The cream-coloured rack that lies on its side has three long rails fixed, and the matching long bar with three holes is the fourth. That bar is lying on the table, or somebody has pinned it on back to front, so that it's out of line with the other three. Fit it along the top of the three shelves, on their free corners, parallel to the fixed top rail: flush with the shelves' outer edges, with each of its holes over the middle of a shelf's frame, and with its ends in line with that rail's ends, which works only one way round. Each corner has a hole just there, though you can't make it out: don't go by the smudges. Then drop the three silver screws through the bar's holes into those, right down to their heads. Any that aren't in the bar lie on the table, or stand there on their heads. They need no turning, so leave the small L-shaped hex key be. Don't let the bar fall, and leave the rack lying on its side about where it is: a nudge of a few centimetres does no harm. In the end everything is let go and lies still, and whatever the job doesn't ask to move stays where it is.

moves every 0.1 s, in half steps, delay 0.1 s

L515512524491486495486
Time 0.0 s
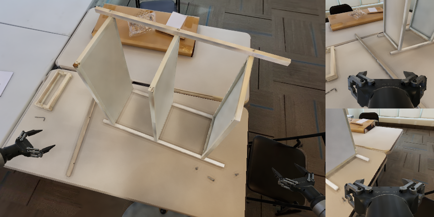C564 R632712291483556581598500521102e600678152 L374713318553559560574503432102e376664194

L530524546481472491486
L552532563483468490476
L555534570485468488484
L559540572493470489476e519540521
L559540576501470494484e528546520
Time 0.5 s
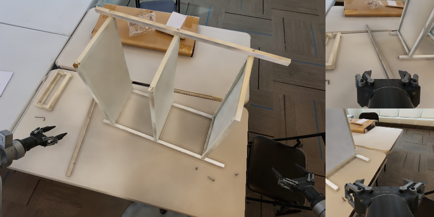C564 R632712291483556581598500521102e600678152 L382720331541564565589488455075e379671198

L560550568506472503476
L561546571509474507484
L556542568509476511486
L550540567506480513494e534540531
L539538559503486510500e511520538
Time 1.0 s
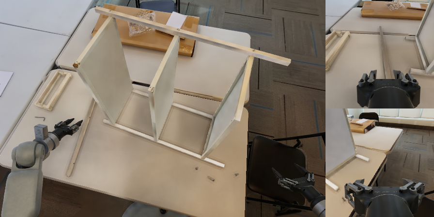C564 R632712291483556581598500521102e600678152 L394734351517561577598497481046e391686204

L529538552501490508500
L512522530499494504500
L507510507e497498508
L496502499e490492501
L498504498
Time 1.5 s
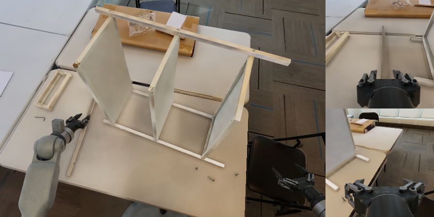C564 R632712291483556581598500521102e600678152 L398738358511562578599500485046e393689210

L500504498
hold
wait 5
L502514516500500500494
L506526533500500500494
L507530541500500500492
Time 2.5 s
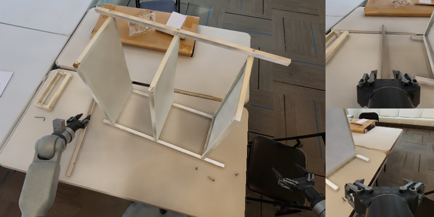C564 R632712291483556581598500521102e600678152 L399741360512562578599500485041e392689212

L505528539500500502495e481490540
L502524529500500502494e474484531
L501518520
L500512512
L501504510
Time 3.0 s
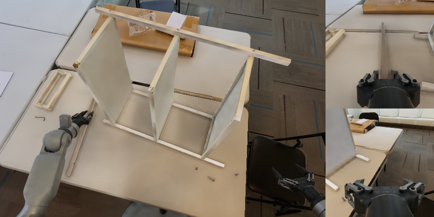C564 R632712291483556581598500521102e600678152 L400746366511562577599501485034e390688219

L499500506500500500466e485488506
L501498504500500500466e483486504
L500498502502500500476
L502500498500500498485
L502500498500500500485
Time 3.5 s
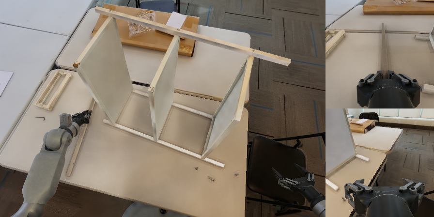C564 R632712291483556581598500521102e600678152 L400746368511562578599501485016e388687220

L502500500500500500485
L500494500
L500488500
L500474500
L502458502e468470500
L501446506e459462503
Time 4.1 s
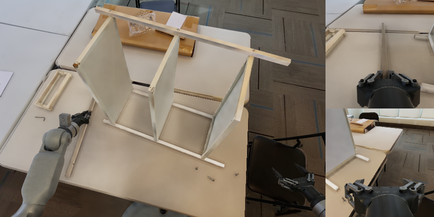C564 R632712291483556581598500521102e600678152 L399745367511563577599500486016e387686220

L503444506
L505464505
L501478506e490490501
L501490504e492492501
L501492504
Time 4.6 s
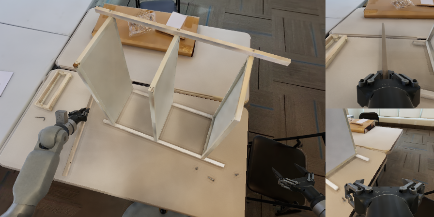C564 R632712291483556581598500521102e600678152 L399738367511563577599501486016e382681220

L503492504
L503490504
L502492502
L500496502
hold
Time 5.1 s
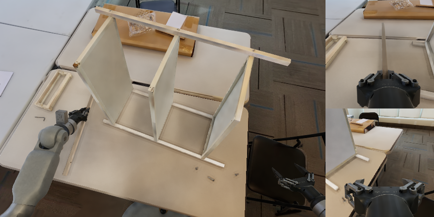C564 R632712291483556581598500521102e600678152 L400737367511562578599501485016e381679220

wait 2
L498464500502500500490
L498428500506500501490
L499396504514502504490e463456487
L502390502516504504490e458444484
L498388500519506507490
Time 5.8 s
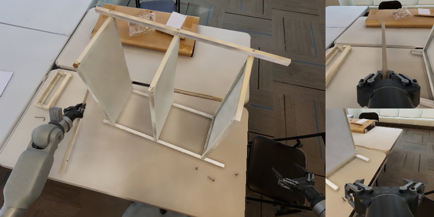C564 R632712291483556581598500521102e600678152 L399723367511558581599503485016e378675218

L498382498523504507490
L499382496525504509490e476458467
L501380496527506510490e474452466
L499380494529508512490
L499380490531508512490
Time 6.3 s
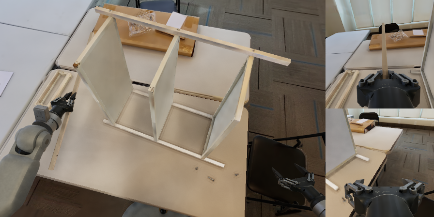C564 R632712291483556581598500521102e600678152 L397690367511538592597515483016e372665210

L502380488533508512490
L504380486532508514490
L508380485532508516490e502490470
L510380483532508516490e503492474
L517384478532510518490
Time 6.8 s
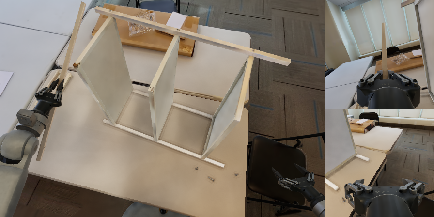C564 R632712291483556581598500521102e600678152 L397660364514512598593533483016e373663202

L519384476532510518490
L530388474530512520490
L534388472527512522490
L543394467527512522490
L549396464527512524490
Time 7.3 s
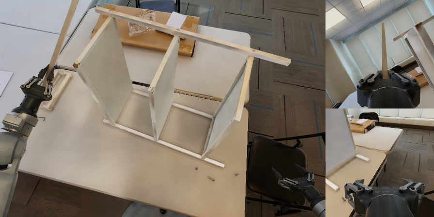C564 R632712291483556581598500521102e600678152 L403634359523491597584551484016e373663199

L561406462523514525490
L568408460523516525490
L580416458521518527490
L584426457519518527490
L593436454519518527490e493498519
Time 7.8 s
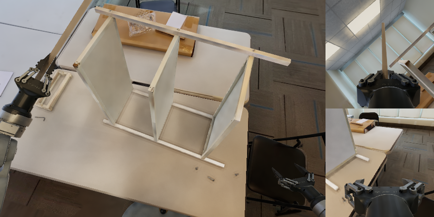C564 R632712291483556581598500521102e600678152 L420612350540480590568572486016e372661200

L597444454518520529490e491498525
L603452453517522526490
L605460455517522526490
L609474456515522526490
L611480456515524526490
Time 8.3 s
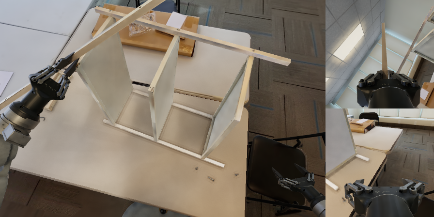C564 R632712291483556581598500521102e600678152 L448599338562480576544589487016e368657208

L611490456515524526490
L610496460515526526490
L610508462515528524490
L608514464513526524490
L601522469511526522490
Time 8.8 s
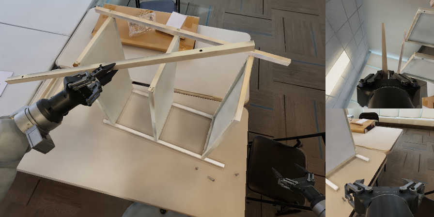C564 R632712291483556581598500521102e600678152 L473599329580487558522597491016e363648220

L599524469514528520490
L585532479512526518490
L576536486510524517490
L561544496508520513490
L546546502507518511490
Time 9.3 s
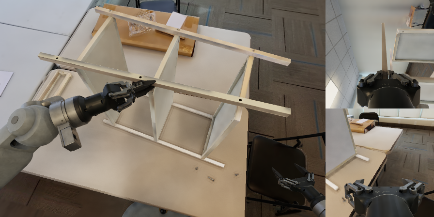C564 R632712291483556581598500521102e600678152 L499606321594497534503600501016e360633236

L521532509501508506490
L503510510
L495500509
L495500507
L495500507
L495500507
L497500506
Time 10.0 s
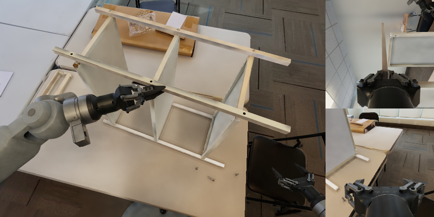C564 R632712291483556581598500521102e600678152 L502610321595500530500600502016e360628241

hold
hold
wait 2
L498510498
L499522496498498500490
L501526494
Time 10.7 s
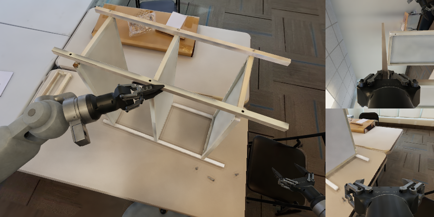C564 R632712291483556581598500521102e600678152 L501611322595499531500600502016e360628241

L505522491
L503514494
L503512494
L503508494
L503506494
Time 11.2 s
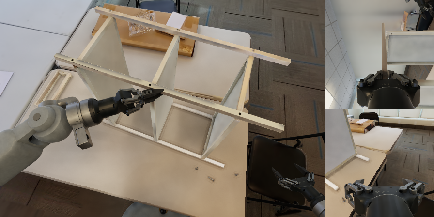C564 R632712291483556581598500521102e600678152 L501616322595500532500600501016e360629239

L503502494
L503502494
L503502494
L503502494
L503502496
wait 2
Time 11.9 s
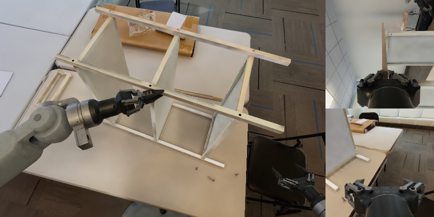C564 R632712291483556581598500521102e600678152 L502616322595499532500600501016e360629239

hold
L502502498
L504502497
L504502499500500500521
L502502498500500500521
L500502500500500500518
L498500502502500500506
hold
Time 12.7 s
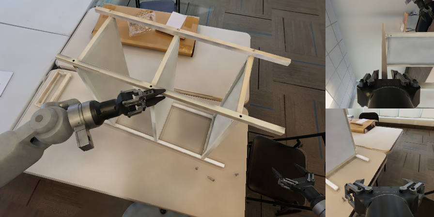C564 R632712291483556581598500521102e600678152 L502616321595499531500600501035e360629239

L497498504
L497498504
L488498500
L478498497
L463498491
L451496486
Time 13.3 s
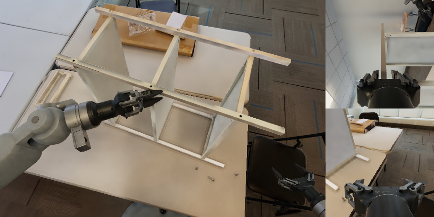C564 R632712291483556581598500521102e600678152 L498617320595500531500600501035e360633235

L453496486
L463494487
L481496493
L494496497
hold
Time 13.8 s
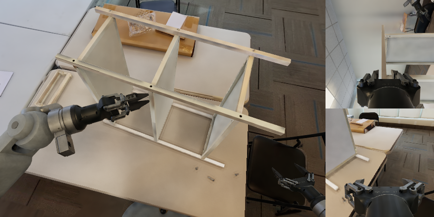C564 R632712291483556581598500521102e600677151 L491617318595499531500600501035e361640225

hold
R487506494502490482491 L494528487510500503500
R474514486505480464491 L487558474517498508500
R458520480504472454484 L503586464521498511500
R454522480502470452489 L523592463525500511500
R452522480503468448485 L535602460525502511500
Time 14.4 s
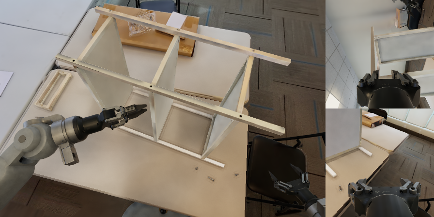C564 R627715288487559580588470536087e599673146 L490631313594501534492598518035e362645218

R452522482505466446490 L539604463526502514500
R448522481503466446485 L543606463528504516500
R450524481501466446489 L545604466530506518500
R448522483501466446484 L545606467529510522496
R448522483501466444489 L544608469531510524500
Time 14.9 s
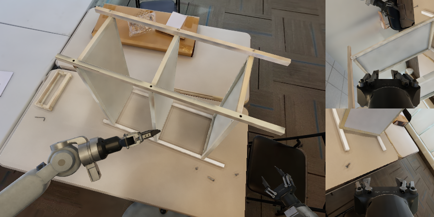C564 R619720285494561579553435554068e598666139 L499655306594507532479588543035e363646218

R446522483499466443485 L544610473533512526495
R448520483497466445490 L546610472533514528500e496438626
R450518483497466447485 L544610473536516533500e509490598
R450518483495466447489 L542614473536518535500
R452520484493468445485 L546608476534520533500
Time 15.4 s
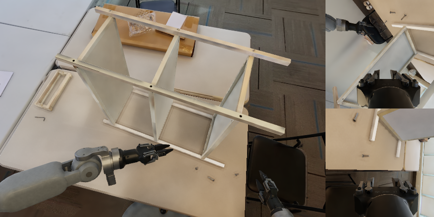C564 R608725280505563578490423563045e600656134 L512685298594525524466558574030e363643239

R451518486495466445489 L547606480534520533500
R451518486493466447485 L547604482534520533500
R456518484491468446489 L547604480534522531500
R455516486491468446492 L547602480530522530500
R457516486491468448500 L547600480528520530500
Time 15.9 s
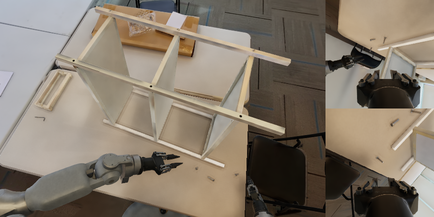C564 R600729277517562577437447557027e609649138 L525712292587545517470521593030e375668241

R461516489490470450500 L549592482525518523500
R463516491490472450500 L548586484521516521500
R466516496490472452500 L545576492516512518500
R468518498490474456500 L547562498511510511500
R481522508491478461500 L526538503505506507500e525508540
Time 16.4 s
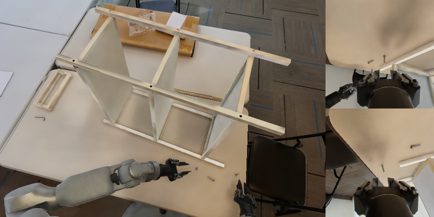C564 R592732276525559577409488539026e616651146 L538731288581556516481499598030e387681248

R488528515492482467500 L506518503e503488537
R496520512496490481500 L497502504
R499510504
hold
hold
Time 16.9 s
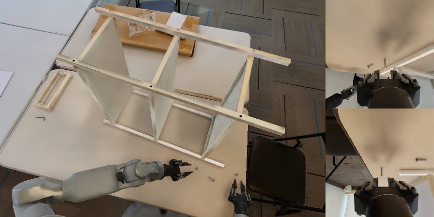C564 R591736277528557577405503532026e615657149 L539733288580558515482499598030e389681252

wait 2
R504516513500500500495
R511530524500500500495
R514534528500502500492
R514534528500502500495
R509526521500500500495
R510520515
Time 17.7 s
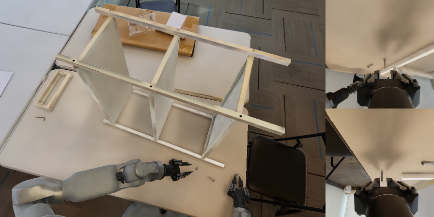C564 R593743284528557577405503532018e613664152 L539733288580558515482499598030e389681252

R505512509
R503508504
R500504500498500502483
R500502500498500502483
R502498502500500500491
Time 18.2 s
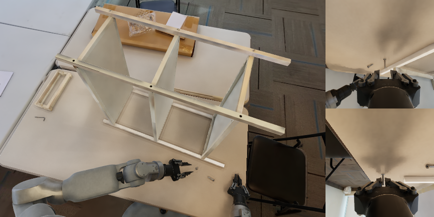C564 R594745284527558576405502532003e612666153 L539733288580558515482499598030e389681252

R500496502
hold
hold
R500488500
R500478500
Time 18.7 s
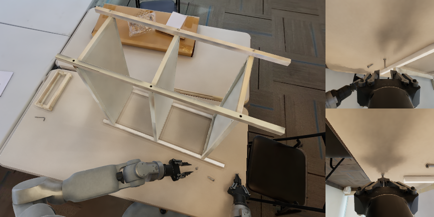C564 R594744285528558577405502532003e613665153 L539733288580558515482499598030e389681252

R500466500
R500460500
R500464500
R498474500
R498490498
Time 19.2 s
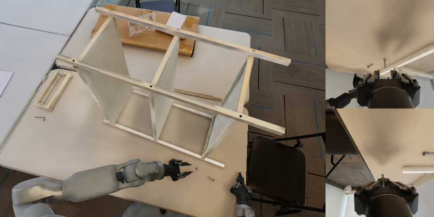C564 R594736285528558577405502532003e615662153 L539733288580558515482499598030e389681252

hold
hold
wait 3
R500496500496508516497
R500492500492514529497
R501486506493518537497
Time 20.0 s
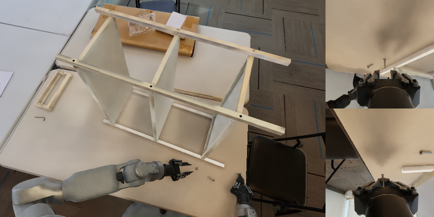C564 R594736284525564573407493537003e616661153 L539733288580558515482499598030e389681252

R499492506491518541497
R503492506488520543497
R505492507488522543497
R507492509487522541497
R507496507484522542497
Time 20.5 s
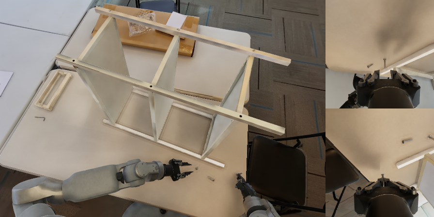C564 R592736283508579560425465556003e616662154 L539733288580558515482499598030e389681252

R511496508483526540497
R513498508481528538497
R509498509479526538497
R513500508477528537497
R515502510476528533497
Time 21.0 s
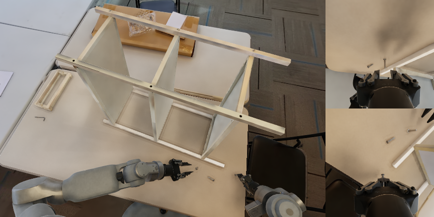C564 R592737283490589545452456576003e616667160 L539733288580558515482499598030e389681252

R513506510476530533497
R509508509476528531497
R509512507476528529497e523498543
R507514507481524526497e528486536
R512520502481522520497
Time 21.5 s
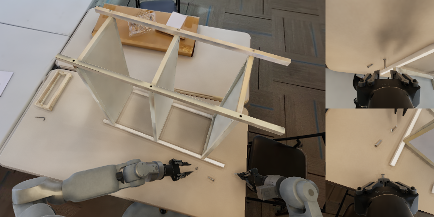C564 R592738284471591529487466593003e619671171 L539733288580558515482499598030e389681252

R508528501489512511497
R504532503496504503497e513486510
R500532500e518478504
R506528497
R504520499
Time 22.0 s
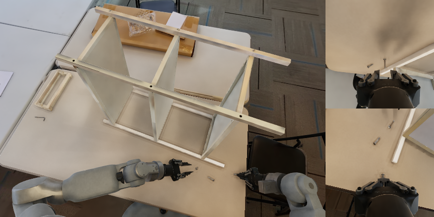C564 R593744284468591526493471595003e622669174 L539733288580558515482499598030e389681252

R502514500
R500508502500502500514e506492501
R500506502500500500510e508490501
R502504500500500500508
R502502500
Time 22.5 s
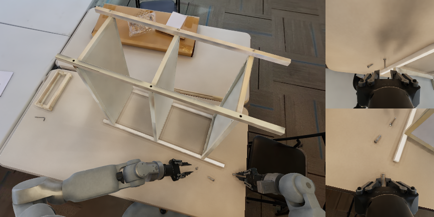C564 R593747284468591526494470595012e623668175 L539733288580558515482499598030e389681252

hold
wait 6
R500494500500500500505
R500488500500500500505
R500470498500500500510
R500456498500500500508
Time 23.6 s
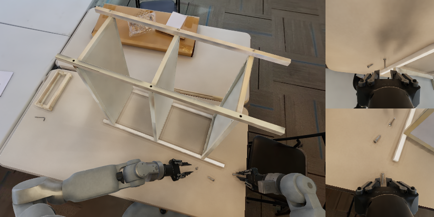C564 R593744284467591526494471595018e624666175 L539733288580558515482499598030e389681252

R502460498495504491506e525466511
R503472496488508482500e527468528
R497480496485508476500
R496484499485508474500
R492486501491508475500e516490546
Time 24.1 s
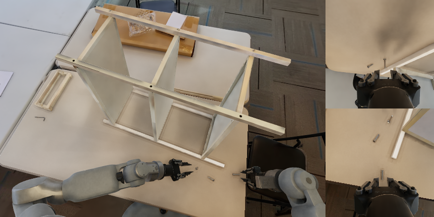C564 R596738282485597518498482598023e628661180 L539733288580558515482499598030e389681252

R494486501493508475500e519480543
R501494494497510475500
R498500498501514480500
R493502495501508492500
R488500500e505492507
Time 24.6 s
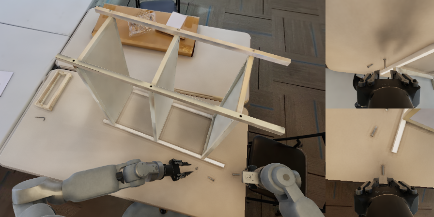C564 R597737281504599516505484599023e630661187 L539733288580558515482499598030e389681252

Re505488505
hold
hold
hold
R496518503500498500500
R491538509500496500500
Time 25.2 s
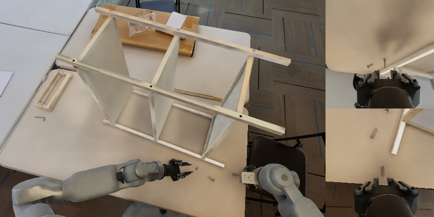C564 R596738282504599516505483598023e630660188 L539733288580558515482499598030e389681252

R489550509498494500494
R491548507498496500494
R493536505500498500493e500502512
R496526503e505494511
R502516500
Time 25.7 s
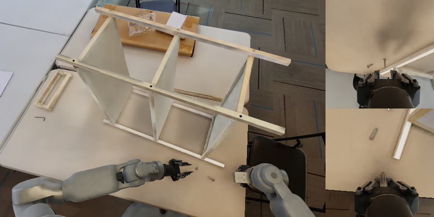C564 R594747284503599517501483599017e629664190 L539733288580558515482499598030e389681252

R502510502
R502506502498498500484
R500506500498498500484
R500504498500500500491
hold
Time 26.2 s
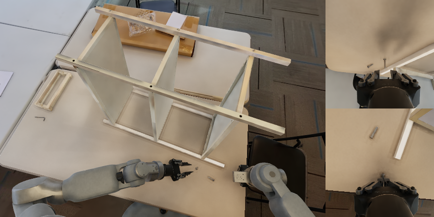C564 R594749284503599516501484599003e629664191 L539733288580558515482499598030e389681252

hold
hold
R500490498
R500478498
R502462502
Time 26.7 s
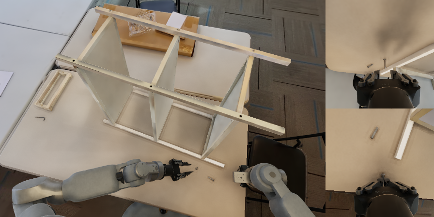C564 R594747283503599515501485599004e630663191 L539733288580558515482499598030e389681252

R501450506e517470508
R501458506e517470510
R503470506
R500486502
R500494502
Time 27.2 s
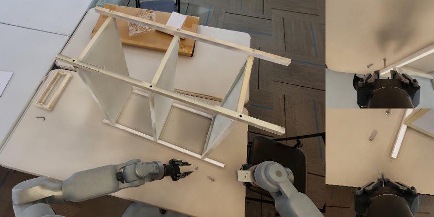C564 R594740284503599516501484599004e632658191 L539733288580558515482499598030e389681252

hold
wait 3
R498464502502500502497
R496432501503502506497
R497404506507502509497
R496398503509504511497
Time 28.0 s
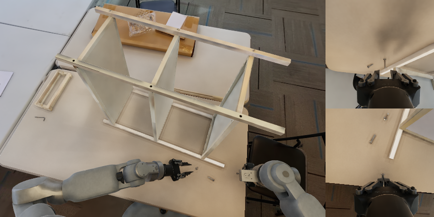C564 R592729283498599517503483599004e634652189 L539733288580558515482499598030e389681252

R494392503510506515497e522422471
R492390501512508518497e521410462
R496386501514512520497
R490386501513514524497
R490388499513518524497
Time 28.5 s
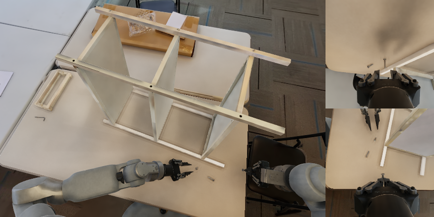C564 R588704283482595526514477596004e637633181 L539733288580558515482499598030e389681252

R490390497515518526497
R495392493513520526497e453318429
R495394491511524528497
R488390496512526530497
R486390496514526532497
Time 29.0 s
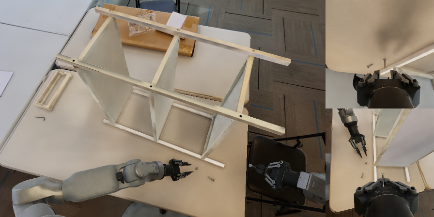C564 R582673282461582543542474587004e627595163 L539733288580558515482499598030e389681252

R484390496514524532497
R484390496514524532497
R484388496514524532497
R484390496514522532497
R482390496514520530497
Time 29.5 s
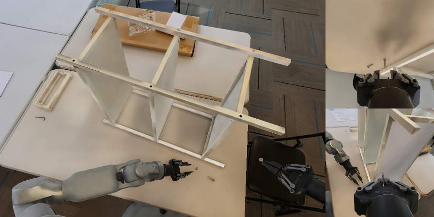C564 R576644281450561561566482573004e614590146 L539733288580558515482499598030e389681252

R483392494514518528497
R483394494513516526497
R481398493513514526497
R480404497515510524497
R480410499515508522497
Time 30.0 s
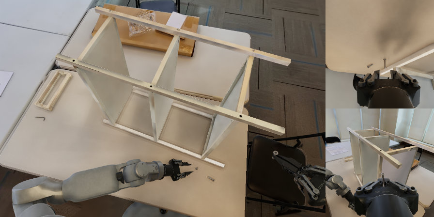C564 R571618280445540574578493562004e605592136 L539733288580558515482499598030e389681252

R475430509514506520497
R470448516512504518497
R479476509507502509497e500502500
R490492501e496496497
hold
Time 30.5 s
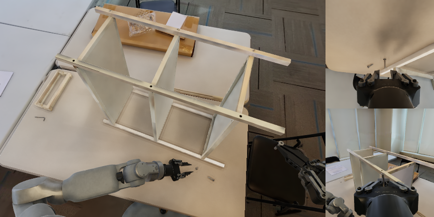C564 R566607282444528578581498558004e605594135 L539733288580558515482499598030e389681252

hold
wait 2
R478500531
R457500563
R438504573
R438502573
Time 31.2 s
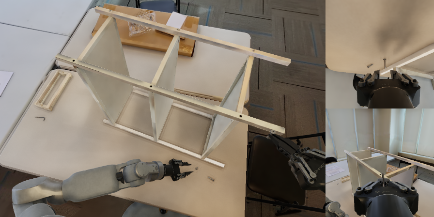C564 R562606291446527579582498557004e611594141 L539733288580558515482499598030e389681252

R448504558
R460504543
R479506525e521492539
R488506513e502484514
R497506506
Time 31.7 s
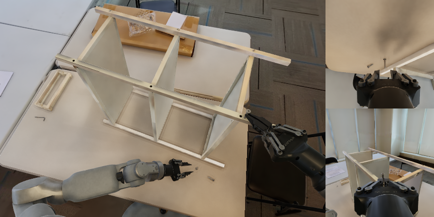C564 R552608302444527578581498558004e625595158 L539733288580558515482499598030e389681252

R500504502
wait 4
R500502502
R497504506
R497504506
R496504503
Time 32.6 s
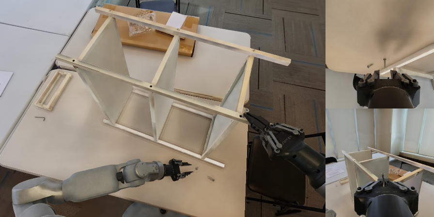C564 R552609304444528578581498558004e626594159 L539733288580558515482499598030e389681252

R497504504
R496504503
R498506502
R500508498
R502508498
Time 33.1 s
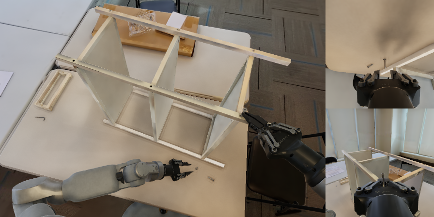C564 R551610304444527579581498558004e626594160 L539733288580558515482499598030e389681252

R500508498
R500508498
R500508498
R500508498
R500508498
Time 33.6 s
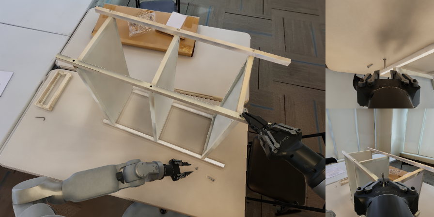C564 R551610304444527579581498558004e626594160 L539733288580558515482499598030e389681252

R500508500
R500506500
R500506500
R500506498
R500506498
R500506500
R500506500
R500506500
R500506498
R500504500
R500500500
R500496500
R500494500
R500488502
R499482504
R499480504
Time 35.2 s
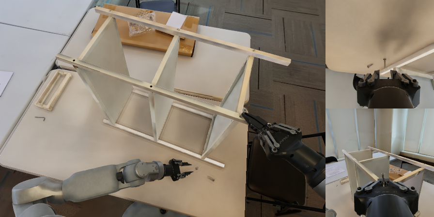C564 R551610304444529578581499559004e626593160 L539733288580558515482499598030e389681252

R501478504e492486497
R507482495e486486484
R514484488
R509490493
R502498502
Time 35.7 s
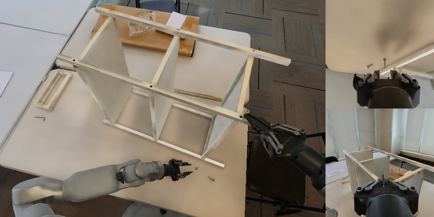C564 R552608302444529578581499558004e624592158 L539733288580558515482499598030e389681252

R497498506
R497496504
R497490504
R498490502
R500488502
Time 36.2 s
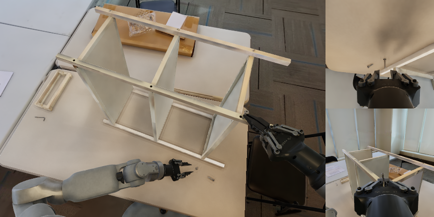C564 R552610303445529578581499558004e624592158 L539733288580558515482499598030e389681252

R500488502
R500488502
R500490502
R502494500
R502496500
hold
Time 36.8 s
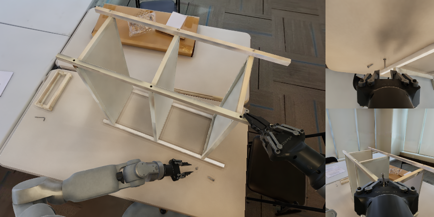C564 R552608303444528578581498558004e625592158 L539733288580558515482499598030e389681252

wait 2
R498502502
R496504501
R494506501
R494506501
R494506501
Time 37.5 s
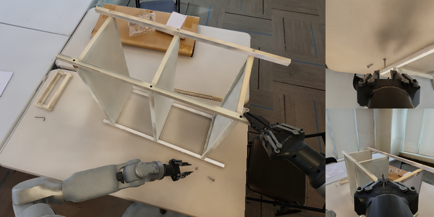C564 R552609303445527579581498558004e625592159 L539733288580558515482499598030e389681252

R494506503
R496508499
R499512496
R499510496
R499508496
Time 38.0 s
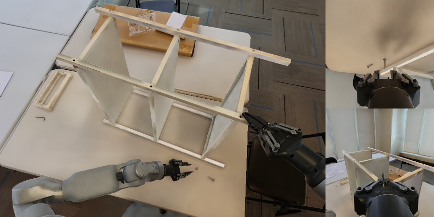C564 R551610304444527579581498558004e625593160 L539733288580558515482499598030e389681252

R498508498
R498508498
R496508497
R496508497
R498508498
R498506498
R498506498
R498506498
R498506498
R498506498
R498506498
R498506498
R498506498
R500506498
R500506498
R500506500
R498502500
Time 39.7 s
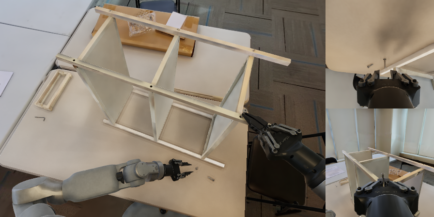C564 R551610304444527579581498558004e625593159 L539733288580558515482499598030e389681252

R498500500
R500496500
R500492500
R500486502
R501482504
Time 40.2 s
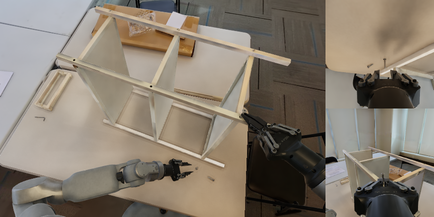C564 R551610303444528578581498558004e625592160 L539733288580558515482499598030e389681252

R503478504
R503476506
R508480497
R516482488
R513490496
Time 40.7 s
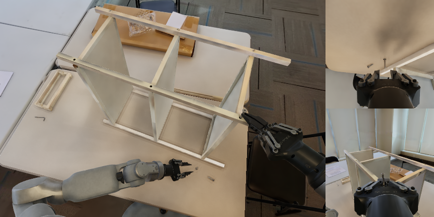C564 R551608302444529578581499559004e625592160 L539733288580558515482499598030e389681252

R505498505e496494497
R499498506e498492502
R499496506
R501490504
R501488504
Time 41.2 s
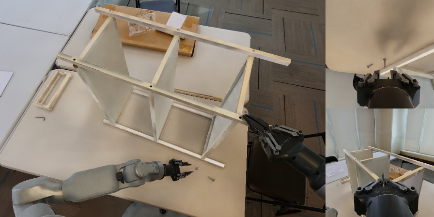C564 R551610302444529578581499559004e624591158 L539733288580558515482499598030e389681252

R502488502
R502488502
R502490502
R502492502
R502494502
R502496502
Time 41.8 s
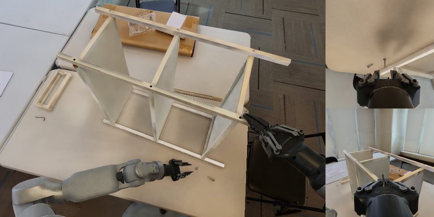C564 R551608303444528578581498558004e624591158 L539733288580558515482499598030e389681252

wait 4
R498502500
R494504497
R492506499
R494508501
R494508501
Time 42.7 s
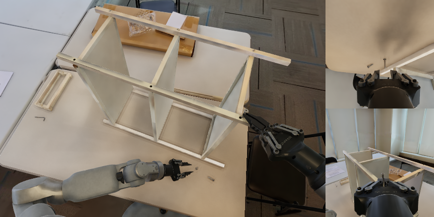C564 R551609303444527579581498558004e624591158 L539733288580558515482499598030e389681252

R496508501
R496510497
R499510496
R499510496
R499508496
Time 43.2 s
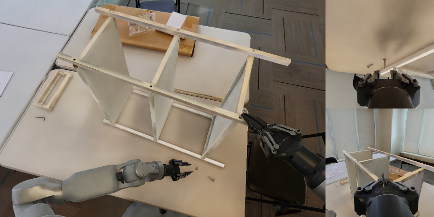C564 R551610303444527579581498558004e624592159 L539733288580558515482499598030e389681252

R498508498
R498508498
R498508498
R498508498
R498508498
R498508498
R498506498
R498506498
R498506498
R498506498
R498506498
R498506498
R498506498
R498506498
R498504498
R498500500
R498496500
R500492500
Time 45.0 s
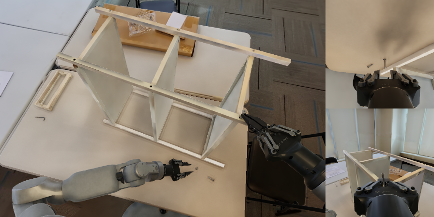C564 R550610303444527578581498558004e624592159 L539733288580558515482499598030e389681252

R500488502
R499482504
R501480504
R503478504
R510482497
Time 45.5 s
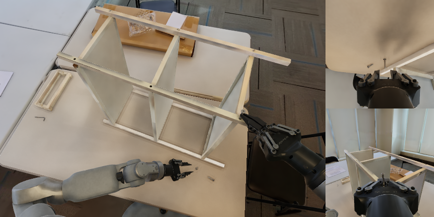C564 R550608303444529578581499559004e624591159 L539733288580558515482499598030e389681252

R516484488
R513492496
R503498504
R499500508
R497496506
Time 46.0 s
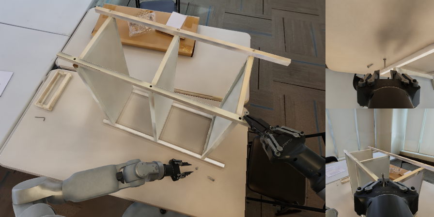C564 R551609302444529578581499558004e623591157 L539733288580558515482499598030e389681252

R499490504
R500488502
R500488502
R500490502
R500490502
R500492502
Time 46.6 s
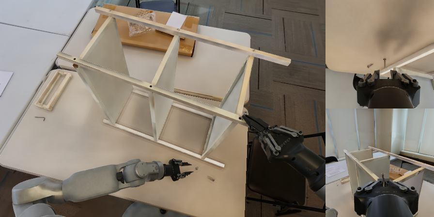C564 R551609302444528578581498558004e624592158 L539733288580558515482499598030e389681252

R502494502
R502496500
hold
hold
hold
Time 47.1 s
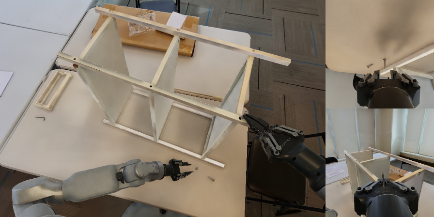C564 R551608302444527578581498558004e624592158 L539733288580558515482499598030e389681252

hold
R498502500
R496504499
R494506499
R494508501
R494508501
R494506501
R496508499
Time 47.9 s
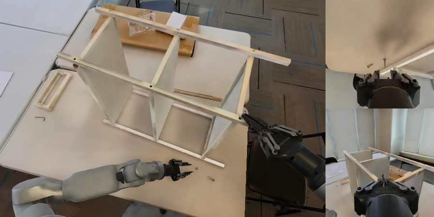C564 R551609303445527579581498558004e624592158 L539733288580558515482499598030e389681252

R498510498
R499510496
R499508496
R496508497
R496508497
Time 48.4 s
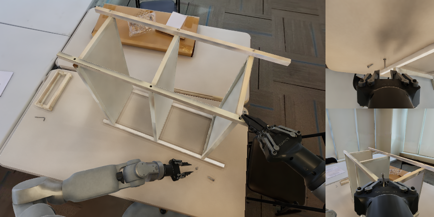C564 R551610303444527579581498558004e624592158 L539733288580558515482499598030e389681252

R496508497
R496508497
R498508498
R498506498
R498506498
R498506498
R498506498
R498506498
R498506498
R498506498
R500506498
R500506498
R500506498
R500506500
R498502500
R498500500
R500496500
R500486502
R501476504
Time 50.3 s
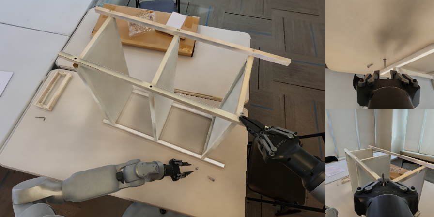C564 R550611302444529578581499559004e624592158 L539733288580558515482499598030e389681252

R503474506
R505476507
R505478507
R510482497
R516484488
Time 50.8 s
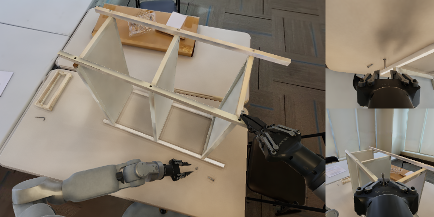C564 R550608302444529578581499559004e624592159 L539733288580558515482499598030e389681253

R513492494
R503498504
R499498506
R499494506
R501490504
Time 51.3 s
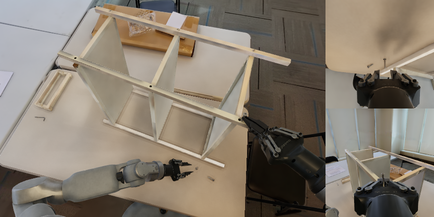C564 R551609301444529578581499558004e623592157 L539733288580558515482499598030e389681253

R501490504
R502488502
R502488502
R502488502
R502488502
R502490502
R502494502
R502496502
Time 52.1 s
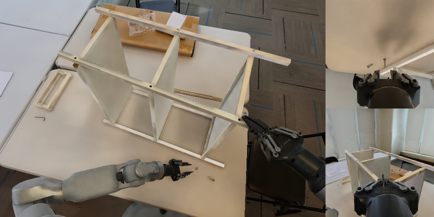C564 R551609301444528578581498559004e623592157 L539733288580558515482499598030e389681253

hold
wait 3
R499498492
R498496486
R496500481
R494506481
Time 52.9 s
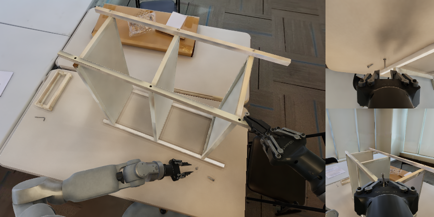C564 R551607300444527579581498558004e622592155 L539733288580558515482499598030e389681253

R496514487
R497518494
R496518497
R498516498
R500512502
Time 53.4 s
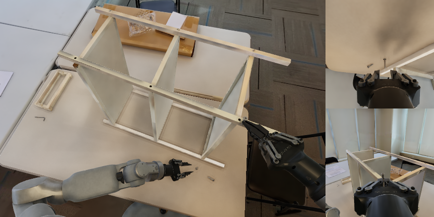C564 R550610298444527579581498558004e621592153 L539733288580558515482499598030e389681253

R501506506
R501504510
R504502513
R505502511
R505502509
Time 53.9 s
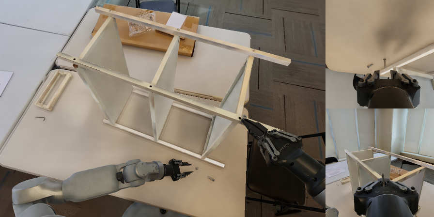C564 R551610301444527578581498558004e623593155 L539733288580558515482499598030e389681253

R503504506
R503504506
R502502502
hold
hold
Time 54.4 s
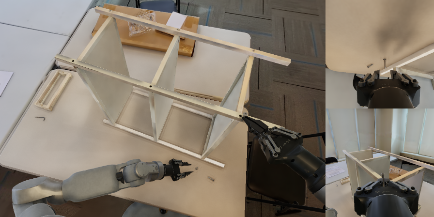C564 R551610302444527578581498558004e624593157 L539733288580558515482499598030e389681253

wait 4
R498500498
R499498496
R499492496
R497488496
R500484500
R503482504
R505490511
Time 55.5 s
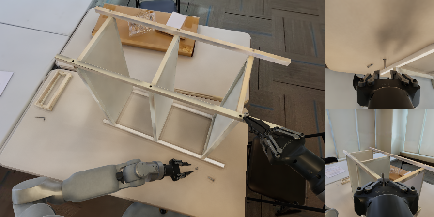C564 R551608301444528578581498558004e624593157 L539733288580558515482499598030e389681253

R502496514
R500502514
R497506510
R497506506
R497504504e498490502
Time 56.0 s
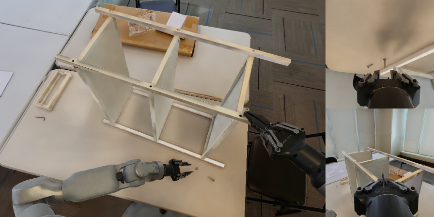C564 R552608304444528578581498558004e625592159 L539733288580558515482499598030e389681253

Re496490499
hold
hold
hold
R496504501
R494508503
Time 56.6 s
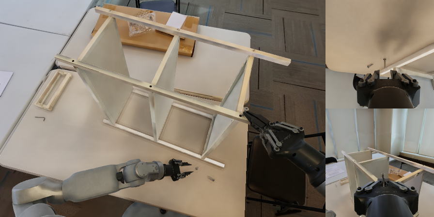C564 R551608304444528578581498558004e625591160 L539733288580558515482499598030e389681253

R494508503
R496506503
R497506504
R498506502
R498508500
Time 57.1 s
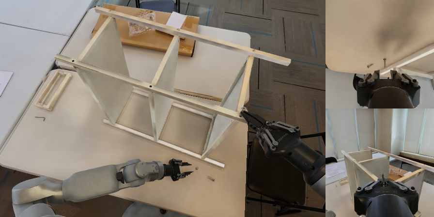C564 R551610305444528578581498558004e626591161 L539733288580558515482499598030e389681253

R498510498
R500508498
R500504498
hold
hold
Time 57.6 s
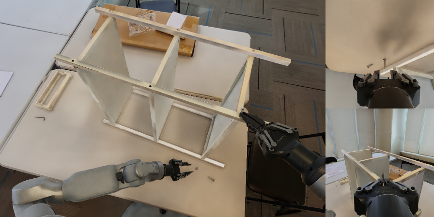C564 R550611305444528578581498558004e626592161 L539733288580558515482499598030e389681253

hold
hold
R500502500500500500514
R500502500500500500513
R500500500500500500510
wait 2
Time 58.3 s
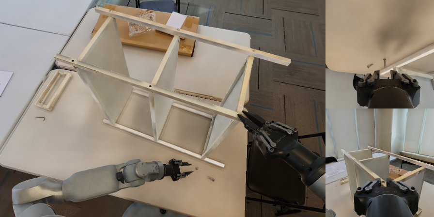C564 R550611305444528578581498558014e625592161 L539733288580558515482499598030e389681253

hold
hold
R505494495
R507488491
R524486471500500500507
R538484455500500500507
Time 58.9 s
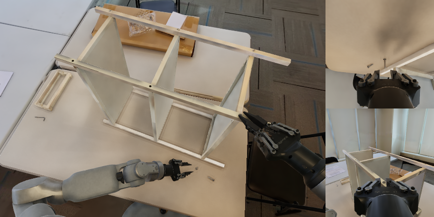C564 R551610302443527578580498559015e624592158 L539733288580558515482499598030e389681253

R549480448500504500508
R549476448500504500505
R537482464
R526488483
R513498494
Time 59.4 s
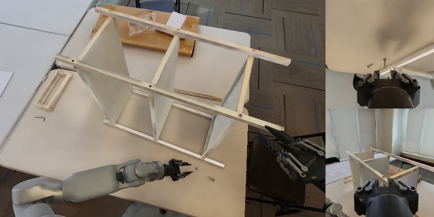C564 R559605291443527578581499559024e612591143 L539733288580558515482499598030e389681253

R508500499
R504500501
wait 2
L512516504500500500491
L524532505500500500491
L528540506500500500490
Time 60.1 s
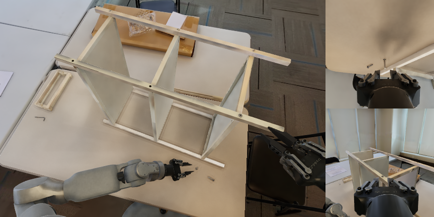C564 R560605291444527578581498559024e611591142 L540735289580557515482499598026e390682253

L525538507500500500494e525508527
L519530507500500500495e518500531
L513524508
L508516503
L506508503
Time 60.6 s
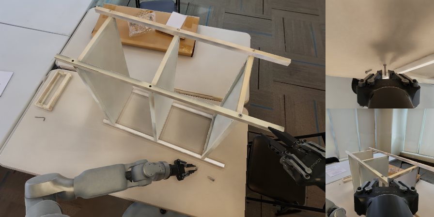C564 R560605291444527578581499559024e611591142 L545742290581557515482499598017e395684257

L502504502500500500484e502494514
L502502500500500500484e500494514
L498502502500500502490
hold
hold
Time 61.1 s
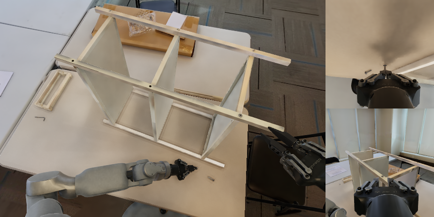C564 R560605291444527578581499559024e611591142 L546742290581557515482499598004e396684259

hold
L500490500
L500480500
L500464500
L504450503
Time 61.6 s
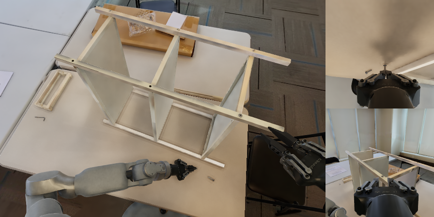C564 R560605291444527578581499559024e611591142 L545741290580558515482499598003e396683259

L504456501
L504466501e496484518
L502484500e496486516
L502492500
L503496496
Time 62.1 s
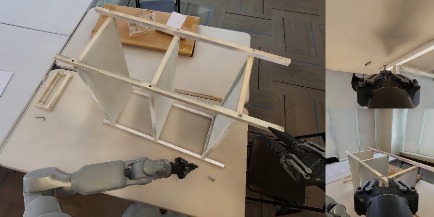C564 R560605291444527578581499559024e611591141 L545734290580558515482499598003e394681261

L502496498
L502496498
L502496498
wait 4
R503514490502494482500 L484484502488490502497
R505528478506486467500 L466468502473480505497
R500542482507482459500 L451470506465474506497
R495554491508480457500 L443484505461472507497e473480490
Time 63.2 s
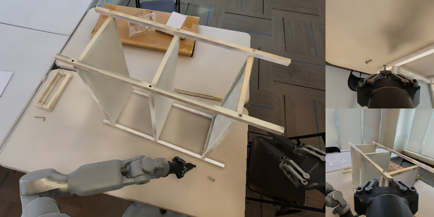C564 R561609288444535575576484563024e611591142 L541730291577562515473511596003e392680260

R487564494508476453500 L434496508456468510497e470474496
R480572495506474450500 L432498509456468510497
R476578495506470450500 L434498510456466510497
R476580495506468450500 L431504507456464512497
R478584495506466452500 L432500509458462513498e474462513
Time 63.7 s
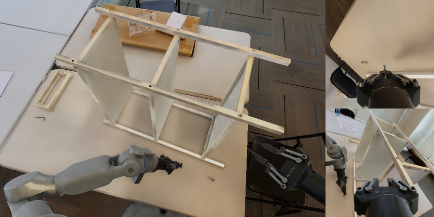C564 R559628287450556566541448575024e617589149 L522731292566575507442545567003e385675256

R478586495506464452500 L432502509458462515497e470448528
R478590495506462454500 L432502513461462517498
R479592493506460454500e540506564 L436500508461462517498
R483594494506458456500e542508568 L438500512463460519497
R483594492503454458500 L442500515463460519498e493474519
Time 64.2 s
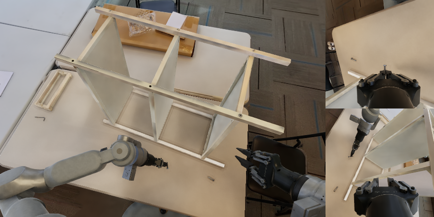C564 R557650287459572556489435575024e624587163 L506731293553585497418553522003e381668259

R487598490503452460500 L442504513465462520498e494478517
R489598489503450462500 L442510513467462520498
R492598485503448464500 L448514509469464518498
R494596485502446466500 L450516512471466518498
R496594483500444468500e512488576 L458526511474470515498
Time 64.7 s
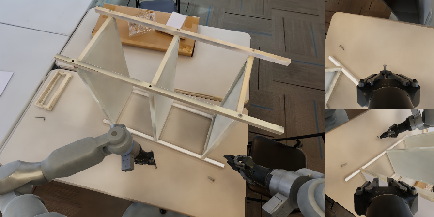C564 R556673286464583543436445553024e629584180 L492734293541590485410538480003e381665262

R502590484500444470500e510492580 L468536510478474513498
R504586486501444474500 L483540508489486509498e504494513
R504584484501442474500 L494538503496496503498e500490512
R506582485499442474500 L496532503
R506580485499442476500 L496528503
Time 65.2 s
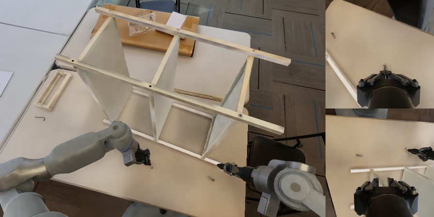C564 R557694284469591529407466509024e630582200 L488742294537591481411530466003e381664264

R508580485501440476500 L500520502
R506580485501440478500 L498516500
R506578483499440478500 L500508500500500500514e497490506
R506578485499440478500e471492597 L500504500500500500511e495486507
R506576485501442480500e463490600 L497502504500500500508
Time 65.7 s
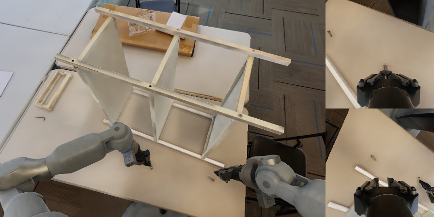C564 R559713281477596516411486456024e627582221 L488745294537591481411530467012e382664265

R508578485501442480500
R508578483500446482500 L497502504
R504576484500448484500
R502572488500456486500e456518587
R501572490500460488500e455524583
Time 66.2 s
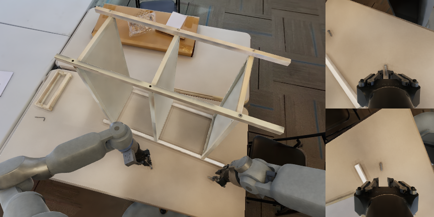C564 R560731279486598511440500420024e619583241 L488745295537591481411530467013e381663265

R503544490499478492500 Le495488505
R503518490498494498500 Le495488505
R503502496
R501502496
hold
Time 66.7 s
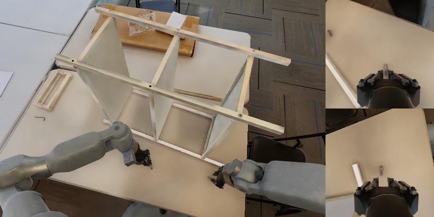C564 R560736279488599509449502414024e614585250 L488745295538591481411530467013e381662266

hold
hold
hold
hold
R504522499
R506542501
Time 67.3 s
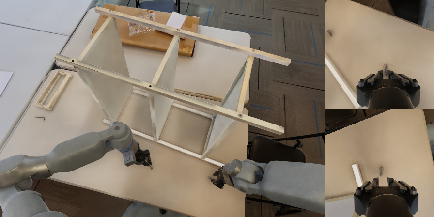C564 R560738278488599509449502414024e614587251 L488745295538591481411530467013e381662266

R508550499498502500493
R506546501498500500493
R504536503500500500492
R504526503
R502516502
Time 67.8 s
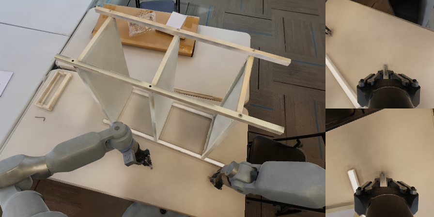C564 R562748278488599509448501414016e614594255 L488745295538591481411530467013e381662266

R502510502
R501504504500500498484
R500504502500500500485
R498504498500500500492
R496502497
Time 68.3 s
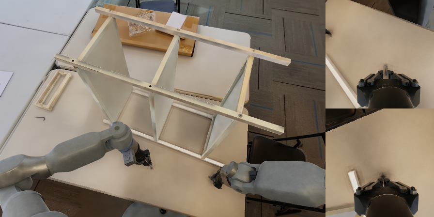C564 R562749279489599509448502415004e614595256 L488745295538591481411530467013e381662266

R496502497
R498502498
R498490498
R496478497
R498462498
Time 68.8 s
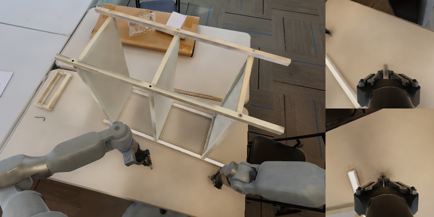C564 R562748279488599509448502415004e614594255 L488745295538591481411530467013e381662266

R498454498
R500462500
R500474500
R500488498
R498494498
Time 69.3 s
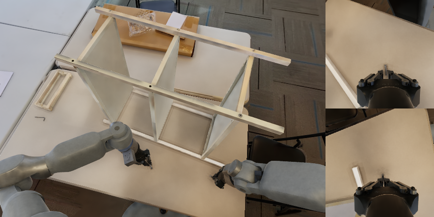C564 R562740279488599509448502415004e615587250 L488745295538591481411530467013e381662266

hold
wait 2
R492468503499514508497 L500494500500500500505
R483436508498530516497 L500488500500500500505
R474416517499540522497 L498470500502500500510
R468414516499544524497 L500454500502500500508
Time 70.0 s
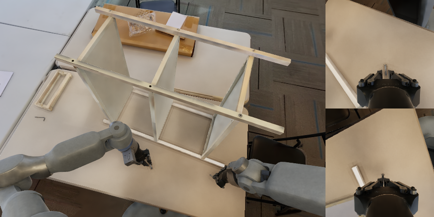C564 R559730279481598510433494426004e619584241 L487743295537591481411529466019e381661267

R464414515497548526497 L500458502507496507506
R461414517494550528497 L500468502512490516500
R461414517494550528497 L500478498516488520500
R459414517492550527497e513480433 L503484494518488520500e520496533
R458414515490552529497e506478440 L501488492518488518500e520490535
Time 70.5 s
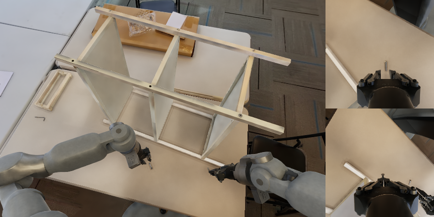C564 R549708282463592516411471464004e626580222 L485736296525597494411520459024e383660270

R462414515490552529497 L499488496520490519500
R460416513488550529497 L499494494518494514500
R458416513486550528497 L501498494517496508500
R460414515484550530497 L501500494510498503500e503480521
R460412515482550530497 L505500493e501472522
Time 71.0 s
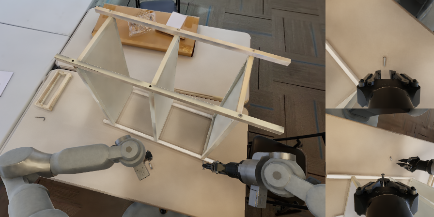C564 R538687285449582524418445513004e627576209 L484735296514599510412517455024e386660275

R462414515482548530497
R460414513480546530497e499494460
R460410515478546531497
R459408519479544534497 Le500480514
R461408519477544533497 Le502474516
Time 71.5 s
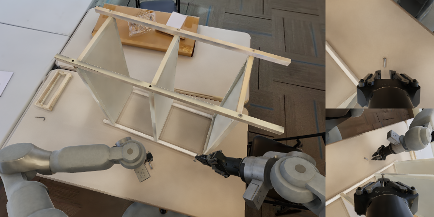C564 R529667288439573532448433553004e626573200 L485735296514598510412517455024e386657277

R463410519475542535497
R465408522475540535497
R466408526475542535497
R470406530475540537497e504506488
R470406530473538537497e505508495 Le502476516
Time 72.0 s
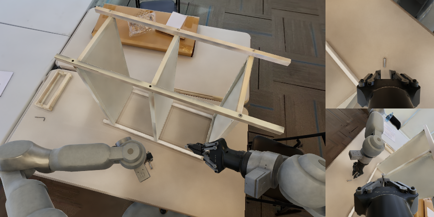C564 R519644293431560541497441581004e625572194 L484735296514598510412517456024e386654279

R471406535473538539497 Le502474516
R473408537475538537497
R477412539475536535497
R476412541475534535497
R478420544476532533497
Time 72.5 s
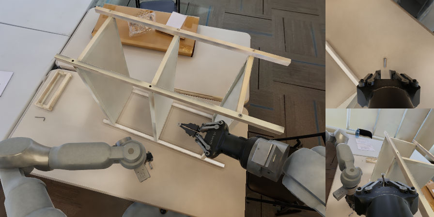C564 R511619303428545553547476585004e623570195 L484735296514598510412517456024e386651280

R478428546478532531497 Le502480512
R476448547482528528497 Le502480512
R472468545483522522497e477472537
R482486528491512511497
R492494511
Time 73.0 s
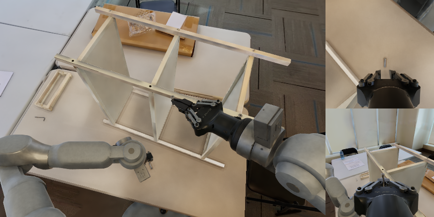C564 R505608312431539561567501574004e619564199 L485735296514598510412517456024e386649282

hold
hold
hold
hold
hold
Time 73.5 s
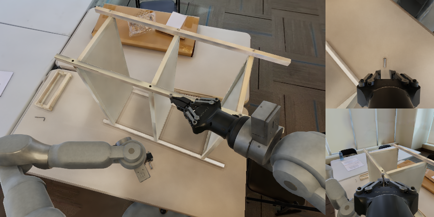C564 R505608313431539561567501574004e617563201 L484735296514598510412517456024e386649282

R479500519
R458500541
R447502550
R447500552
R458502541
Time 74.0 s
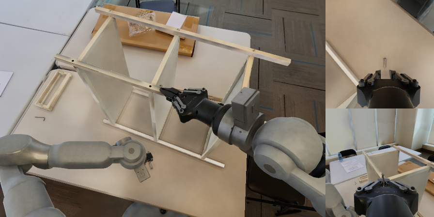C564 R496608322431539561567501574004e611557210 L484735296514598510412517456024e386649282

R470506532
R483508520
R489508509
R496506503
R498504502
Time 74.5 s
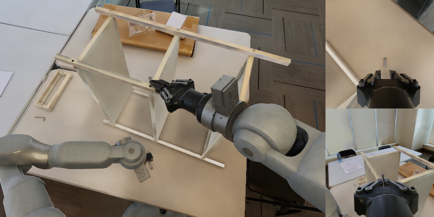C564 R492609326431539561567501574004e606554218 L484735296514598510412517456024e386649282

hold
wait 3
R497504504
R495506505
R496506503
R498504502
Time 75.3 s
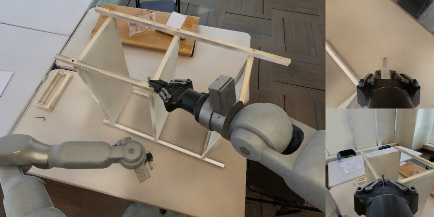C564 R491610327431539561567501574004e605554219 L484735296514598510412517456024e386649282

R498504502
R496506503
R498508500
R500508498
R503508496
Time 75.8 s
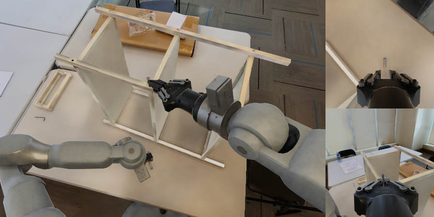C564 R490611327431539562567501574004e604554220 L484735296514598510412517456024e386649282

R503508496
R502506498
R500504498
hold
hold
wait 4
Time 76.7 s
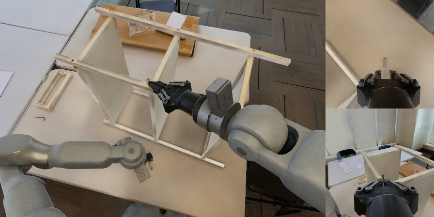C564 R491612327431539561567501574004e605554220 L484735296514598510412517456024e386649282

R504500501
R508502501
R506502501
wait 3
R498502500
R494502501
R494502501
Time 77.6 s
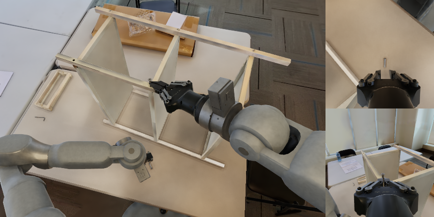C564 R491613327431539561567501574004e605555220 L484735296514598510412517456024e386649282

hold
R498496500
R498496500
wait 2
R498498500500500500514
R500500500500500500513
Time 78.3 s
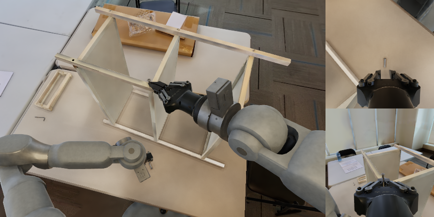C564 R491613327431539561567501574005e605554221 L484735296514598510412517456024e386649282

R500500500500500500510
hold
hold
hold
hold
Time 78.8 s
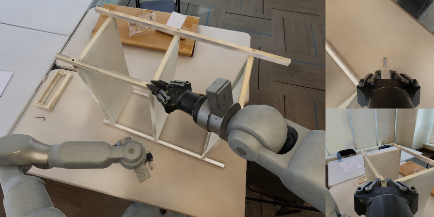C564 R491613327431539561567501574014e605555220 L484735296514598510412517456024e386649282

R506494497
R509488493
R529484476500500500507
R546486460500500500507
R553484452500500500508
R549482450500500500505
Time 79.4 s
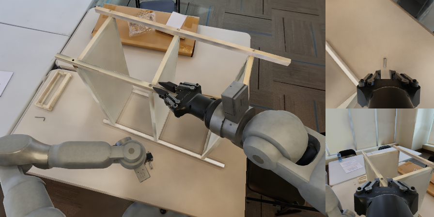C564 R498609321431539561567501574021e611557212 L484735296514598510412517456024e386649282

R535486466
R521492479
R509500489
R503502496
R500506498
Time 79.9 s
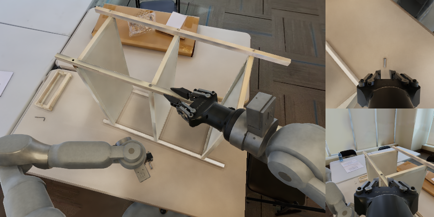C564 R503606316431538562567501574024e616561203 L484735296514598510412517456024e386649282

R500506498
R500504498
R500504498
R500504498
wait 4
L505520495
L509538491500502500500
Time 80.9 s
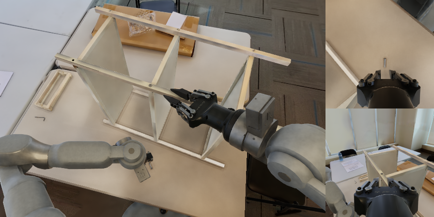C564 R503607316431538562567501574024e616561203 L485736296515598511412518456024e387650282

L510550487500504502493
L509546491500504502493
L507536491500502502493
L505528495
L504518497
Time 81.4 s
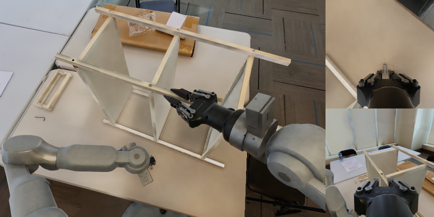C564 R503607316431538562567501574024e616561203 L487745294514598511411517458017e390653283

L502512498
L500506500500500500484
L500504500500500500484
L500502500500500500491
hold
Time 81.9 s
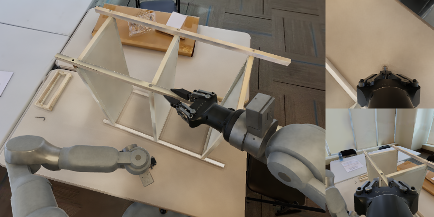C564 R503607316431538562567501574024e616561203 L488746294514598511411517458003e390654283

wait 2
L498490500
L498478502
L500462500
L506450501
L504458501
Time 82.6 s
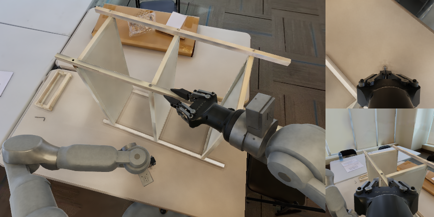C564 R503607316431538562567501574024e616561203 L487741293513599510411516457003e390653283

L504470501
L502484498
L502490500
L502496500
L502496500
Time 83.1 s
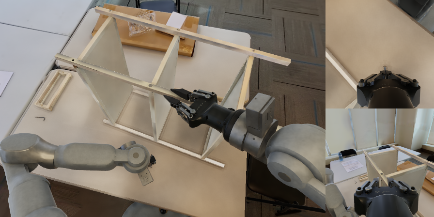C564 R503607316431538562567501574024e616562202 L487737294514598511411517458003e389651283

L502496500
L502496500
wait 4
R531492492 L494466501499494496498
R563484482 L485432504499488492498
R588478491502500502500 L474408517500480486498
R597482501 L468404516498476484498
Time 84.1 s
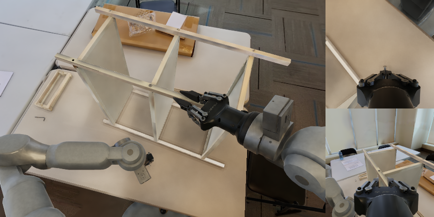C564 R513605313431539560566500575024e621568197 L484726294518598509416520450003e382645278

R611486512502500502500 L458400525501470480498
R615484515 L456400525501466478498
R619486517 L450398526501462478498
R619484516 L450398528503460476498
R621484516e512532471 L446398531503458474498
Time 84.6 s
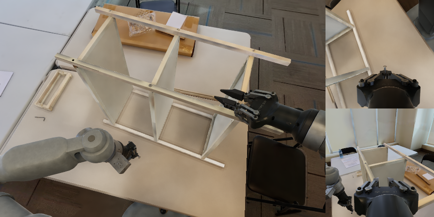C564 R541604314430539560565500576024e630582188 L472701299533593516441534426003e366627255

R621484516e505520476 L444400531502456472498
R623486516 L443398533502454470498
R625486514 L443400533502454470498
R623486512 L441400533502454470498e511426354
R623486512e498496498 L441400535502454468498e522436362
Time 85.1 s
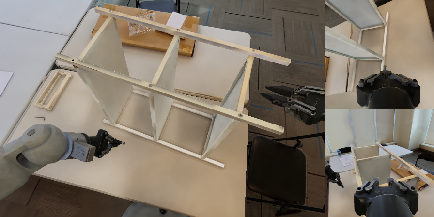C564 R569602316430539559565501576024e632588184 L459676305549581532486544411003e360610219

R620486512e494486503 L435402536502454468498
R621490514500506500500 L437400534502456466498
R611490512 L437400534500460466498
R605494514 L435400534500462466498
R593494512 L433400534502464466498e531494431
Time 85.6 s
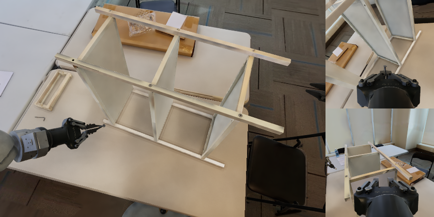C564 R596600318430538560565501576024e632587185 L445651311556565551532540414003e366604192

R585496511498504500500 L433400532502464466498e530490439
R551496509 L431402531502468466498
R521496507 L431402531502470466498
R504498501 L429404531502474466498e518490474
L431406531504476468498e517478478
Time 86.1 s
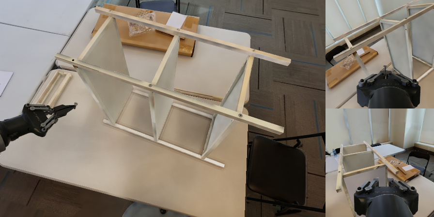C564 R606600319431539561567502574024e632585189 L432626317559546567563525427003e371605181

L431416533502478470498
L437422532502480470498
L449438536504482472498e502486502
L463452539503486474498e501480508
L477482525500492486498
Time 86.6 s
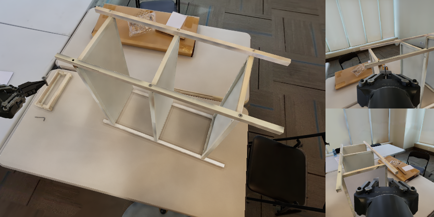C564 R607600319431539561567502574024e632585189 L420608325558529576578508438003e373602180

L486498512
L494502503
L496502503
L496502503
L496502501
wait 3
L520502531
L542502562
L559502570
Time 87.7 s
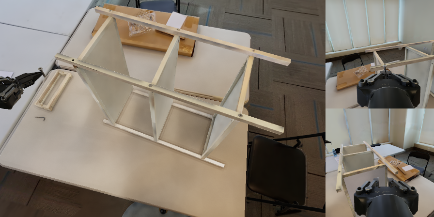C564 R607600319431539561567502574024e632585189 L422608333557527578580506440003e371600186

L557500570e476472580
L545500556e486470565
L533506543
L519504525
L511506511
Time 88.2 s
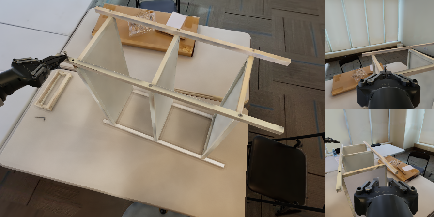C564 R607600319431539561567502574024e632585189 L431609345557528577579506439003e365596200

L503502504
L504502503e504486499
Le504486497
hold
hold
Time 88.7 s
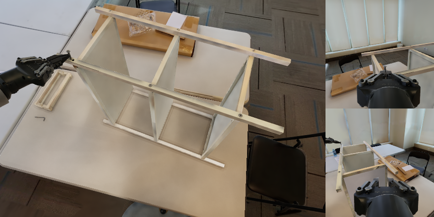C564 R607600319431539561567502574024e632585189 L432610347557528577579506439003e365595202

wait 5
L504504499
L506506501
L506508503
L503508504
L504508503
L504508503
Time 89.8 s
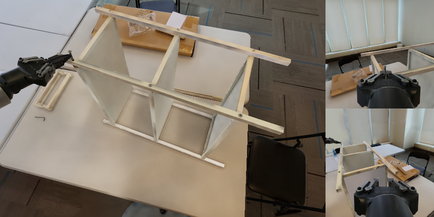C564 R607600319431539561567502574024e632585189 L433610347557527577579506439003e365595202

L502510502
L500514500
L498512500
L498508498
L500504498
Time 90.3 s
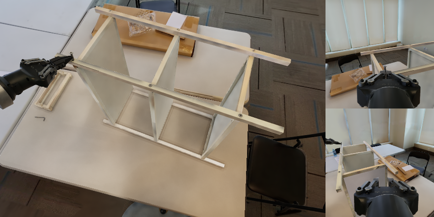C564 R607600319431539561567502574024e632585189 L433612347557528577579506439003e365595203

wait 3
L502502500
L504504499
L504502499
L504502499
hold
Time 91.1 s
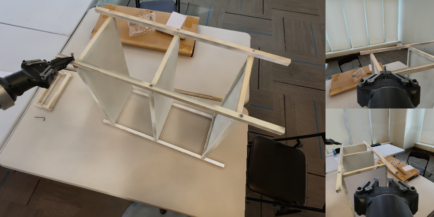C564 R607600319431539561567502574024e632585189 L434613347557528577579506439003e365595202

hold
L500500500500500500514
L500500500500500500514
L500500500500500500511
hold
hold
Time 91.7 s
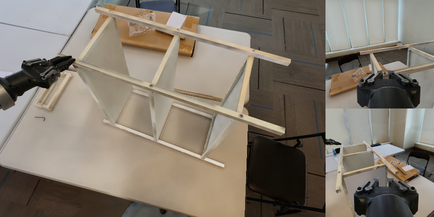C564 R607600319431539561567502574024e632585189 L434613347557528577579506439015e365595202

hold
hold
L497494496
L493488489
L478482469500500500507
L464482453502500500507
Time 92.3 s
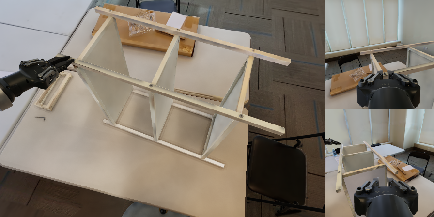C564 R607600319431539561567502574024e632585189 L433611345557528577579506439016e366595199

L451472441500498500524
L448462433500500500520
L449456439500498500529
L450462449500498500519e538486442
L468472466500498500516e529482461
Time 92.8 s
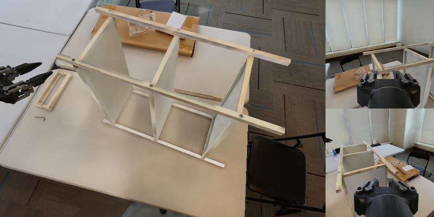C564 R607600319431539561567502574024e632585189 L422603329558528577579506439048e373594184

L474482481502498500507
L491492491
L492496499
L496498499
hold
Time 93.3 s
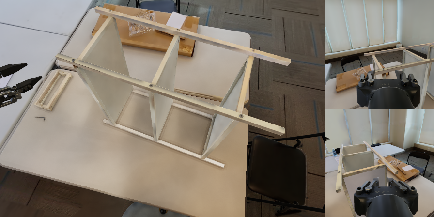C564 R607600319431539561567502574024e632585189 L419600326557527577579507439059e377592179

hold
hold
hold
hold
hold
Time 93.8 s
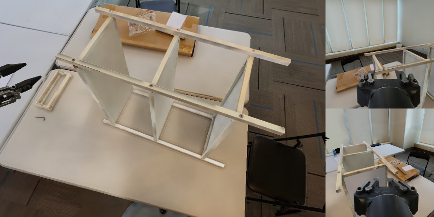C564 R607600319431539561567502574024e632585189 L419600326557527577579507439059e377592179

hold
hold
hold
hold
hold
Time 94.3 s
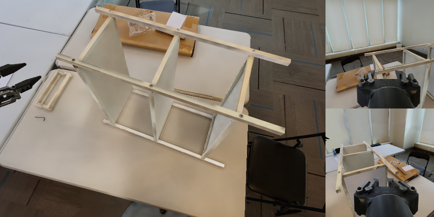C564 R607600319431539561567502574024e632585189 L418600325557527577579507439059e377592179

done
